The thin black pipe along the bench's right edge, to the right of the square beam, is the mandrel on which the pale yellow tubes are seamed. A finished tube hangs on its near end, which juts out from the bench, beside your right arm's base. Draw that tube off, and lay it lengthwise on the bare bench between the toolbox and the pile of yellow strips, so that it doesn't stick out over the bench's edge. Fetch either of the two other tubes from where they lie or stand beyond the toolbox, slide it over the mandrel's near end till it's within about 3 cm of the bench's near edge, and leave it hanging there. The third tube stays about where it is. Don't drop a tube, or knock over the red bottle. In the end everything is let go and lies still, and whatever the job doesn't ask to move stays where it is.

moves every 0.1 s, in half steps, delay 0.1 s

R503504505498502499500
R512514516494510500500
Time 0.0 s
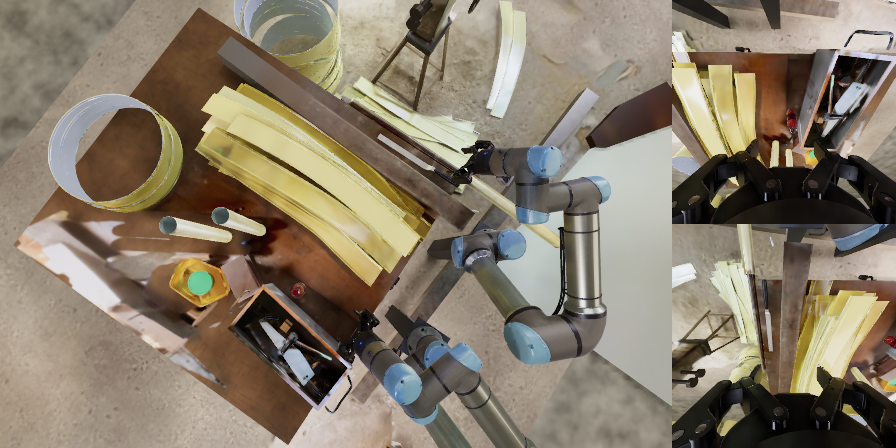C585 R595763326462589525443499418087 L507762199460588525443498418088

R528532536487524500500
R546550552480538502500
R562566568474550502500
R579580575468560502500
R597594579463568503500
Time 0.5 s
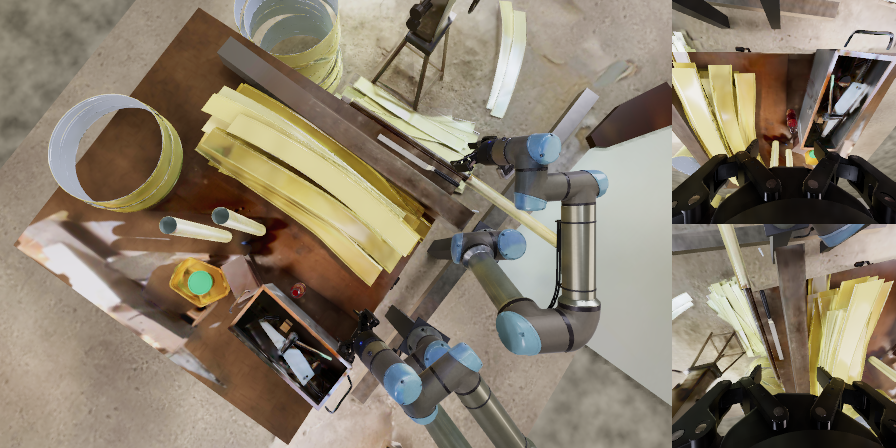C585 R604773336467592522425488435087 L507762199460588525443498418088

R615606574459578504500
R631616569456586505500
R644624556452592506500
R653628540452596506500
R658630519450602507500
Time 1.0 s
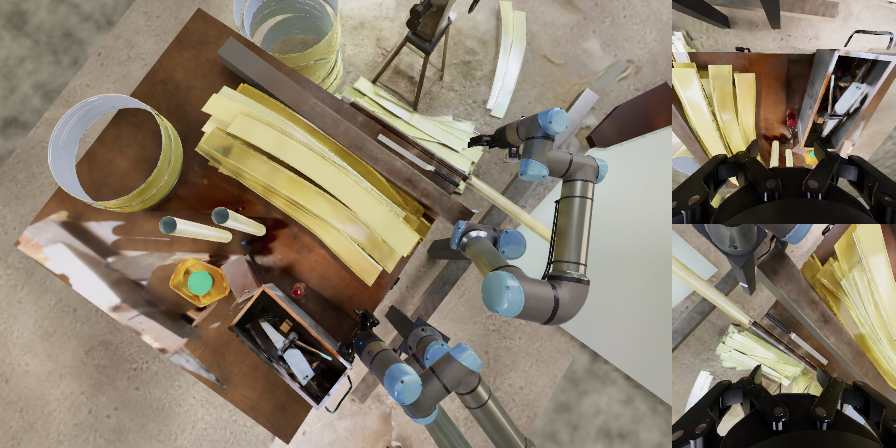C585 R633798352474596509404474501087 L507762199460588525443498418088

R657630500450604507500
R653628479447604508500
R644624462446604510500
R631618443446602510500
R615612429448600511500
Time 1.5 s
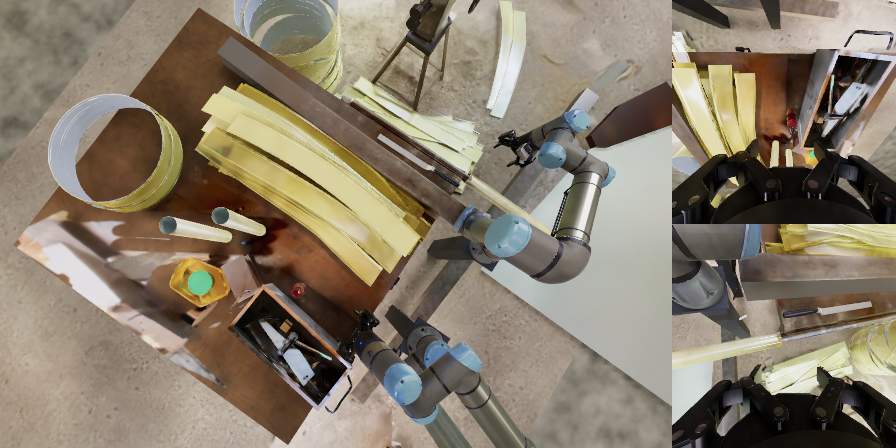C585 R667827349468594492441486579087 L507762199460588525443498418088

R596604421448596511500
R579594418450590513500
R562582417451584514500
R547572418456576513500
R532562424460568513500
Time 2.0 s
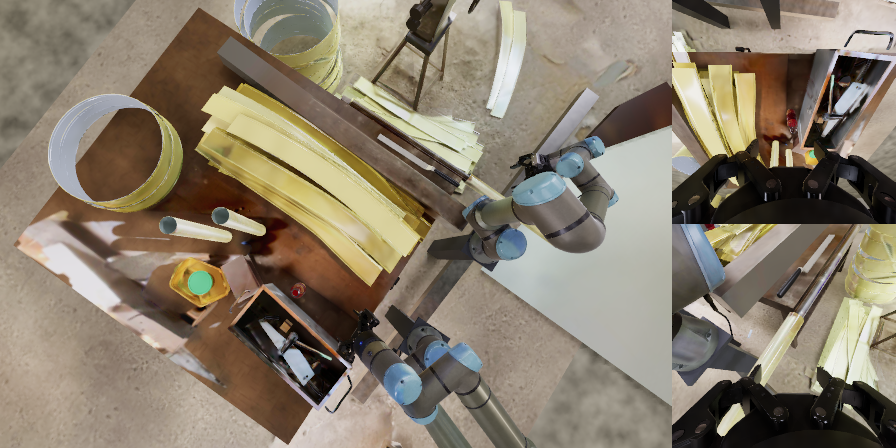C585 R687849331450585486509521597087 L507762199460588525443498418088

R521552433464560514500
R514540444469550513500
R508530456474540511500
R502522467481528507500
R500514481488518505500
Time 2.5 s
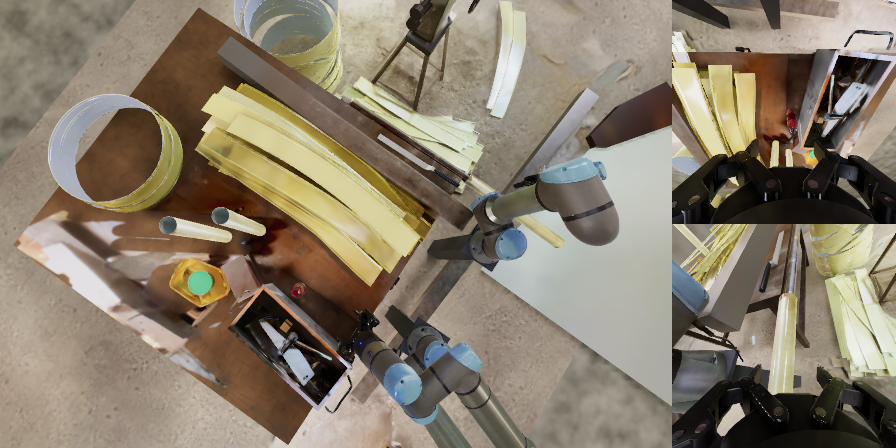C585 R691859318437577489543547577087 L507762199460588525443498418088

R499506491495508503500
hold
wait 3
L496500505
L484498518501500503500
L467494538505500506500
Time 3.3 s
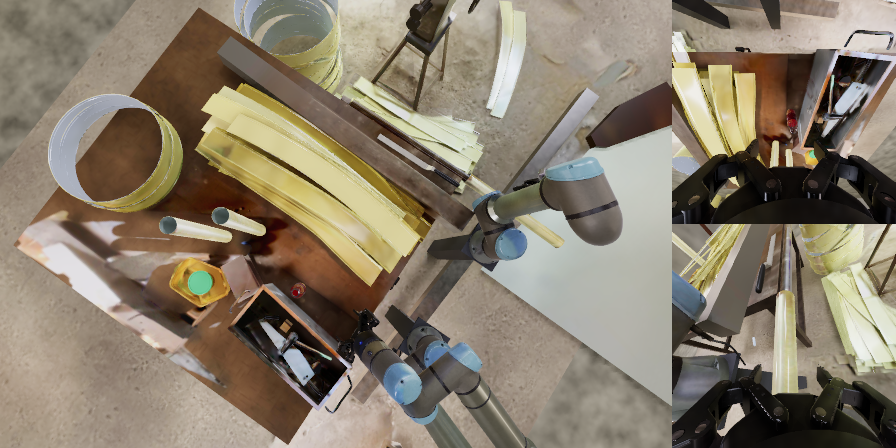C585 R691860316435575489546550573087 L507762199460588525443498418088

L448490557508500509500
L432490575510502509500
L415492590509502511500
L403496601510502514500
L393502611512500516500
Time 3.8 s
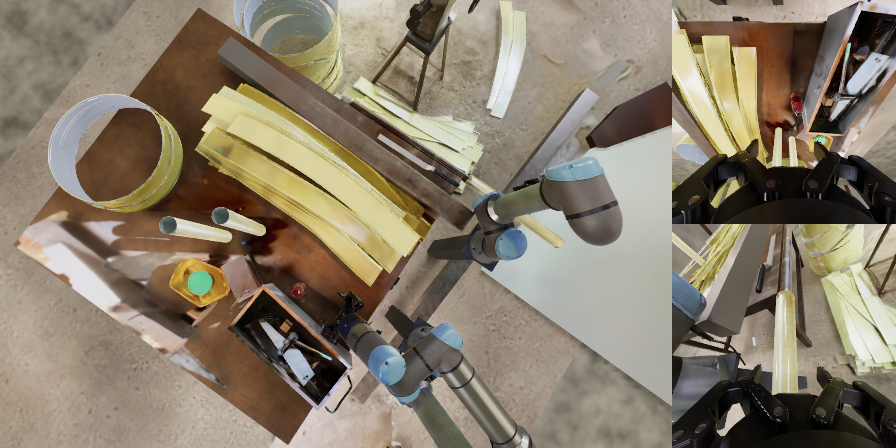C585 R691860316435575489546550573087 L493760215455583531442499418088

L386510615514500517500
L380518619515500517500
L379526617515500519500
L380536615515500519500
L381546609515500519500
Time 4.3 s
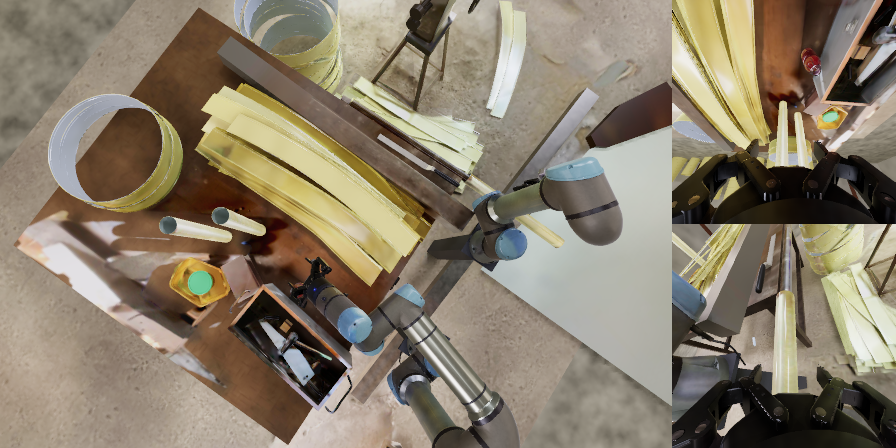C585 R691860316435575489546550573087 L466764242444572540442500418088

L384556602515500519500
L391562591514500521500
L399568579512498521500
L411570568513498519500
L421572559512498516500
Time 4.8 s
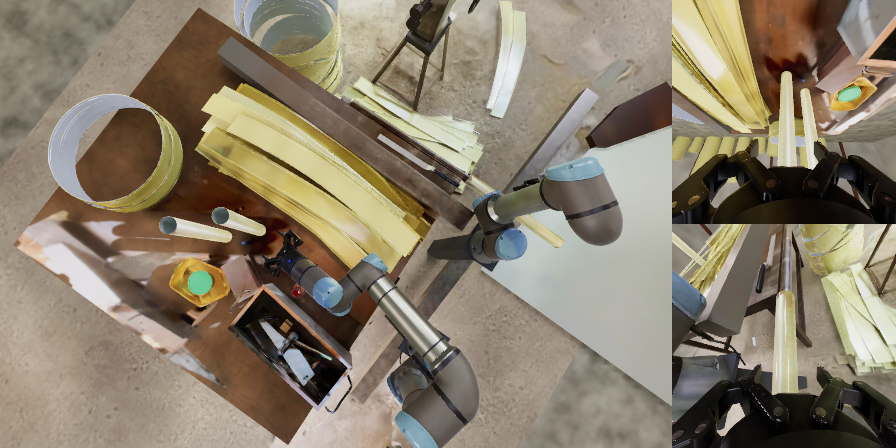C585 R691860316435575489546550573087 L442777263433557547442500418088

L430572547512500516500
L440568536510498516500
L452560527508498513500
L464550520507498511500
L475538513504500508500
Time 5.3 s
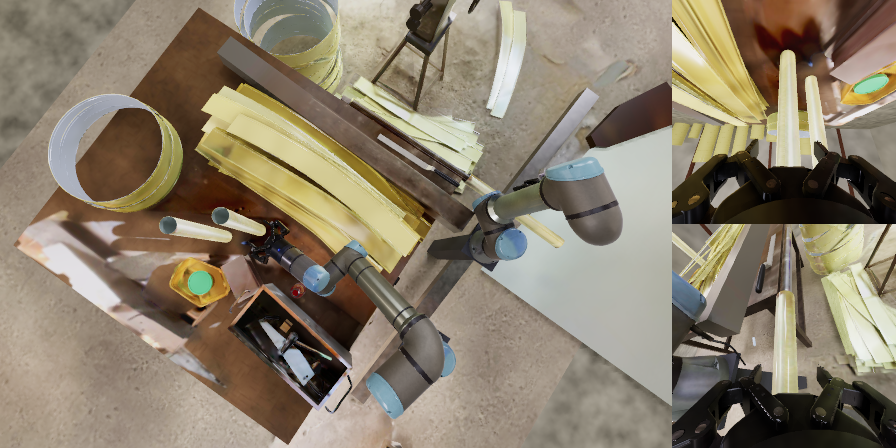C585 R691860316435575489546550573087 L429791272427546550443500418088

L485524508
L492510504
L497502501
hold
hold
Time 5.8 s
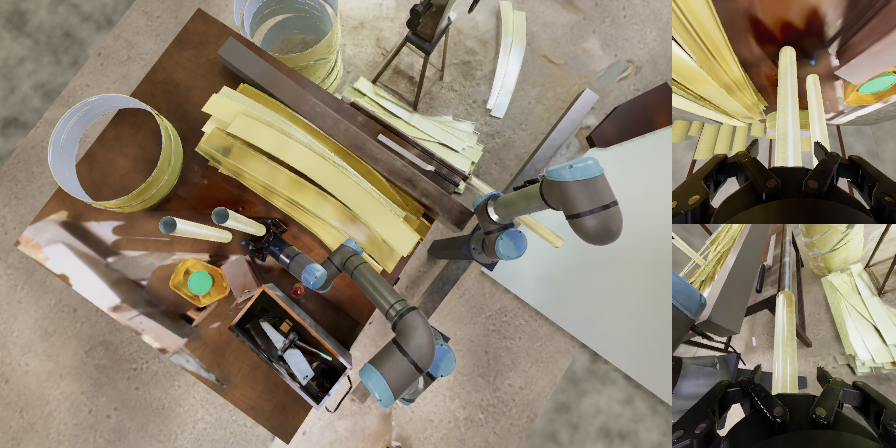C585 R691860316435575489546550573087 L425797274425543551443499418088

hold
R492508498500500500488 L491504503502500501488
R485516495500500500488 L482508509502500501488
R477524493500500500489 L477510512502500501489
R477524493 L477510512
R477524493 L477510512
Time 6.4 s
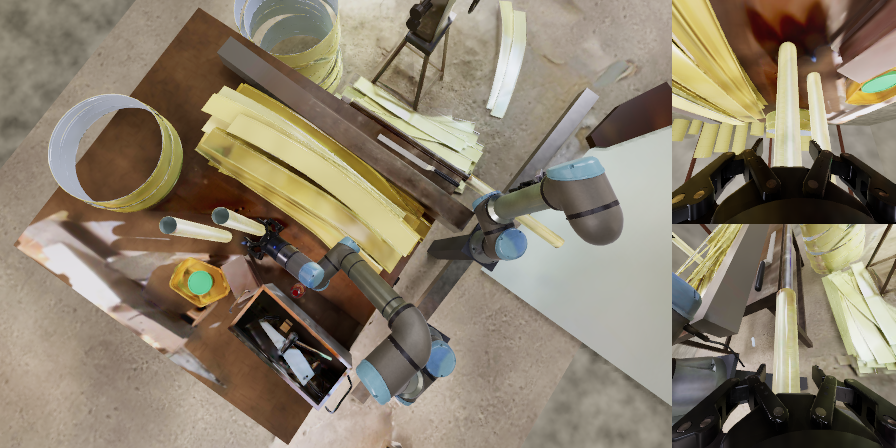C585 R688863315435575489546550573075 L422798275425542551444500417076

R487514496 L485508508
R486516498 L486510510
R484518499 L481512513
R478526497 L476514517
R478524497 L476514517
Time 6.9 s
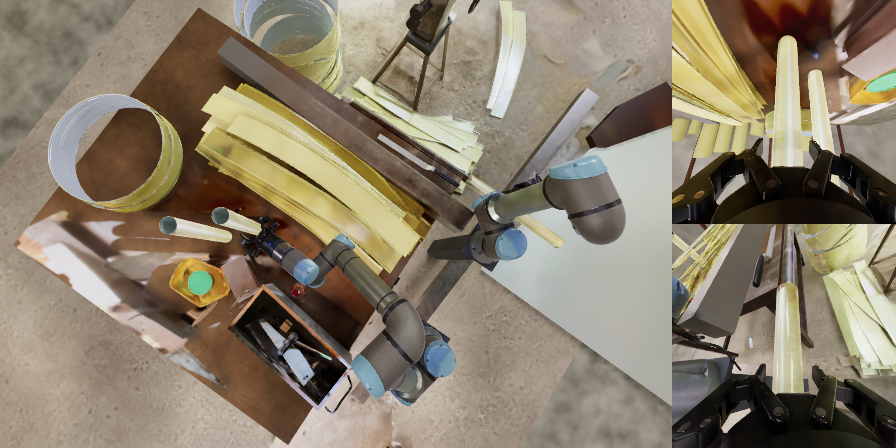C585 R684868314435575489546550573075 L418800278425542551444500417076

R480524496 L476514517
R486516498 L484510512
R490512499 L487508507
R492510499 L492506506
R494508500501500498460 L492506506500500500460
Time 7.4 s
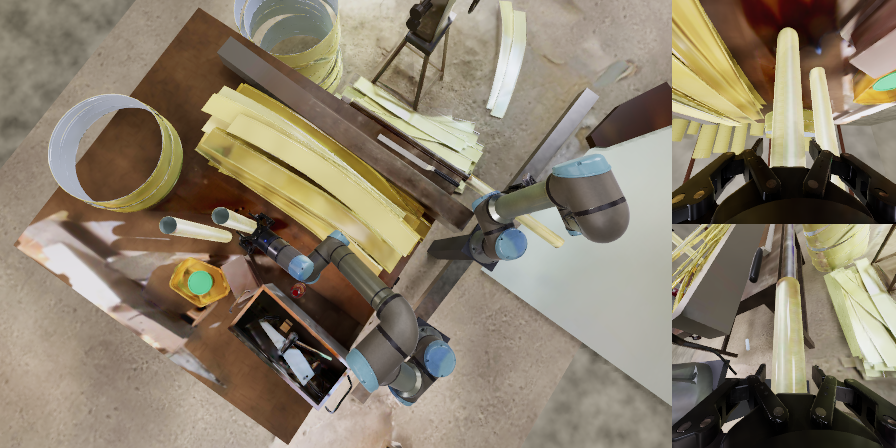C585 R681872313435575489546550573075 L414802281425542551444500417076

R498504499501500498460 L499502504500500500460
R500500500500500500460 L500502500500500500460
R500498500500500500460 L500500500501500498460
R502498501500500500460 L502500501501500498460
R504500501501500498460 L502500501500500500460
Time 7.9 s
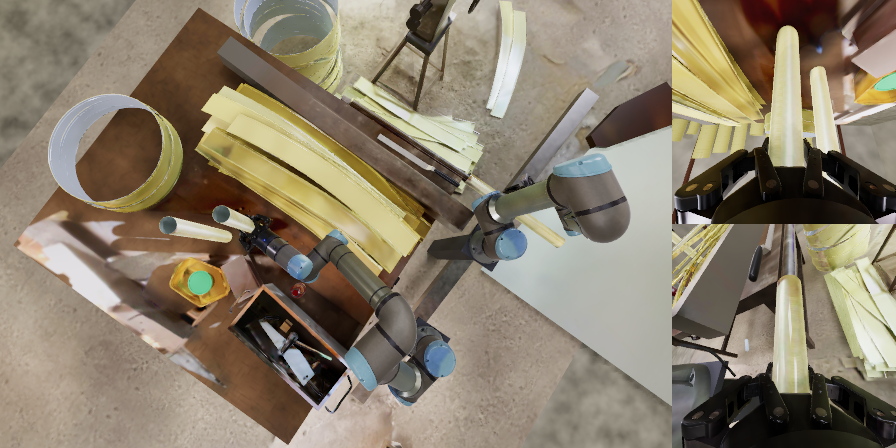C585 R680872313435575489546550573052 L413803281425542551444500417053

R502500501500500500460 L502500501500500500460
hold
hold
hold
hold
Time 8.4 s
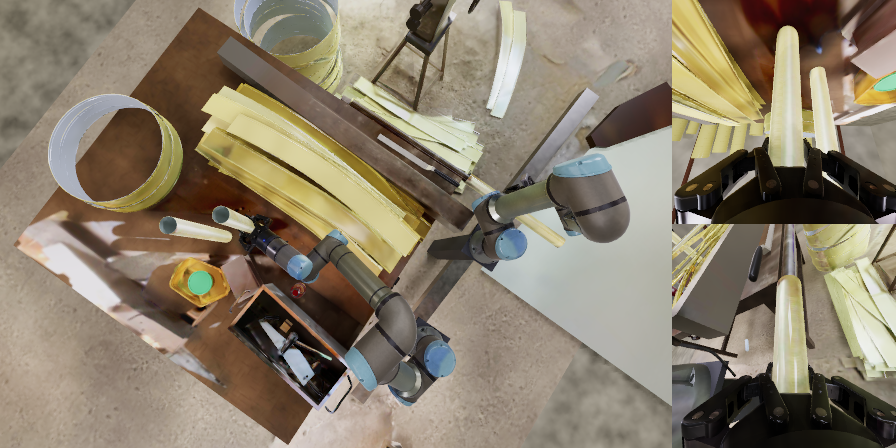C585 R680872313435575489546550573052 L413803281425542551444500417053

R502494501495500494490 L501490503
R503490499493500487490 L502480501
R513490493493500489490 L502468501
R519496485 L501462498
R524500483 L501460498
R522500484 L501466498
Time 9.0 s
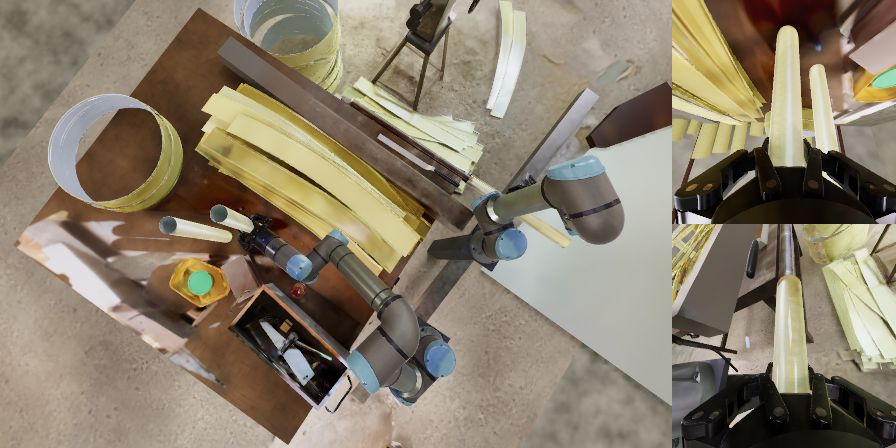C585 R683871312439578487549550571052 L413799281425542551444500417053

R521500486 L499464496
R524500484 L498464493
R524500483 L499460491
R522500484 L500466494
R522500484 L501466492
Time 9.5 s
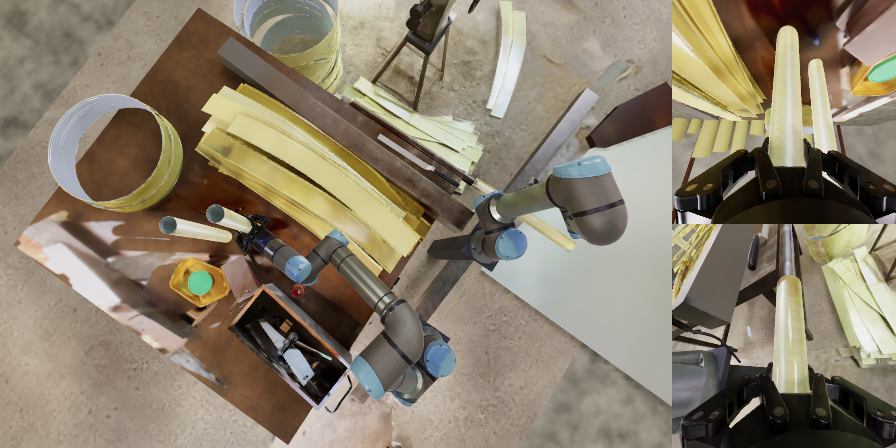C585 R688871308439578487549550571052 L413792280425542551444500417053

R524500484 L499466491
R526500483 L497462489
R522500484 L499466491
R522500484 L500466487
R522500484 L500466487
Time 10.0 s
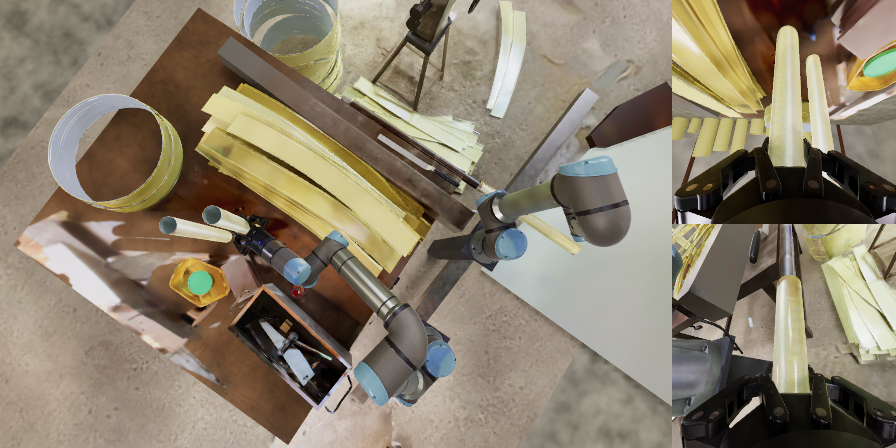C585 R693871305439578487549550571052 L413786278425542551444500417053

R524500483 L499464485
R522500484 L498468487
R522500484 L499468485
R524500484 L499468485
R526500483 L499464483
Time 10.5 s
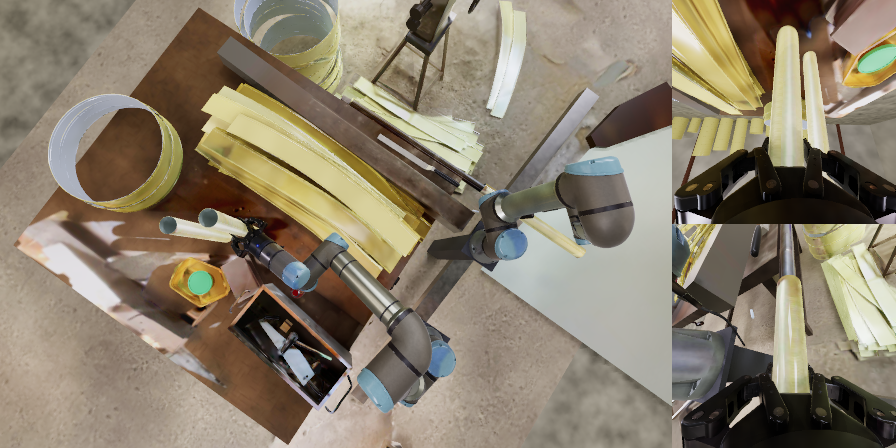C585 R698871301439578487549550571052 L413780275425542551444500417053

R522500484 L499468485
R522500484 L499468483
R522500484 L500470481
R526500483 L500466479
R521500486 L499472483
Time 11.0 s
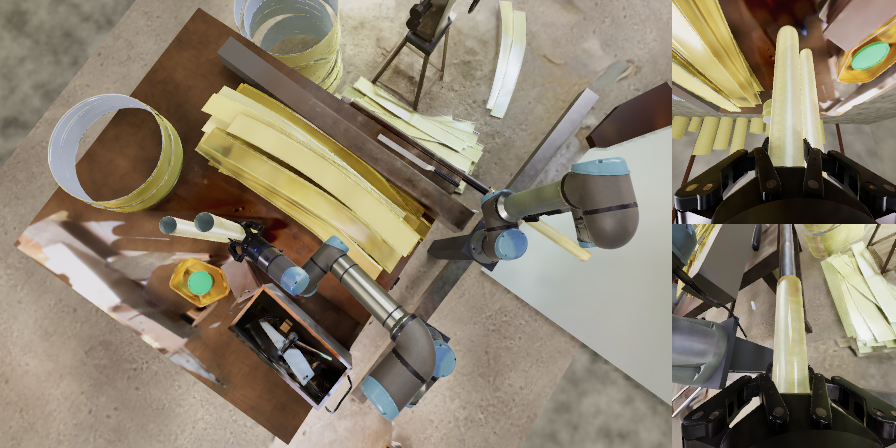C585 R703871298439578487549550571052 L413773272425542551444500417053

R522500484 L500472481
R522500484 L498472479
R525500481 L499468477
R521500486 L500474481
R522500484 L500474479
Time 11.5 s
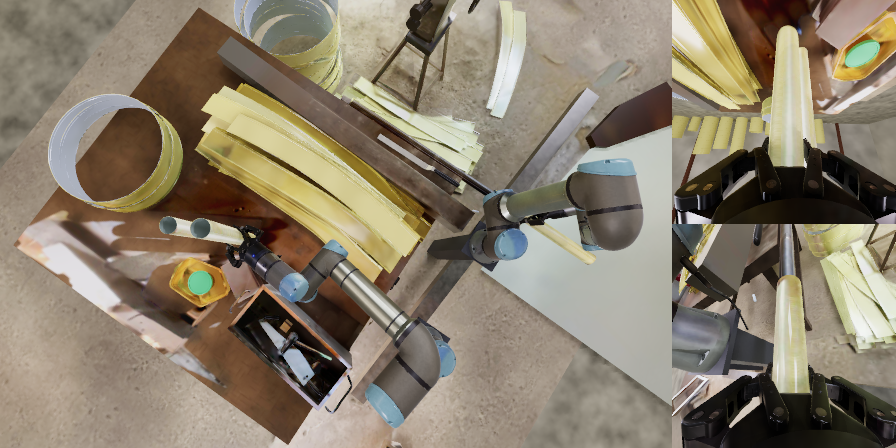C585 R709871294439578487549550571052 L413768268425542551444500417053

R522500484 L499472477
R525500481 L498470474
R521500486 L498476479
R524500484 L498474479
R524500484 L499474477
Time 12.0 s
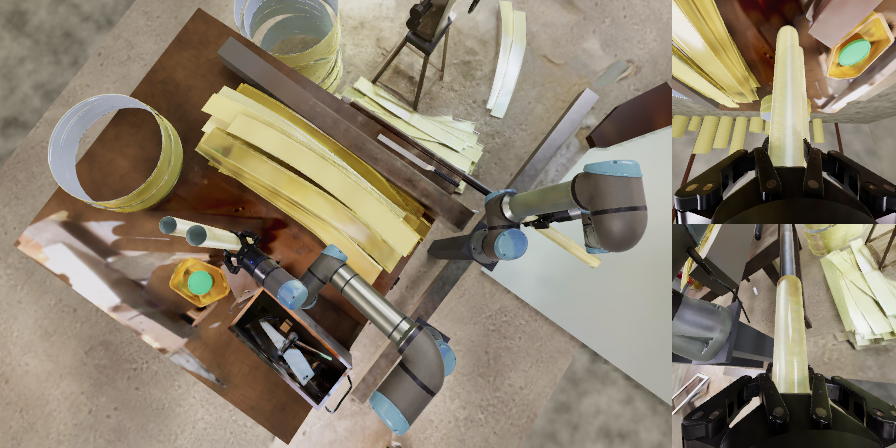C585 R714871290439578487549550571052 L413764263425542551444501417053

R525500481 L500472473
R521500486 L501476477
R522500484 L501478477497500497490
R524500484 L500480475494500494490
R525500481 L499474470492500491490
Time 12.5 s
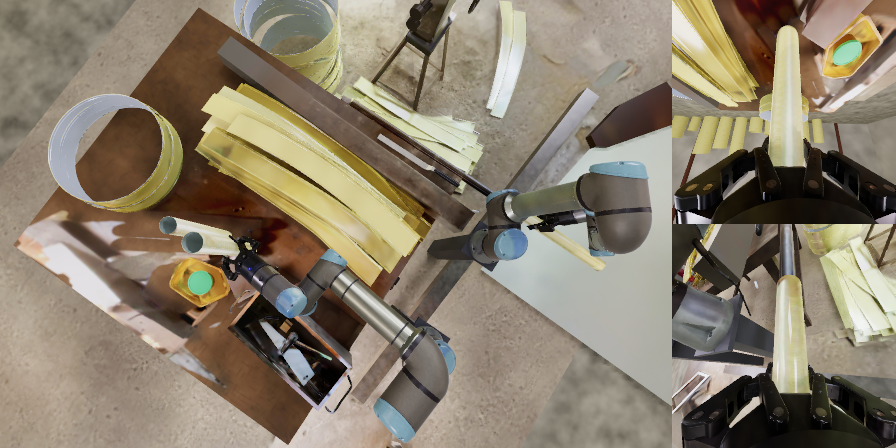C585 R719871287439578487549550571052 L413759258426544551444500417053

R521500486 L500476475496500492490
R522500484 L500478475495500490490
R522500484 L500478475493500489490
R525500481 L499476470491498489490
R521500486 L502478475494500492490
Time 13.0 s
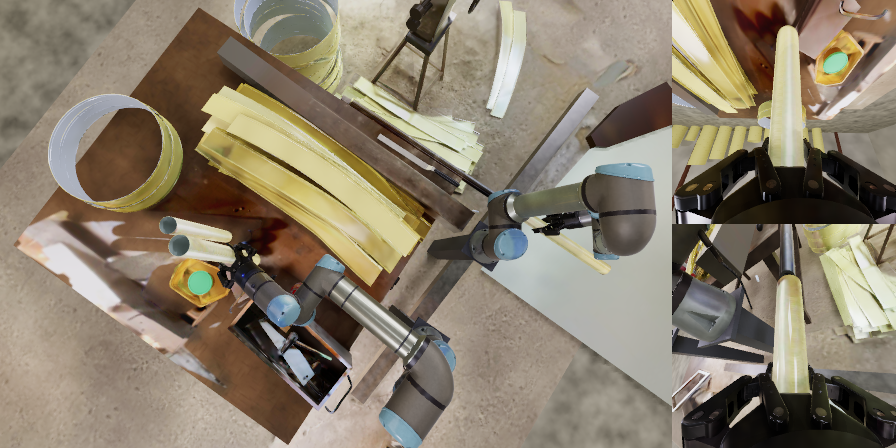C585 R724871283439578487549550571052 L413756252430553548444500417053

R516488488 L500480475496500492490
R511478493 L500480473495500494490
R508468494 L499478470495500494490
R508468494 L501478469495500494490
R508466494 L500478468495500494490
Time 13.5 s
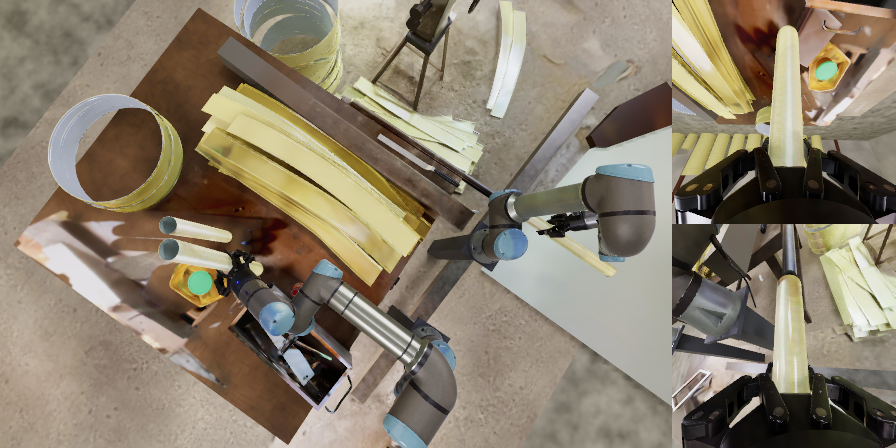C585 R727867281439578487549550571052 L413752247434559545444500417053

R510468495 L500478468495500494490
R510470495 L498478472495500494490
R508470496 L500480473497500495490
R503468497 L501480471495500494490
R503466499497500501490 L500480468495500494490
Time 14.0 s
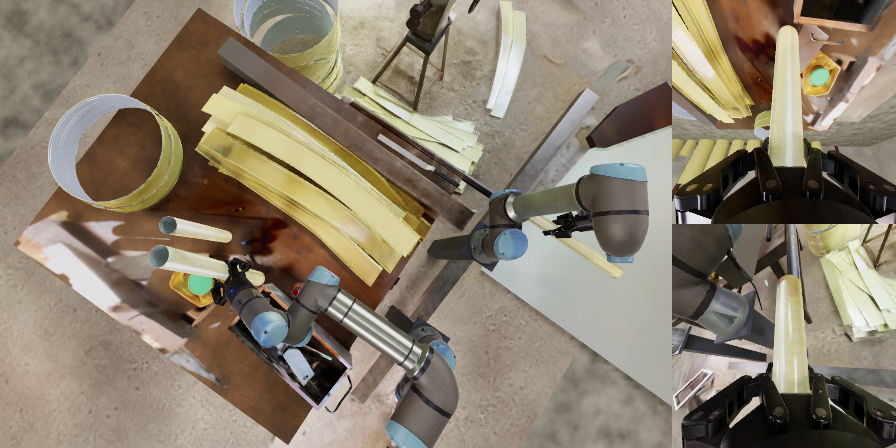C585 R729861280439578487549550571052 L413749240437564543444500417053

R503466499 L500478468495500494490
R504466499495500503490 L500480468497500495490
R504466499 L500480468495500494490
R504468499 L501482471495500494490
R502468501497498501490 L500482473495500494490
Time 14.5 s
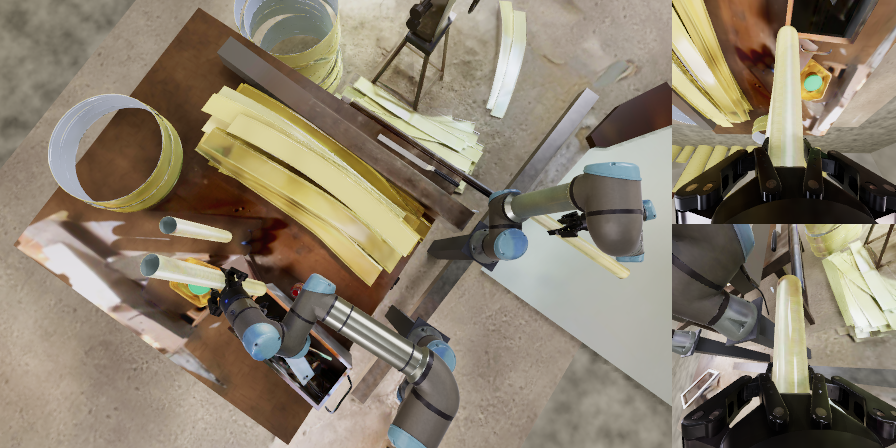C585 R729853280437577485548553570052 L413745234440569541444500417053

R500468500 L499486470497500495490
R500466500496500501490 L500482468495498494490
R500466500 L500488468496498492490
R501466503496500501490 L500486468496500492490
R501466503 L498488468495500494490
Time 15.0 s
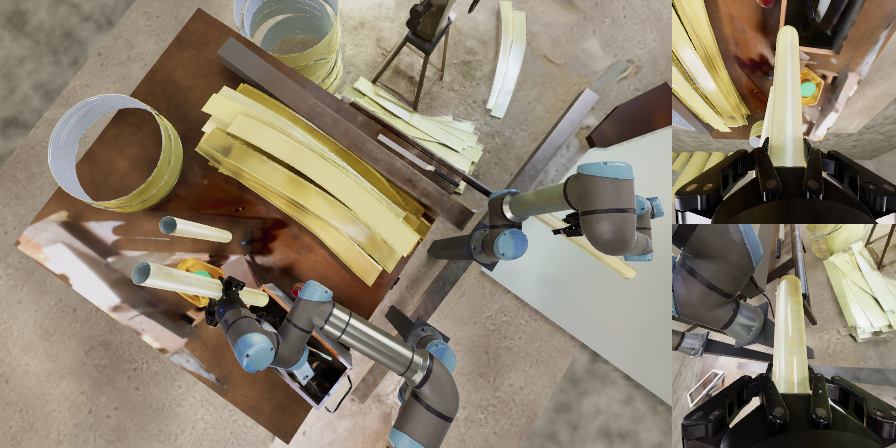C585 R729846280437576484547555569052 L413742227444574538444500417053

R501468503 L499488470495500494490
R499468502497500501490 L498488472495500494490
R497468501 L497488470495500494490
R497466501495500503490 L498488468495500494490
R497466503 L498490468495500494490
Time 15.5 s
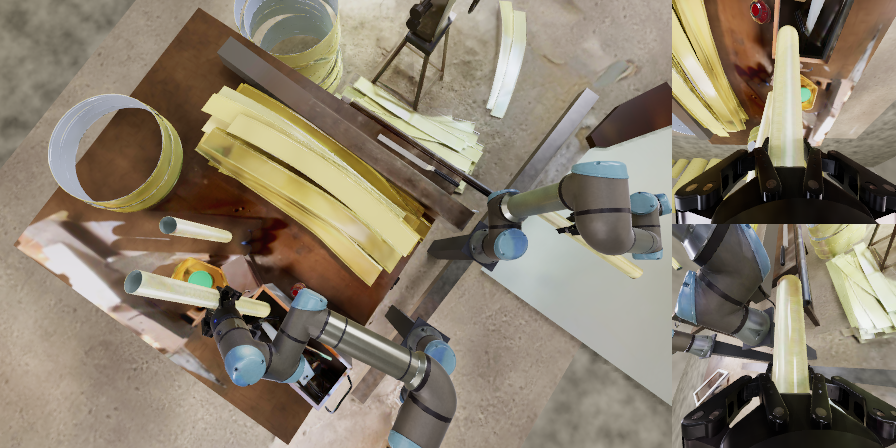C585 R729839281435574482546557568052 L413740220448578535444500417053

R499466504 L500490468496500492490
R499468504497500501490 L499490470495500494490
R499470504 L498490472495500494490
R499480502 L497492482
R499482502 L499494483497500497490
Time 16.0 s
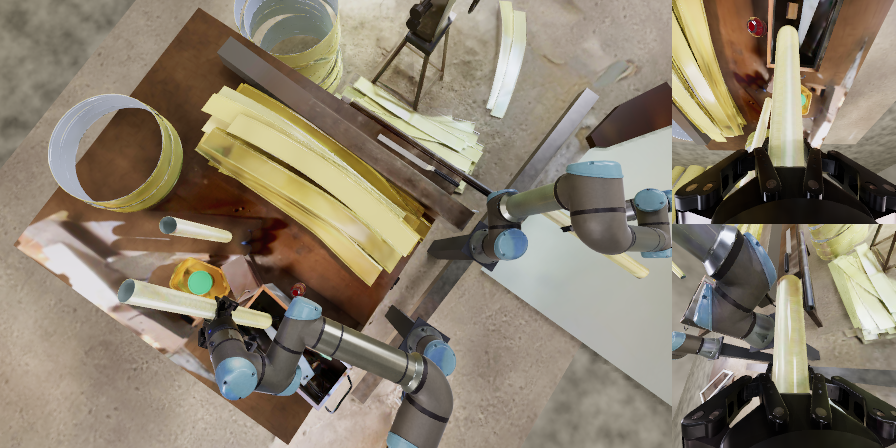C585 R728832281434573481546559567052 L413738214452581533444500417053

R499482502 L499494483
R499478502497500501490 L498494479497500495490
R497482501 L497494482
R499484502 L499496485497500495490
R497486501 L499496485
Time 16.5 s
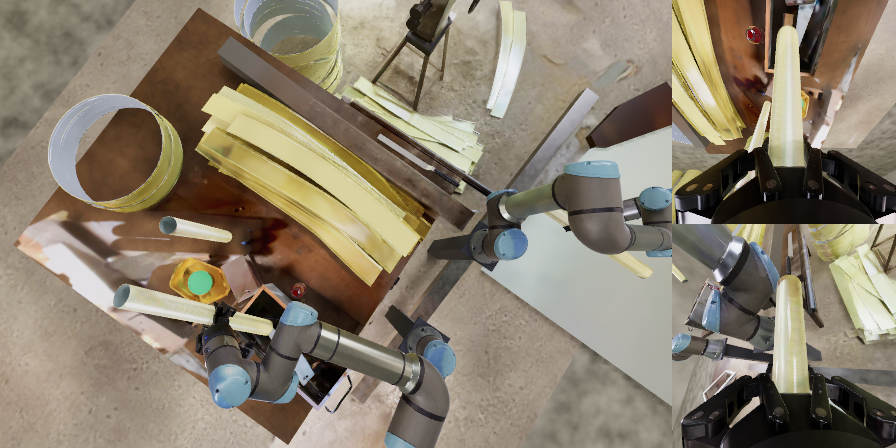C585 R728828282434572480545560566052 L413737210454583531444500417053

R499484502 L498494487
R499486504498500499490 L498496487498500499490
R499488504 L499496489
R499490502 L499498489499500497490
R500490500 L499498489
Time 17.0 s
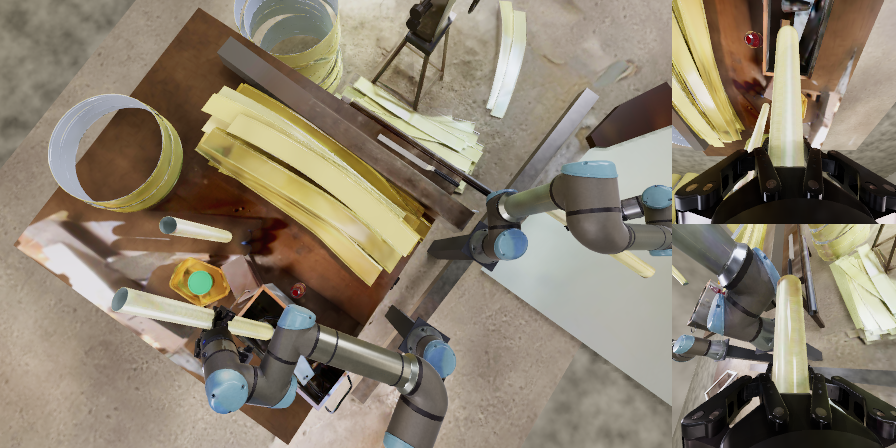C585 R727825282434572480545560566052 L413736207456584530444500417053

R500490500 L499496491
R499492502498498499490 L498498493498500499490
R499492502 L498496493
R500494500 L498498493
R500494500 L500498494499500497490
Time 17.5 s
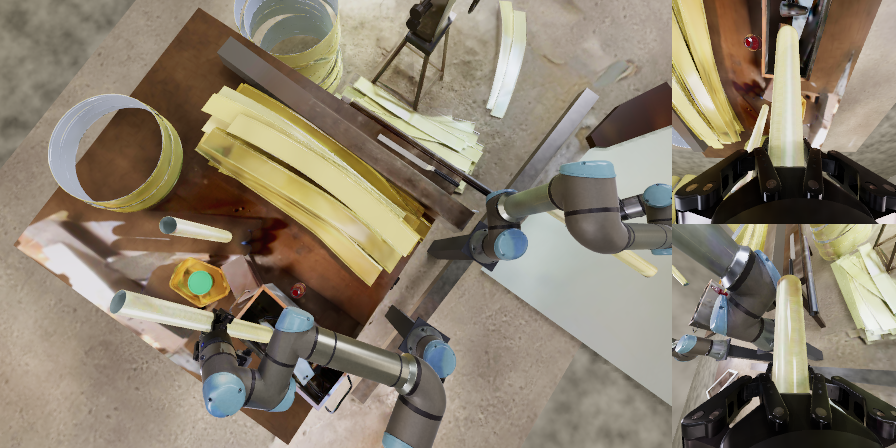C585 R727823283434572479545561566052 L413735206457585530444500417053

R500494500 L500498494
R500492500 L498498493
R500492500499500502490 L498498493
R499492502 L497498495
R499494502 L499498496
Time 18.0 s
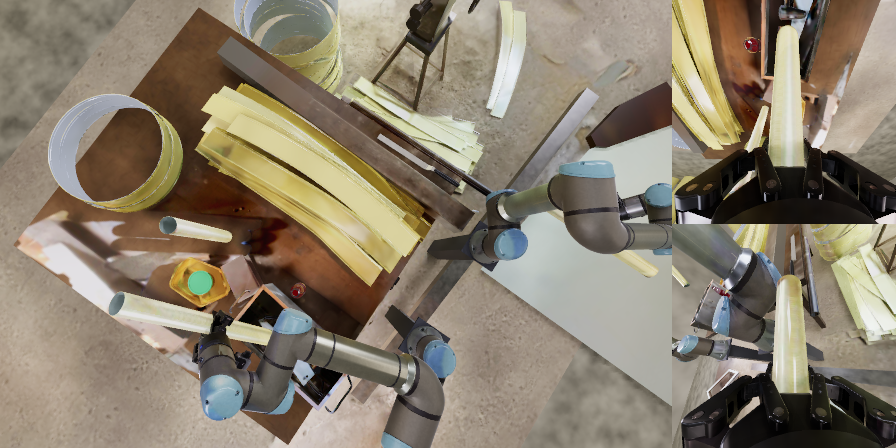C585 R727822283433571479544561566052 L413735204458586529444500417053

R499494502 L500498494
R500494500 L500498494499500497490
R500494500 L500498494
L499496497
hold
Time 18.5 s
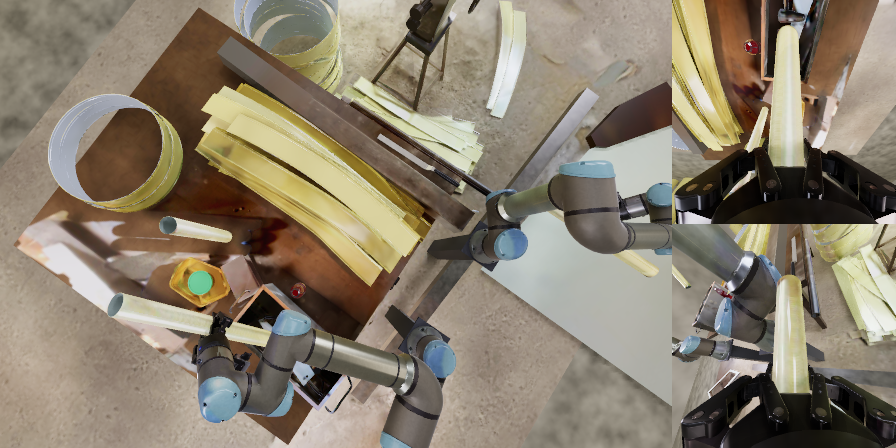C585 R727821283433571478544561566052 L413735204459587529444501417053

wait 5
R500500506499500497490
R500502525497500495490
R502504553497500491490
R501504582497500484490
R495504610496500480490
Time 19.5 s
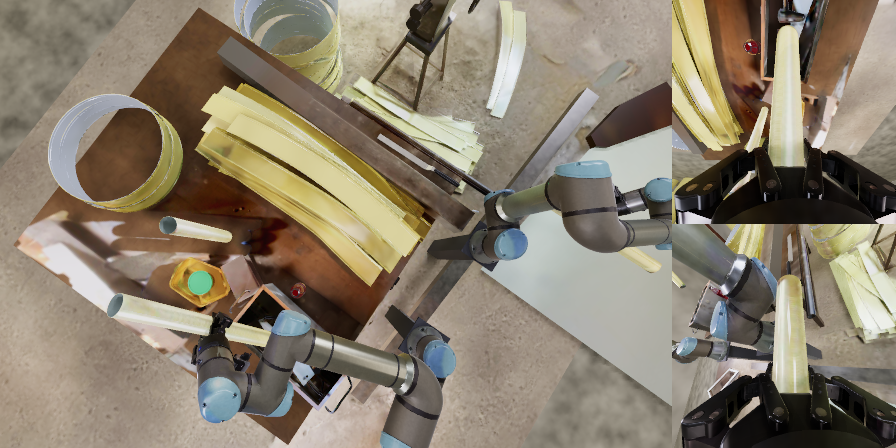C585 R727821289436573477547561565052 L413735203459587529444501417053

R482504635497500476490
R469502658500500475490
R449498675504502474490
R424490688508502475490
R394484695512502476490
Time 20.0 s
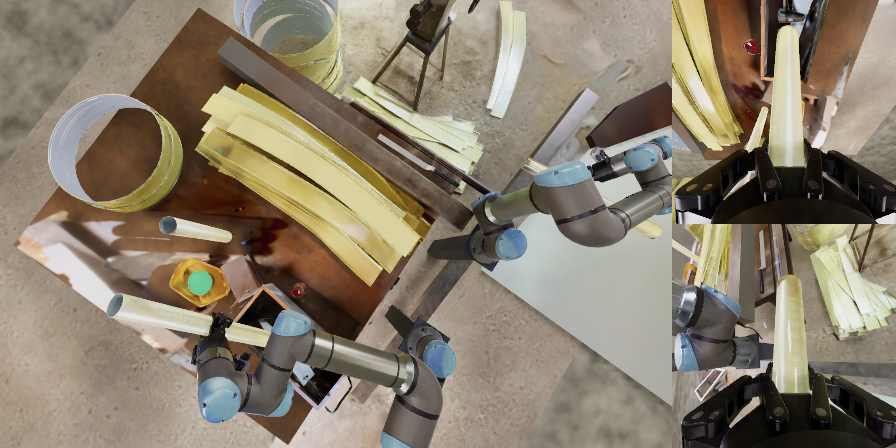C585 R720821322451584477558551564052 L413735203459587529444501417053

R364478698515500480490
R333472690517502485490
R304464675518500489490
R277456654520500496490
R258450627520498502490
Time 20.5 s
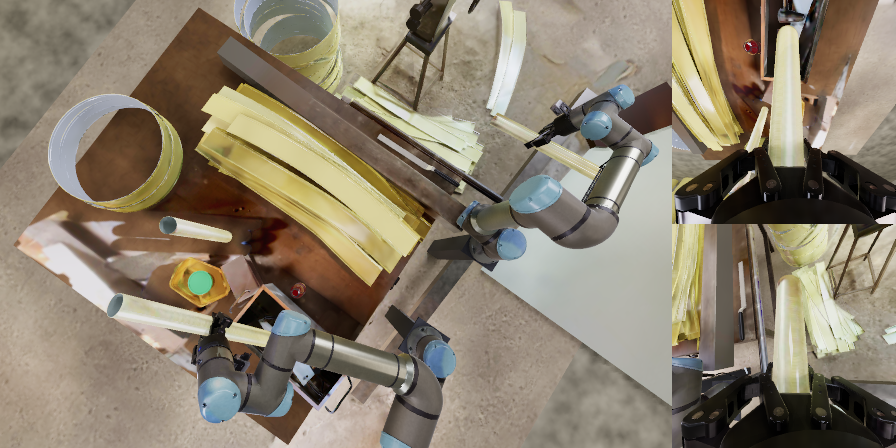C585 R685815365463592489564534569052 L413735203459587529444501417053

R245446595518498508490
R240442565515496511490
R246440535512494514490
R260440508509494518490
R284442488507494517490
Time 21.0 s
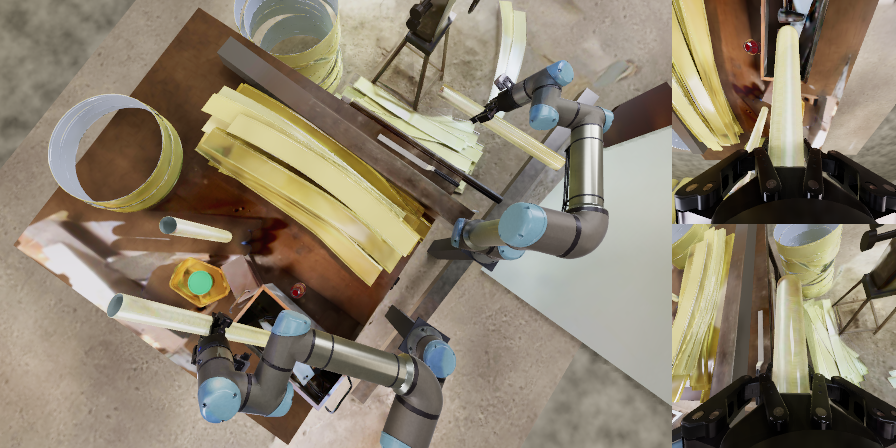C585 R627802383456590499560530575052 L413735203459587529444501417053

R313448474503494516490
R348456469502494513490
R388468471501496511490
R433480481500498506490
R471490491
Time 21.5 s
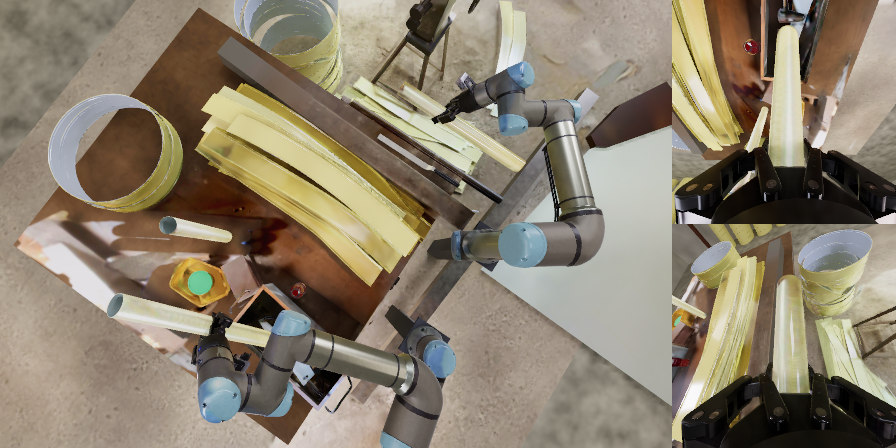C585 R591792377447585499553534578052 L413735203459587529444501417053

R494498498
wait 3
R492502498
R471504493499498497490
R440508483498496493490
R406514472499492489490
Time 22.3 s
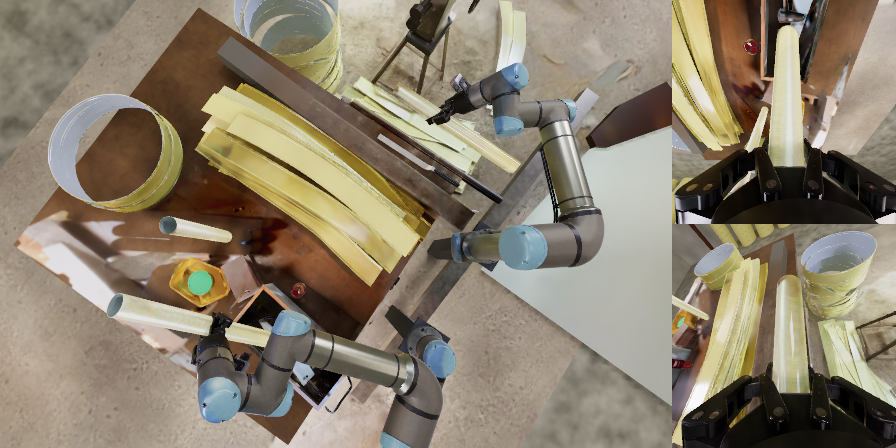C585 R585792376447585499553534578052 L413735203459587529444501417053

R377516459500492485490
R351516442503492484490
R331516425503494484490
R315516403506494487490
R305516381508494488490
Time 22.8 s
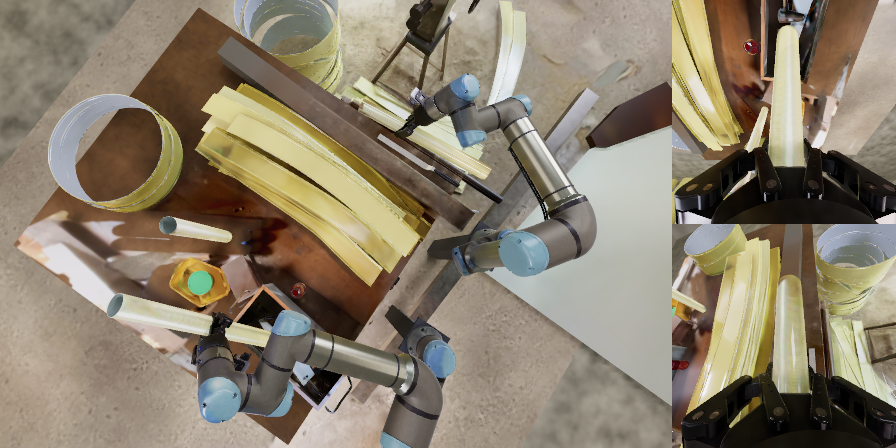C585 R558795365456590497551528581052 L413735203459587529444501417053

R300514357511494491490
R302512338512496495490
R310510318511498499490
R323508303510498503490
R344504297509498505490
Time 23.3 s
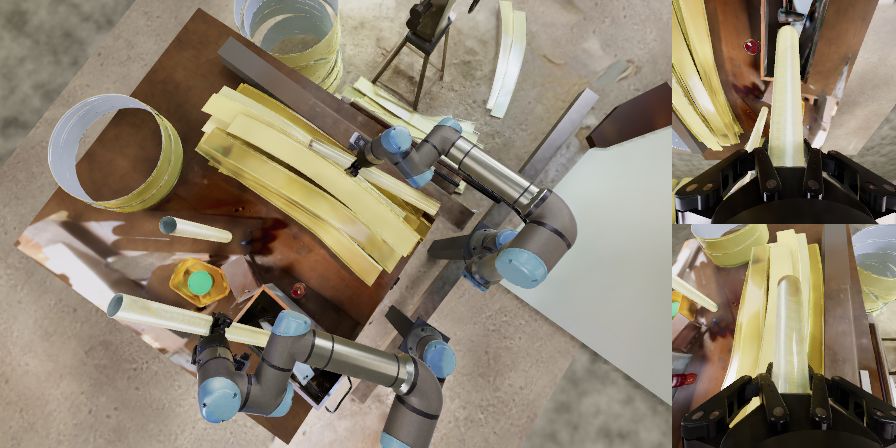C585 R510798328461592503550518585052 L413735203459587529444501417053

R367504303508498509490
R395500316505500510490
R420502342503500509490
R443500377502500507490
R465500424
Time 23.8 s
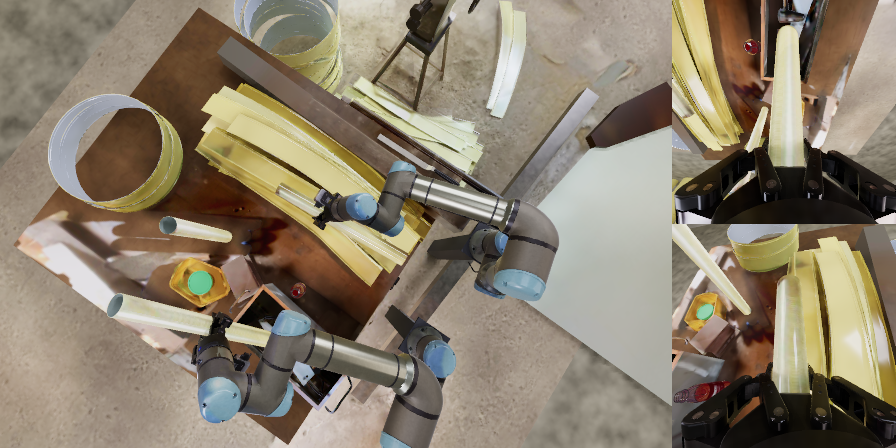C585 R484798286455589507548517586052 L413735203459587529444501417053

R487500467
R496500492
hold
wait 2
R488526492503502499490
R458588466506504494490
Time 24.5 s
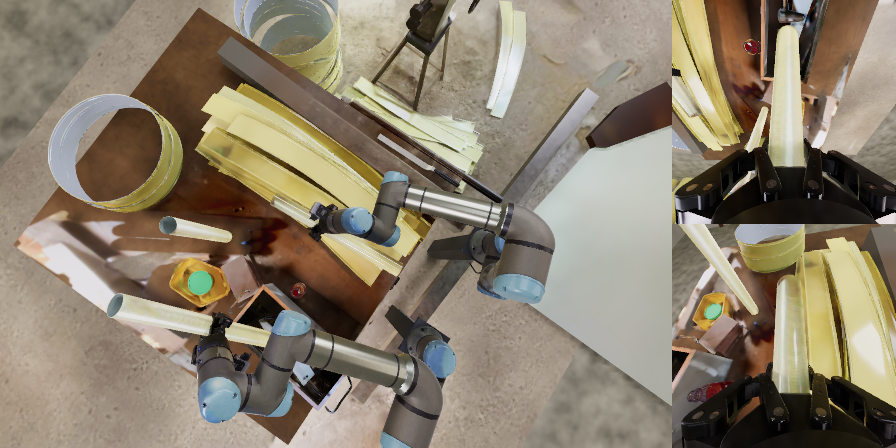C585 R480798279454589507548517586052 L413735203459587529444501417053

R427670426512508489490
R416734389515510486490
R430756371518512489490
R455732377518510491490
R479660414514506496490
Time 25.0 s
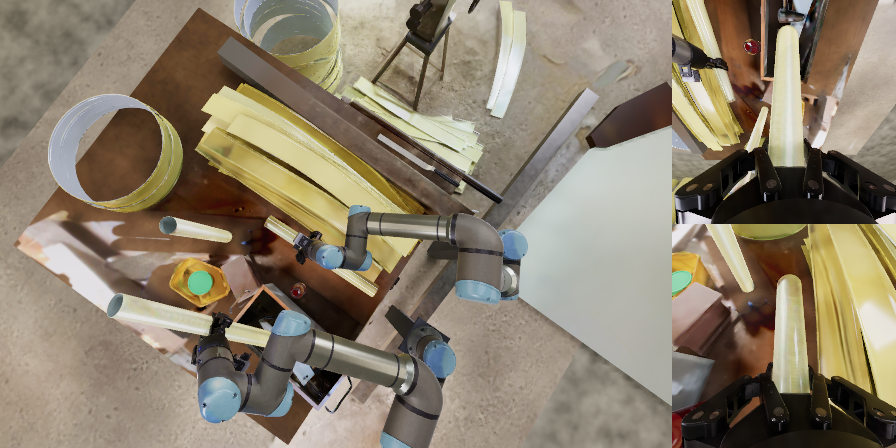C585 R466841259462590520554505584052 L413735203459587529444501417053

R492576458507502498490
R499518491
hold
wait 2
R500514500
R500526500
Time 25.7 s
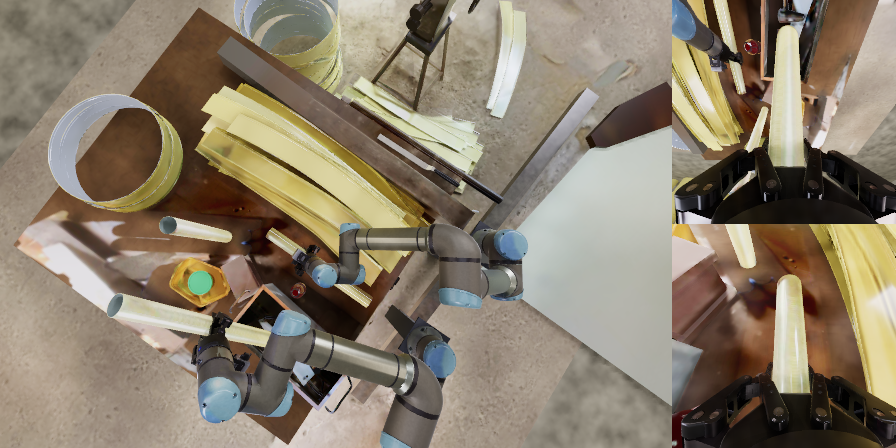C585 R464856251464590524556500583052 L413735203459587529444501417053

R501534498
R503528499
R503518499
R503512499
R500508500
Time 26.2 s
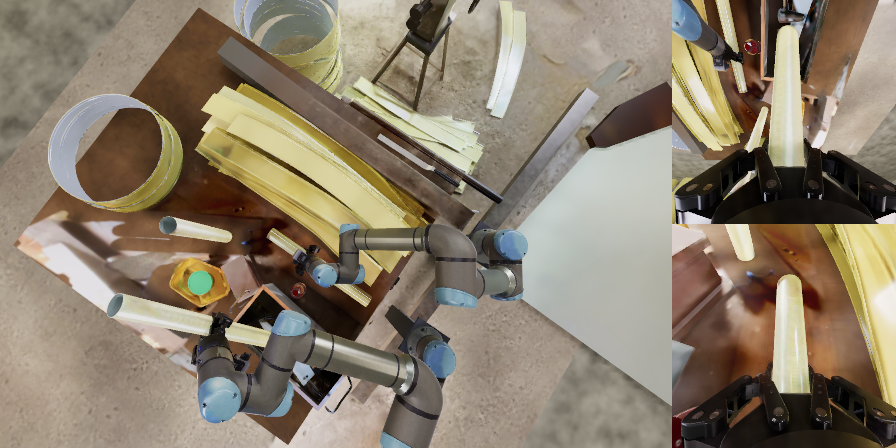C585 R464861251464590524556500583052 L413735203459587529444501417053

R500508500
R503508499500500500535
R503510499500500500535
R504510499500500500535
R503504499500500500528
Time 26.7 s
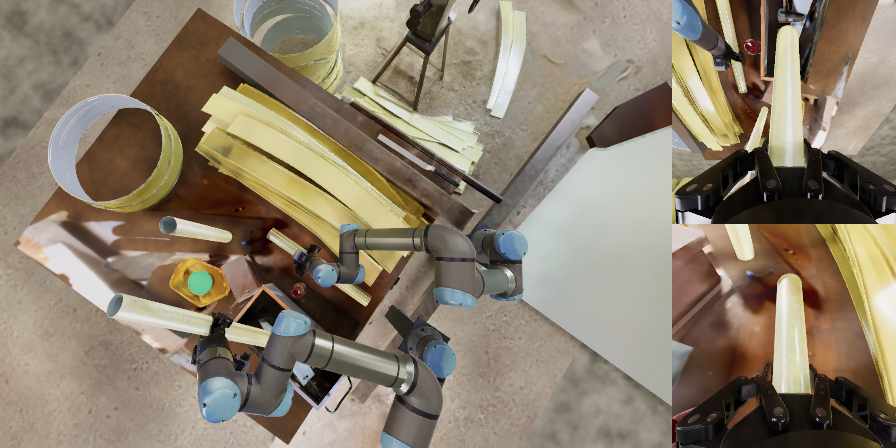C585 R464862251463590525556500583065 L413735203459587529444501417053

R511456493500500500516
R520410490
R527374488
R528374492
R527374494490500505500
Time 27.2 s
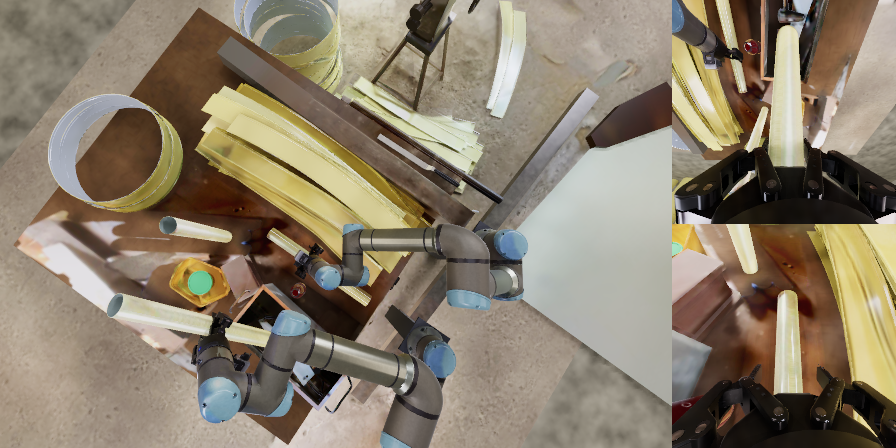C585 R468847249463590524556500583087 L413735203459587529444501417053

R526374498482500511500
R525374502471500518500
R526374504471500520500
R527374508468500521500
R526374510468500521500
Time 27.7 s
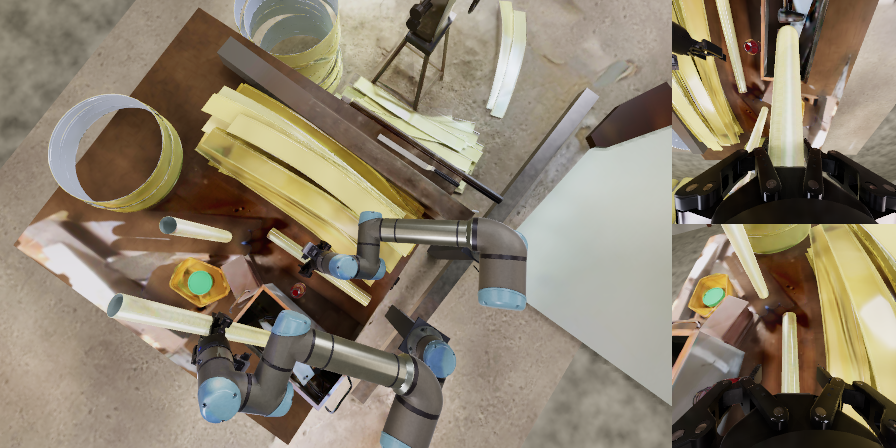C585 R473818249454588509555520581087 L413735203459587529444501417053

R526374517466500521500
R526374519468500521500
R526376523468500521500
R526378523468500521500
R526378529466500521500
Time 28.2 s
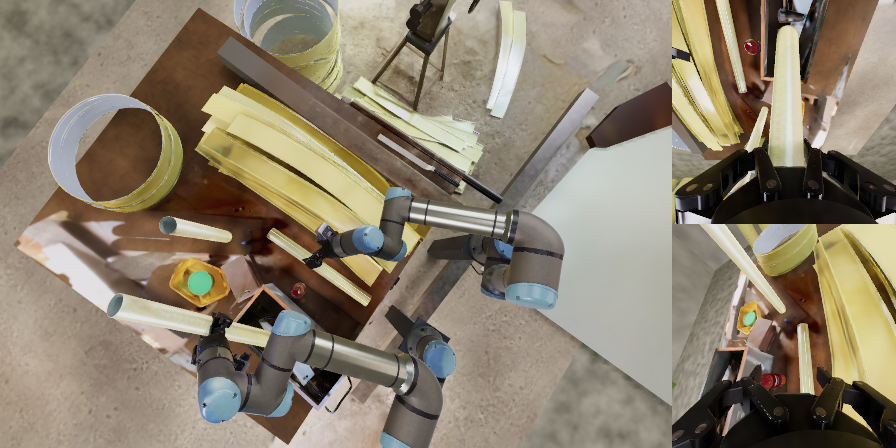C585 R479790253439579487549549572087 L413735203459587529444501417053

R528378530466500521500
R526378536468500521500
R526380536468500521500
R517426524479500512500
R508468509492500506500
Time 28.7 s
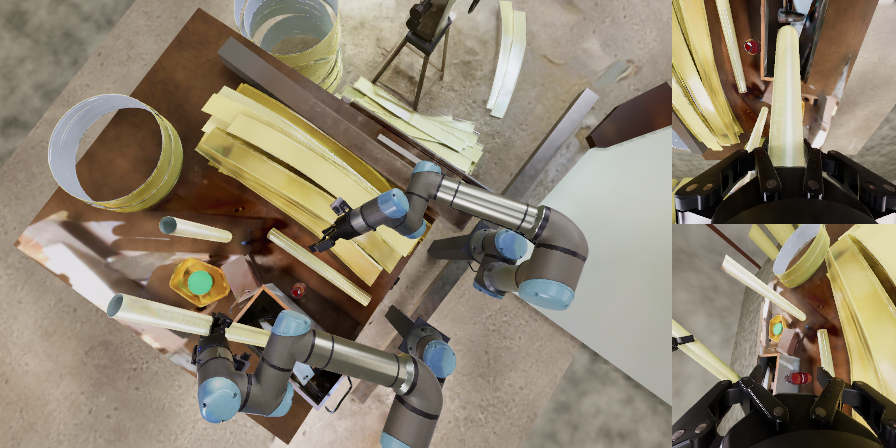C585 R484763261428562469539573557087 L413735203459587529444501417053

hold
hold
hold
hold
L510512507499504496490
L542548532500514481490
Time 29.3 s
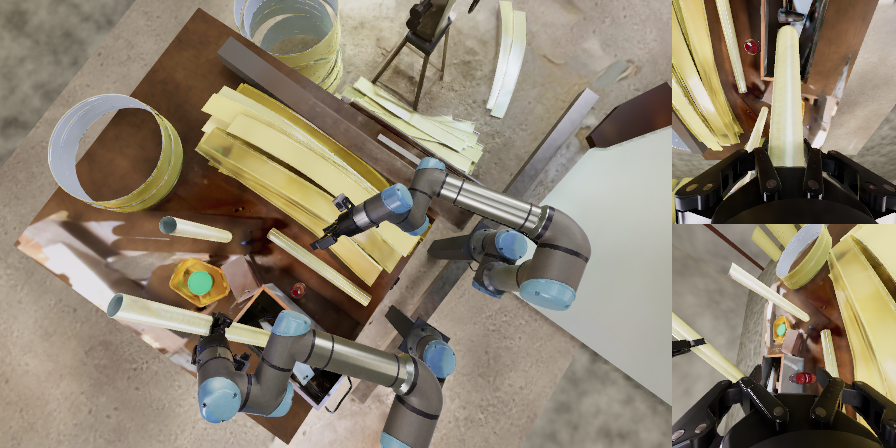C585 R485761261427561468538574555087 L413735203459587529444501417053

L590594566501528463490
L646628597504538442490
L693638607506544428490
L730628609510546417490
L749604600516544411490
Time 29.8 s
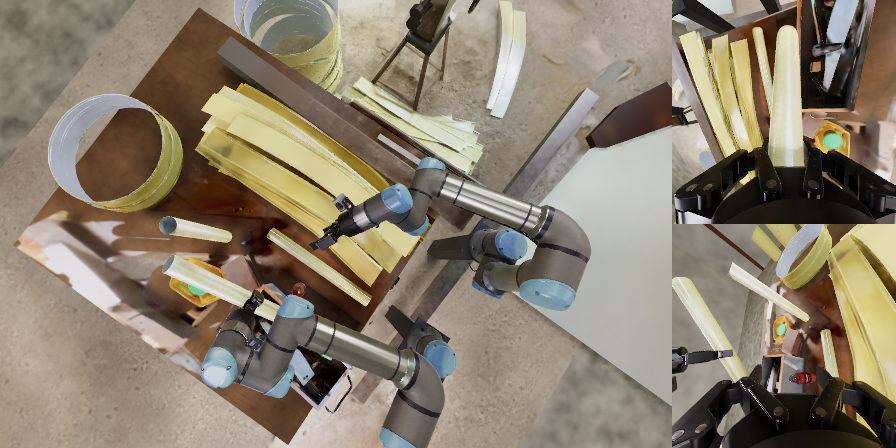C585 R485761261427561468538574555087 L441759220503593536431528434053

L749570587518534409490
L734540576517524413490
L702514564513514420490
L662498551510508434490
L618490539507502450490
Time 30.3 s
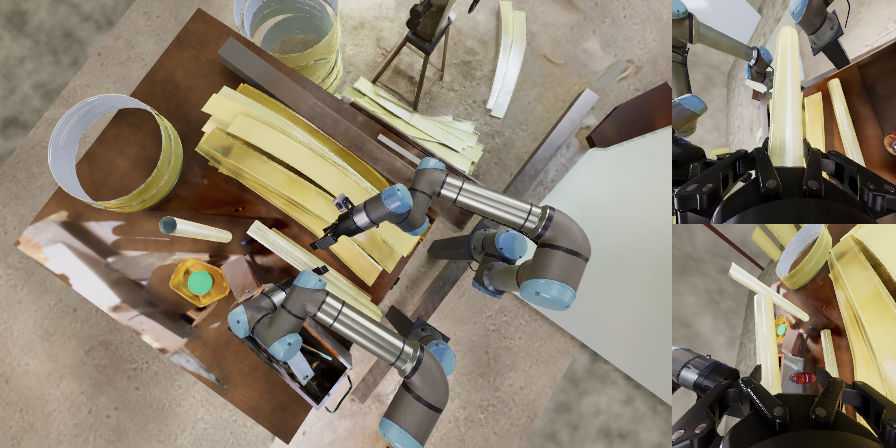C585 R485761261427561468538574555087 L493772238567563538455576454053

L570492524505500470490
L530494512502500486490
L510498503
hold
hold
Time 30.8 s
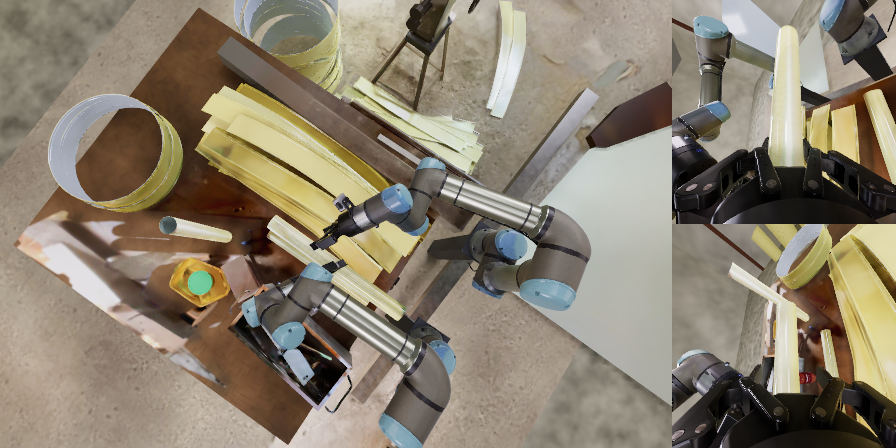C585 R485761261427561468538574555087 L505771242578548540470585456053

hold
hold
R490506499500500500488
R479510500500500500488
R471516499498500499489
R471516499
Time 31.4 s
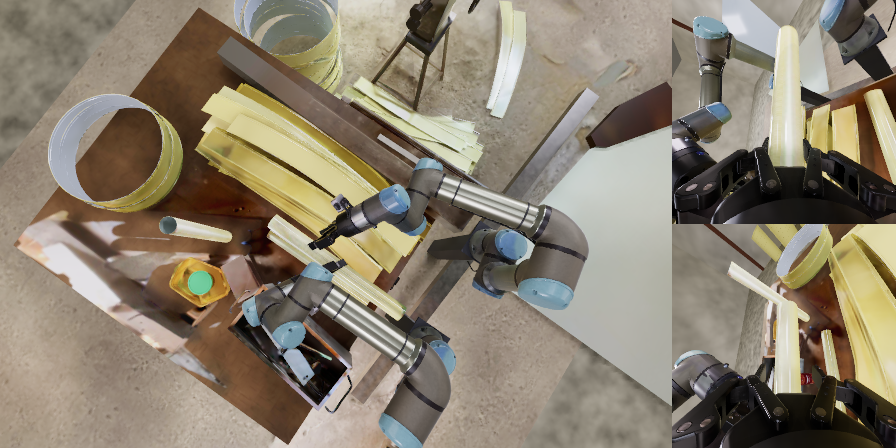C585 R483762261427561468538574555075 L505771243578548540470585456053

R469516499
R469516499
R477510499
R480514496
R479514493
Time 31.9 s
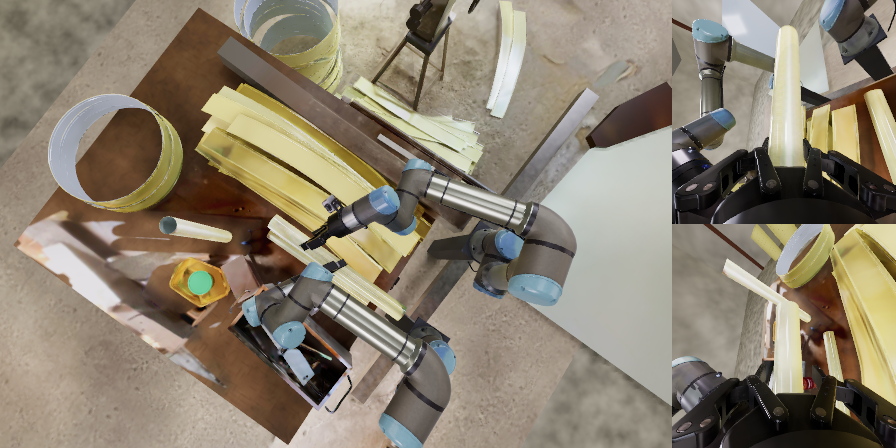C585 R477765261427560468538575555075 L505771243578548540470585456053

R473522492
R474520490
R474522490
R483514495
R486510498
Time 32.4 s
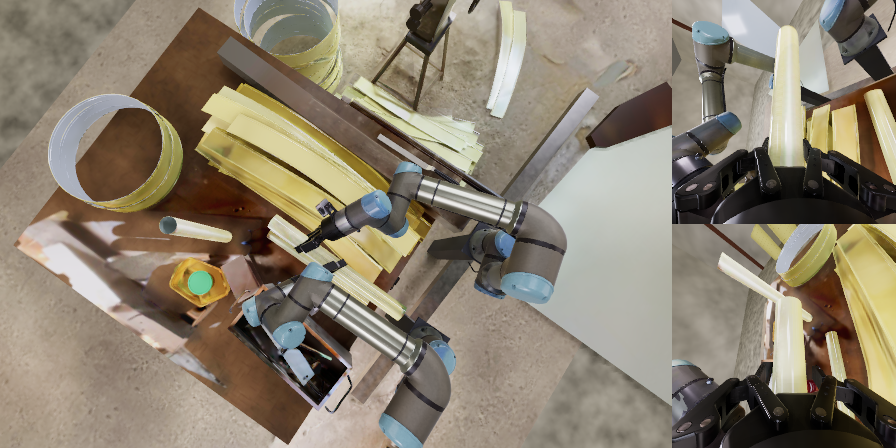C585 R473769259427560468538575555075 L505771243578548540470585456053

R490506497
R490506497500500500460
R496504499500500500460
R497502501500500500460
R497500501500502500460
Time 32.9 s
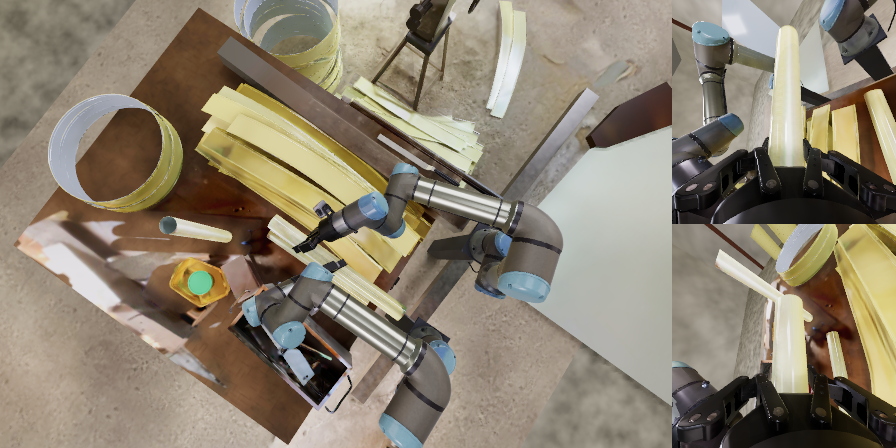C585 R471771258427560468538575555055 L505771243578548540470585456053

R499500502500500500460
R499502502500500500460
R500502500500500500460
hold
hold
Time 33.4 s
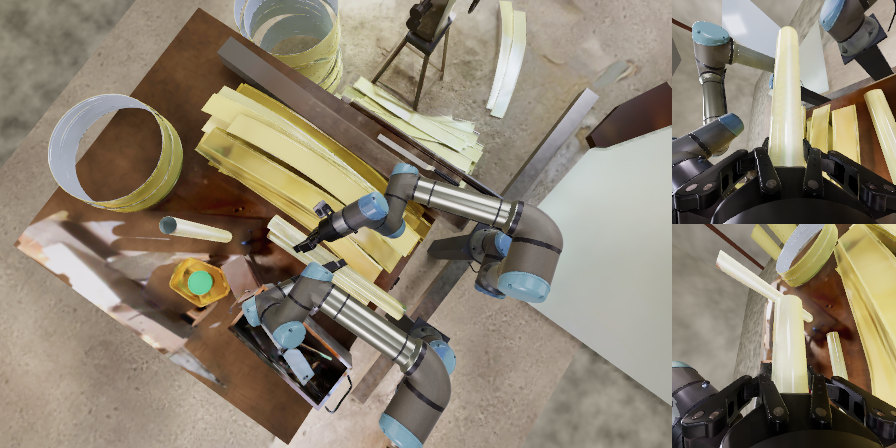C585 R471771258427560468538575555052 L505771243578548540470585456053

hold
hold
L498500499500500500535
R499500502 L498500499500500500535
L498500499500500500535
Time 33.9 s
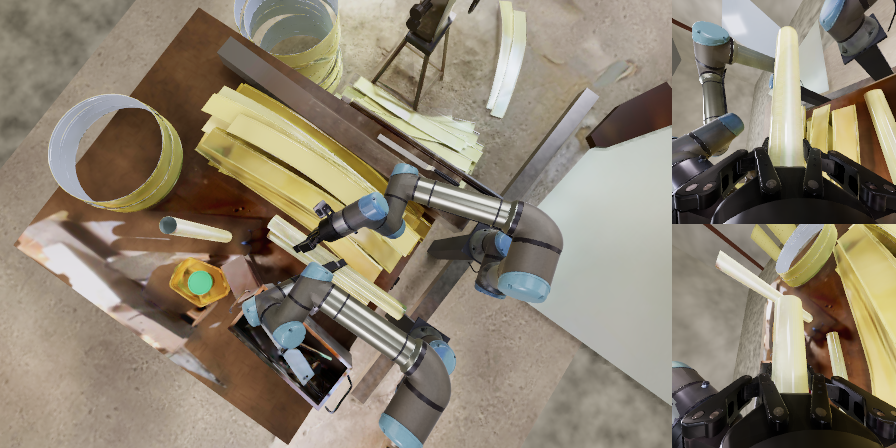C585 R471771258427560468538574555052 L505771243578548540470585456057

L498500499500500500527
R498476499 L482468492500500500514
R500454500 L466436483
R500436500 L453412477
R500434500 L453412477
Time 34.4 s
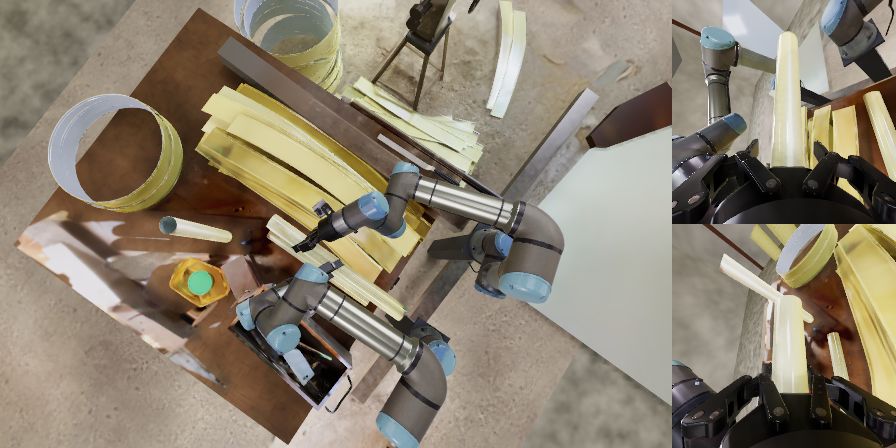C585 R471766258427561468538574555052 L502763241578548540470585457088

R499436502 L453412477
R499436502 L451414476
R500458500 L469448484
R500478500 L485480493
hold
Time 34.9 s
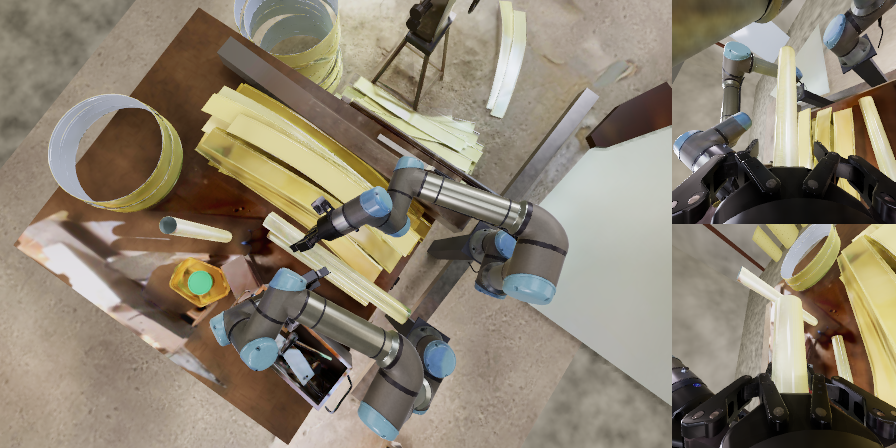C585 R470754258427561468538574555052 L493746236578548540470585457088

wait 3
R501502509
R505508531503500499490
R512518567508502496490
R522530602510502495490
R535538633513502492490
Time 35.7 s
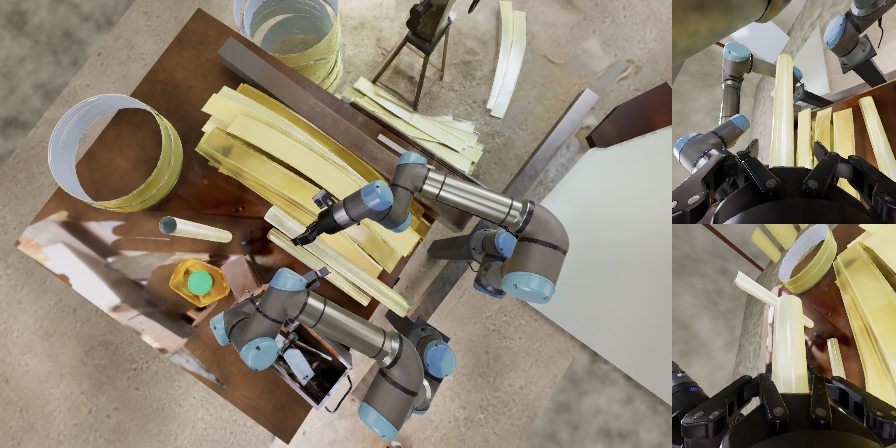C585 R472756265428562470539573557052 L493746236578548540470585456088

R551546657514502490490
R568550677514502488490
R584556690512502487490
R603558696512502487490
R620560696511500487490
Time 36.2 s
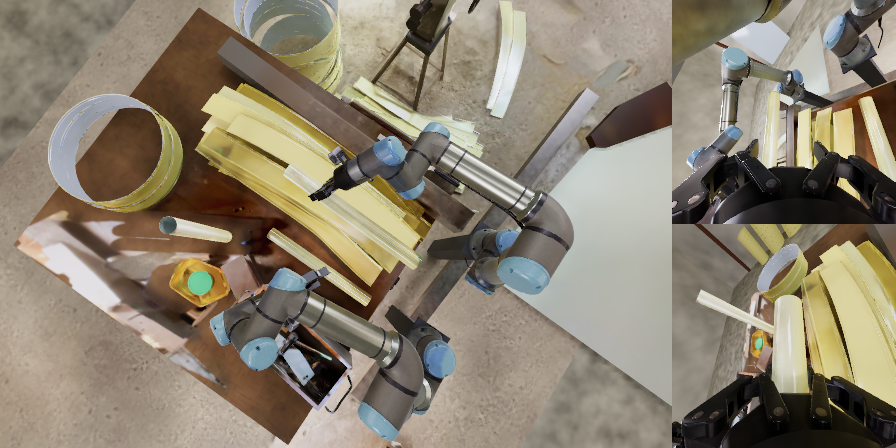C585 R486766304433571478546563563052 L493746236578548540470585456088

R640558693510500488490
R655556686507498490490
R669554669505498491490
R674552652502498492490
R678548632
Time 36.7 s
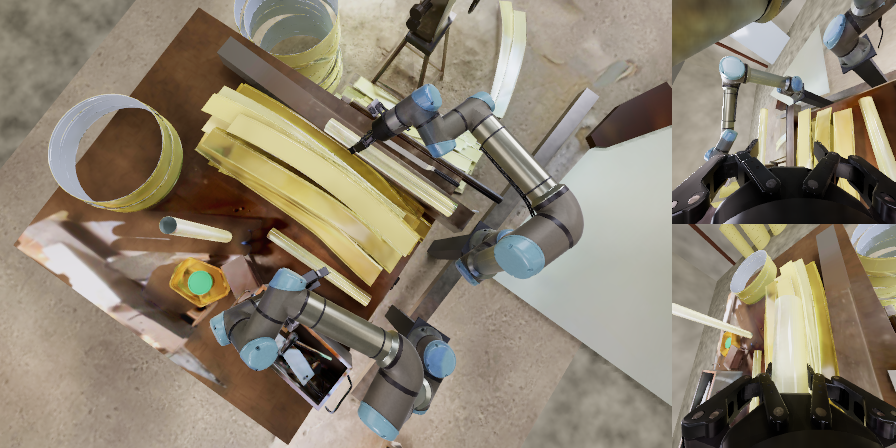C585 R520779346439578483550554567052 L493746236578548540470585456088

R680542614499498497490
R676536594
R669530577497498501490
R655526560498498506490
R641522545498498508490
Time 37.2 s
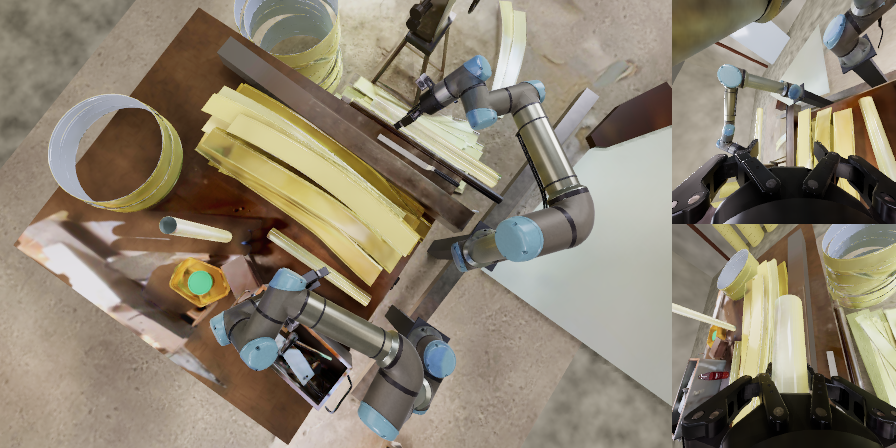C585 R560787369440578481550554568052 L493746236578548540470585456088

R624518531500500506490
R607514521500500506490
R584510514
R560508509498500506490
R536506505
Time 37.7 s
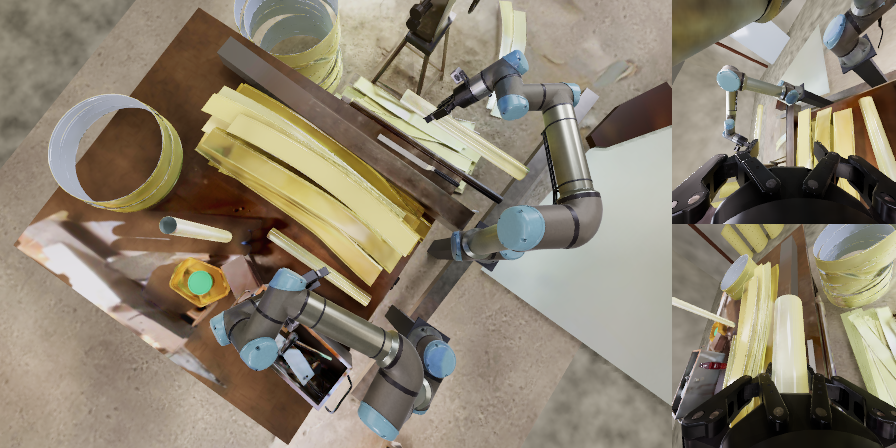C585 R585790376437575481547557568052 L493746236578548540470585456088

R516504501
R503502499
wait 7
R510506503
R536520513503500497490
R574542525506502495490
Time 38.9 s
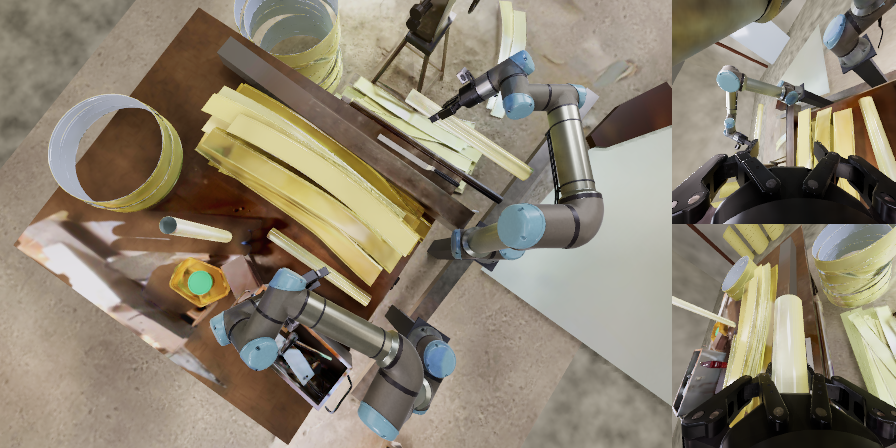C585 R589791376436574481546557567052 L493746236578548540470585456088

R616564537507504492490
R654584536507504492490
R688598530508504488490
R713612515508504488490
R735618495506504487490
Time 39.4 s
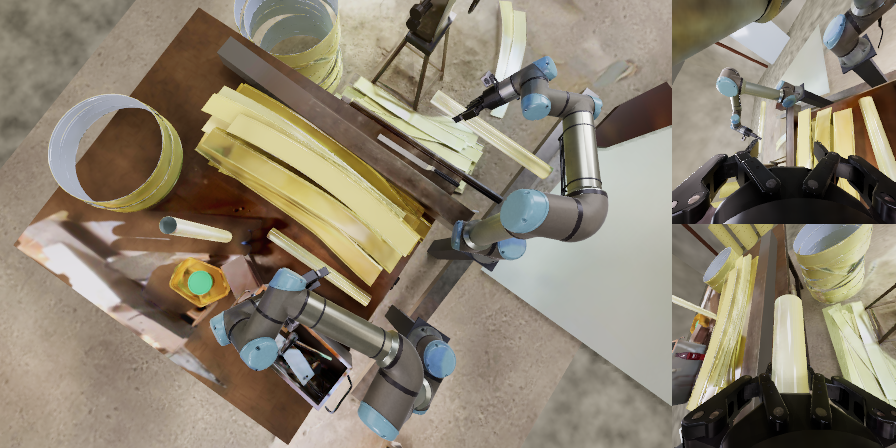C585 R620808383441580487552550569052 L493746236578548540470585456088

R747624467504502487490
R751626437502502488490
R745626403501500490490
R731622374498500493490
R708616348
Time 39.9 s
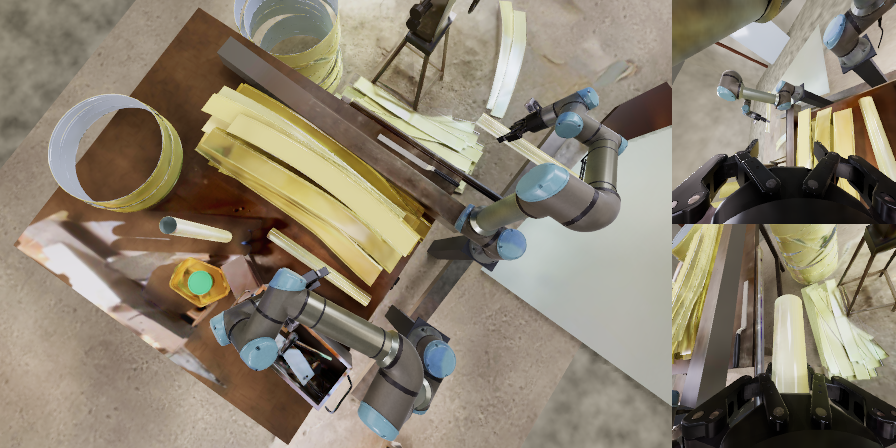C585 R676836370448585490557543570052 L493746236578548540470585456088

R678608328496498499490
R648598312497498501490
R615588308496496505490
R583576310498496508490
R552566321499496510490
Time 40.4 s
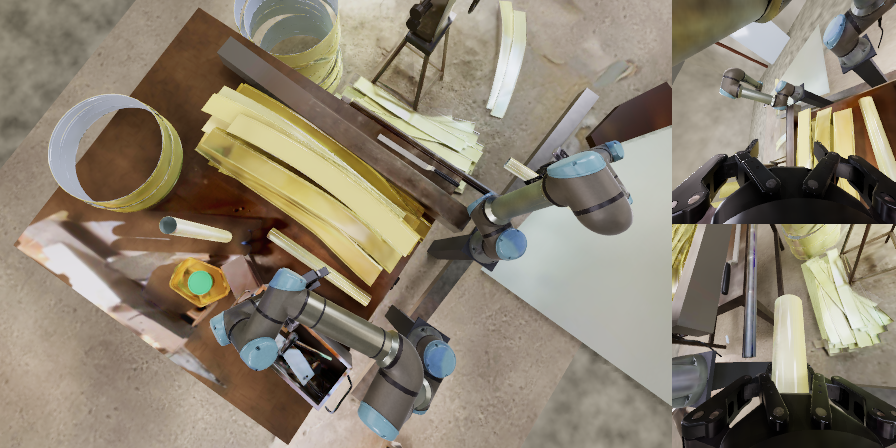C585 R712859330448585487556545570052 L493746236578548540470585456088

R527554335499498510490
R510544356500498513490
R498534380501498511490
R490526405503498511490
R488518431502498507490
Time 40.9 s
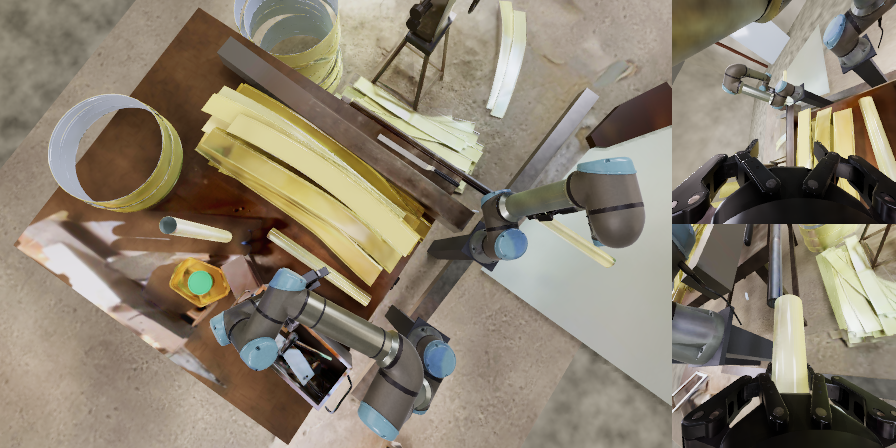C585 R717869296442580486551549571052 L493746236578548540470585456088

R492512460
R497506482
R499502496
hold
hold
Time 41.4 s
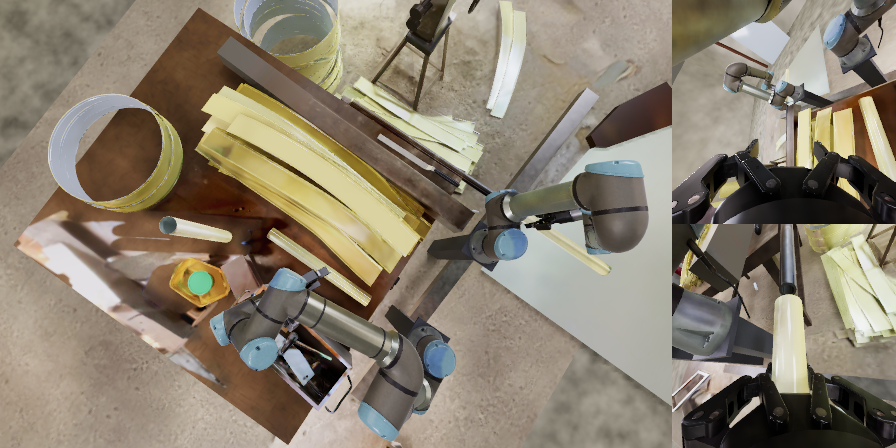C585 R715871289440579486549550572052 L493746236578548540470585456088

hold
R490500505
R481500513
R473498519499502502490
R480498517
R479498514
R478500516
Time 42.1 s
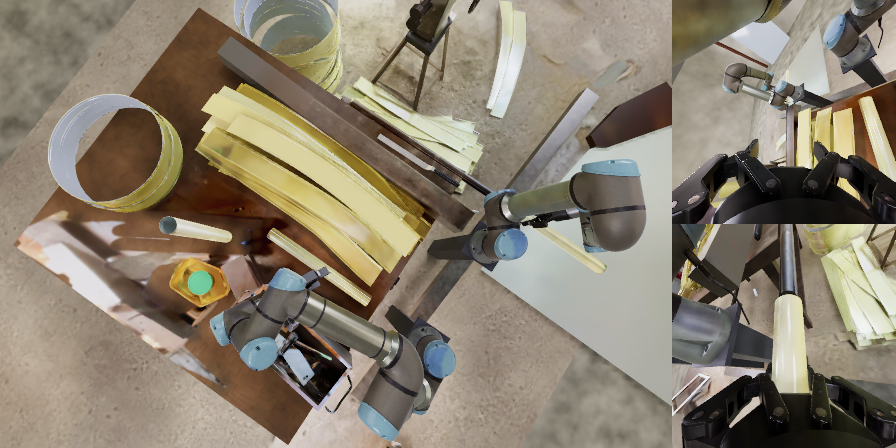C585 R711871292439578486549551571052 L493746236578548540470585456088

R473500519
R475500519
R473500519
R473500519
R473500519
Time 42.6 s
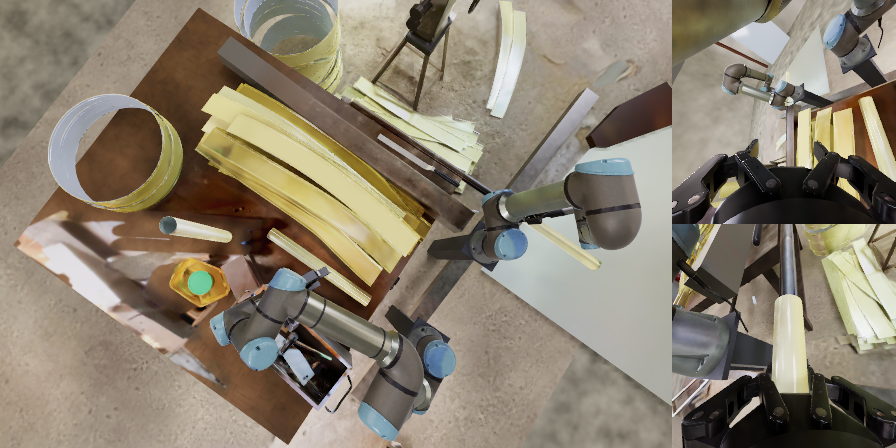C585 R705871296439578486549551571052 L493746236578548540470585456088

R475498519
R475500519
R475500519
R473500519
R473498519
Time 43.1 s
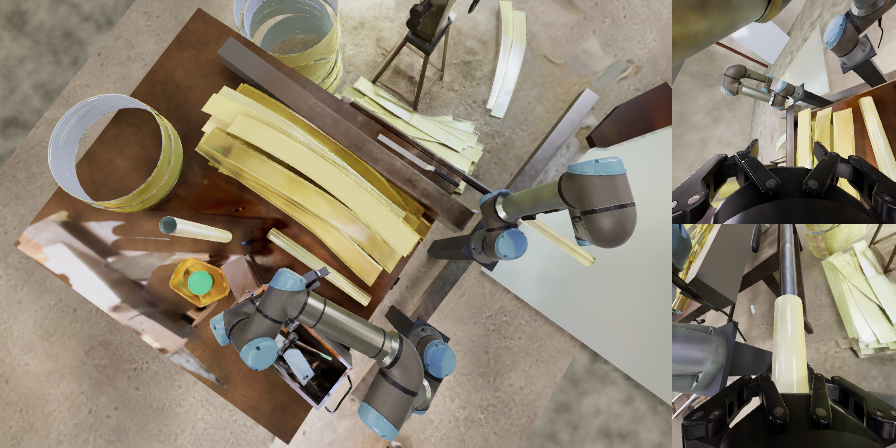C585 R699871300439578486549551571052 L493746236578548540470585456088

R473500519
R475500519
R475500519
R475498519
R473500519
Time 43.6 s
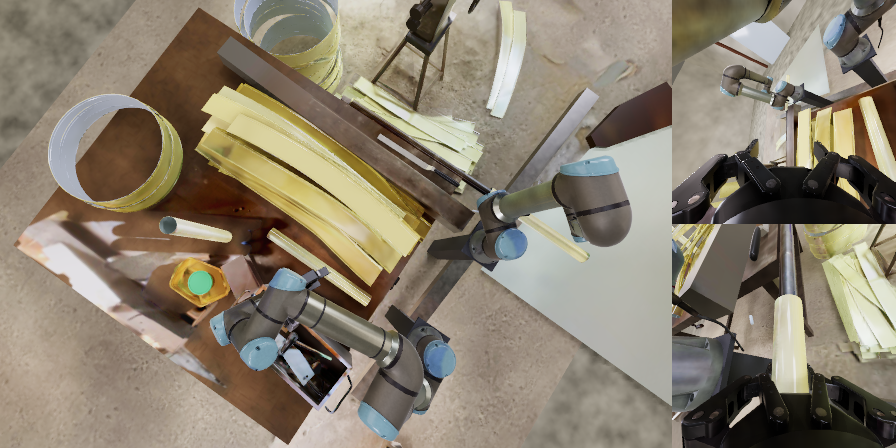C585 R693871304439578486549551571052 L493746236578548540470585456088

R473500519
R473500519
R475498519
R475500519
R475500519
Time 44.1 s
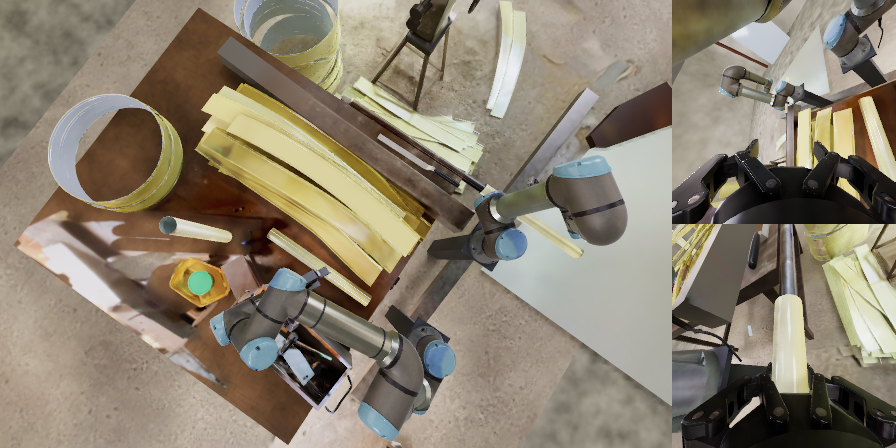C585 R687871308439578486549551571052 L493746236578548540470585456088

R473500519
R473500519
R473500519
R475500519
R475498519
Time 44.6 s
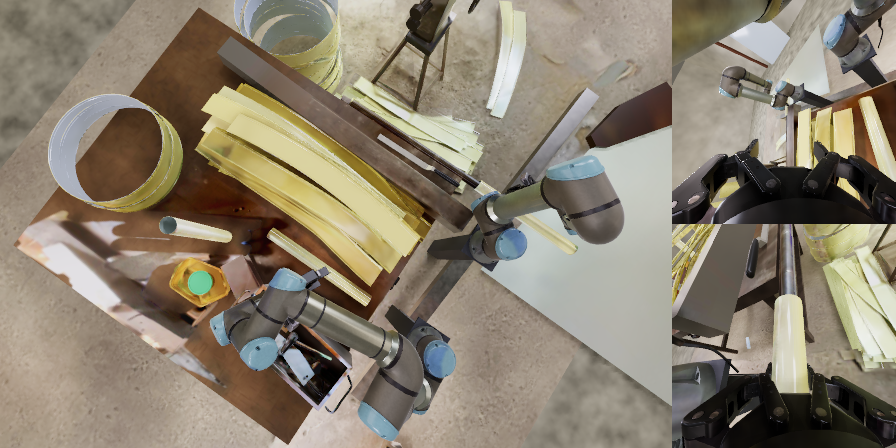C585 R681871313439578486549551571052 L493746236578548540470585456088

R477500518
R484500512
R486500510
R484500510
R483500514
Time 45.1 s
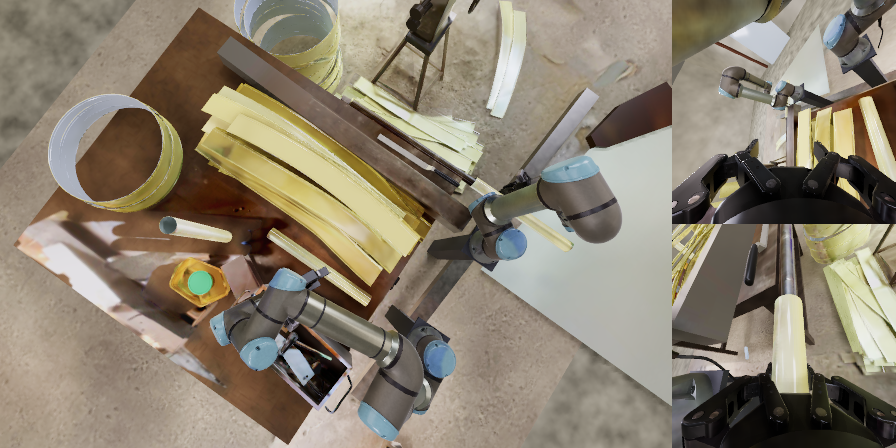C585 R676871316439578486549551571052 L493746236578548540470585456088

R484500512
R486500510
R489500509
R489500507
R489500507
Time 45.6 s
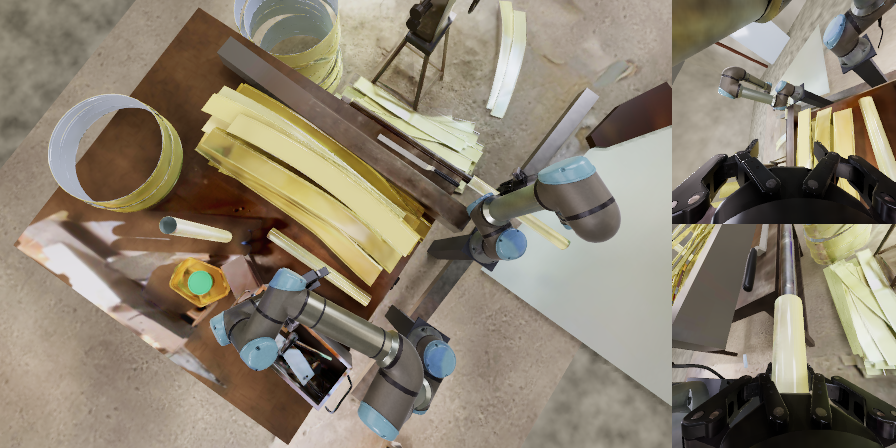C585 R673871318439578486549551571052 L493746236578548540470585456088

R491500508
R494498506
R494500506
R494500505
R494500506
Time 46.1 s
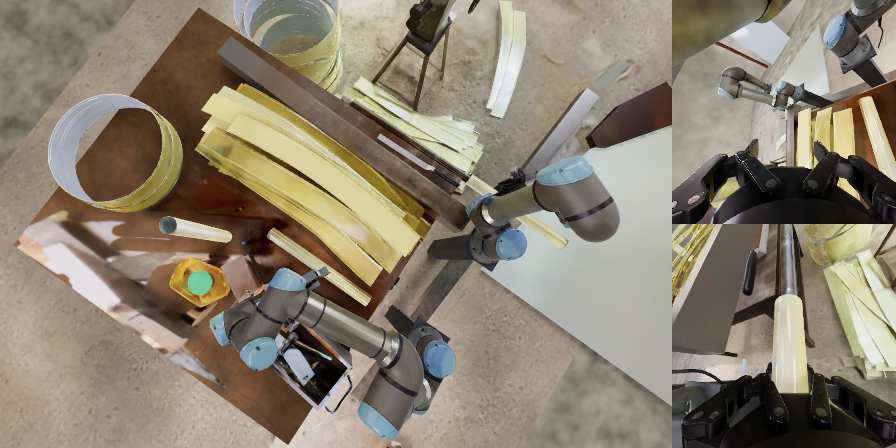C585 R671871319439578486549551571052 L493746236578548540470585456088

R494500505
R496500505
R497500503
R497500503
R496500505
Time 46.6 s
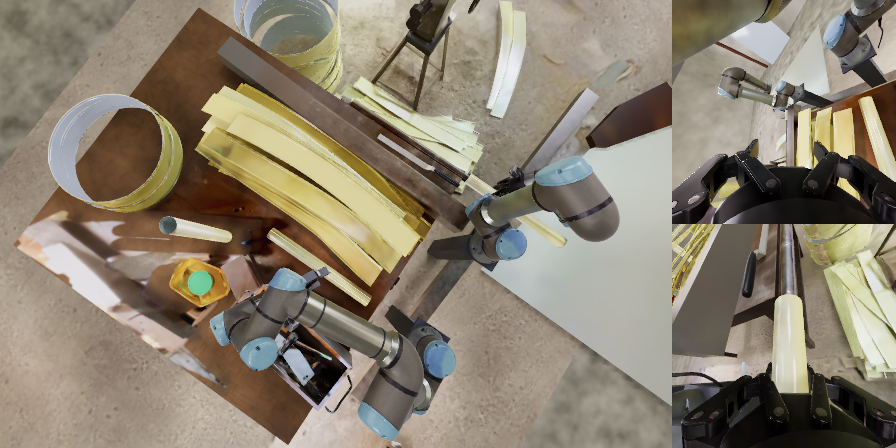C585 R670871320439578486549551571052 L493746236578548540470585456088

R496500505
R494500505
R497500503
R496500505
R496500505
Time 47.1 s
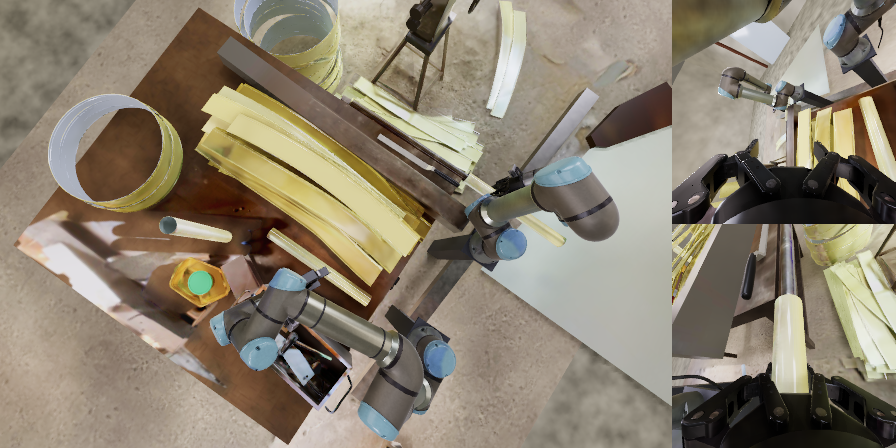C585 R669871321439578486549551571052 L493746236578548540470585456088

R497500503
hold
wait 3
R499500502503500503490
R499500502506500508490
R497500501505500506536
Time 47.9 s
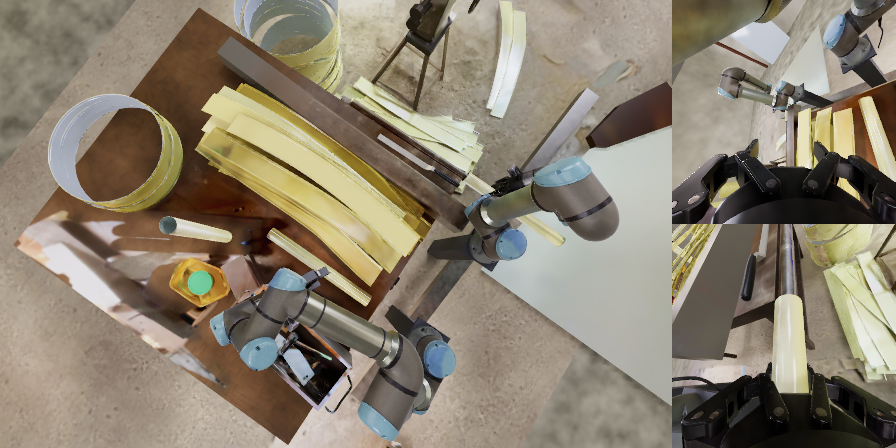C585 R669871321438578487548550572052 L493746236578548540470585456088

R498502499501500503536
R499500502500500500536
R500500500500500500528
R518472504500500500516
R539444508
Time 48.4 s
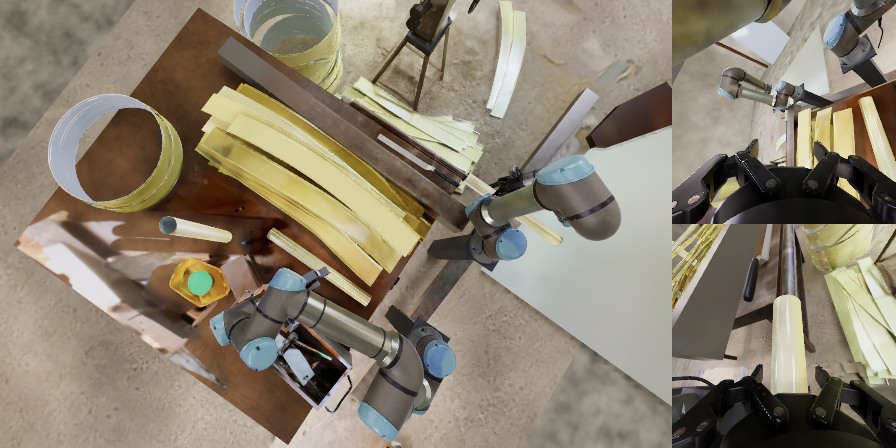C585 R668871321437577488547551572085 L493746236578548540470585456088

R555422511
R553422511
R553424511
R553424511
R534452506
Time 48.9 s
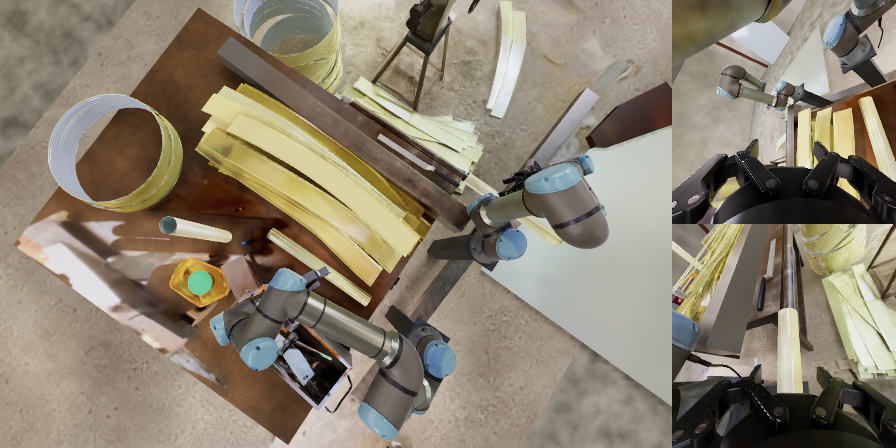C585 R679854324437577488547550572087 L493746236578548540470585456088

R514478502
hold
hold
hold
hold
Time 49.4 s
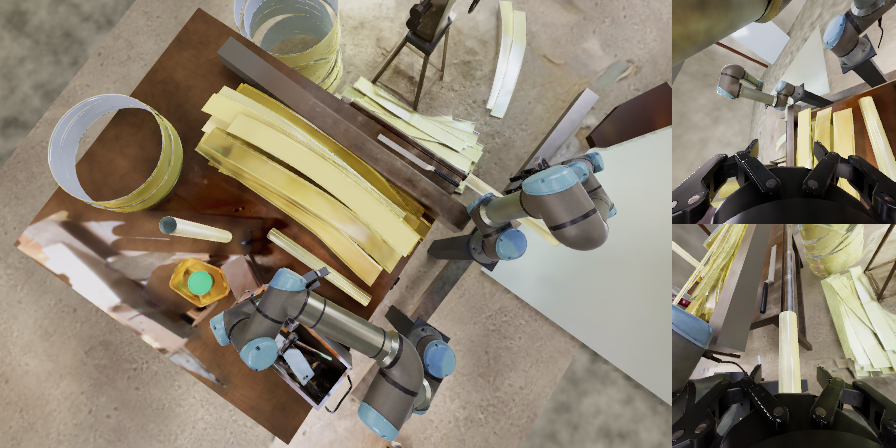C585 R682850324437577488548550572087 L493746236578548540470585456088

hold
hold
hold
hold
hold
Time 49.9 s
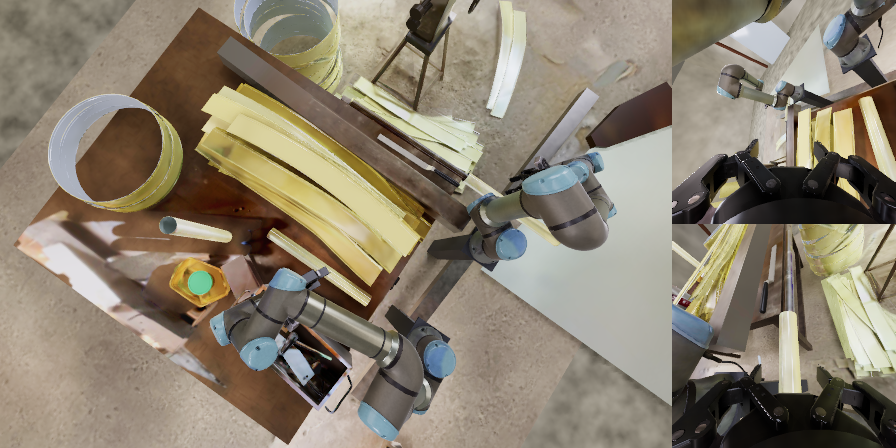C585 R682850324437577488547550572087 L493746236578548540470585456088

hold
hold
hold
hold
hold
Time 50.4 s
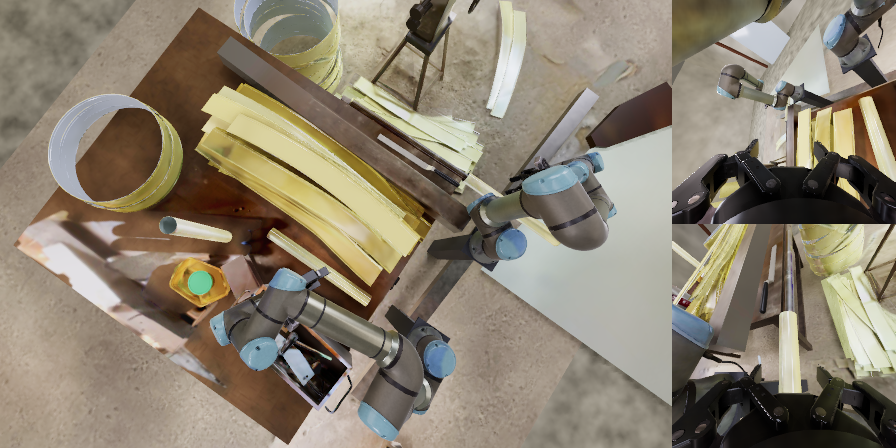C585 R682850324437577488547550572087 L493746236578548540470585456088

done
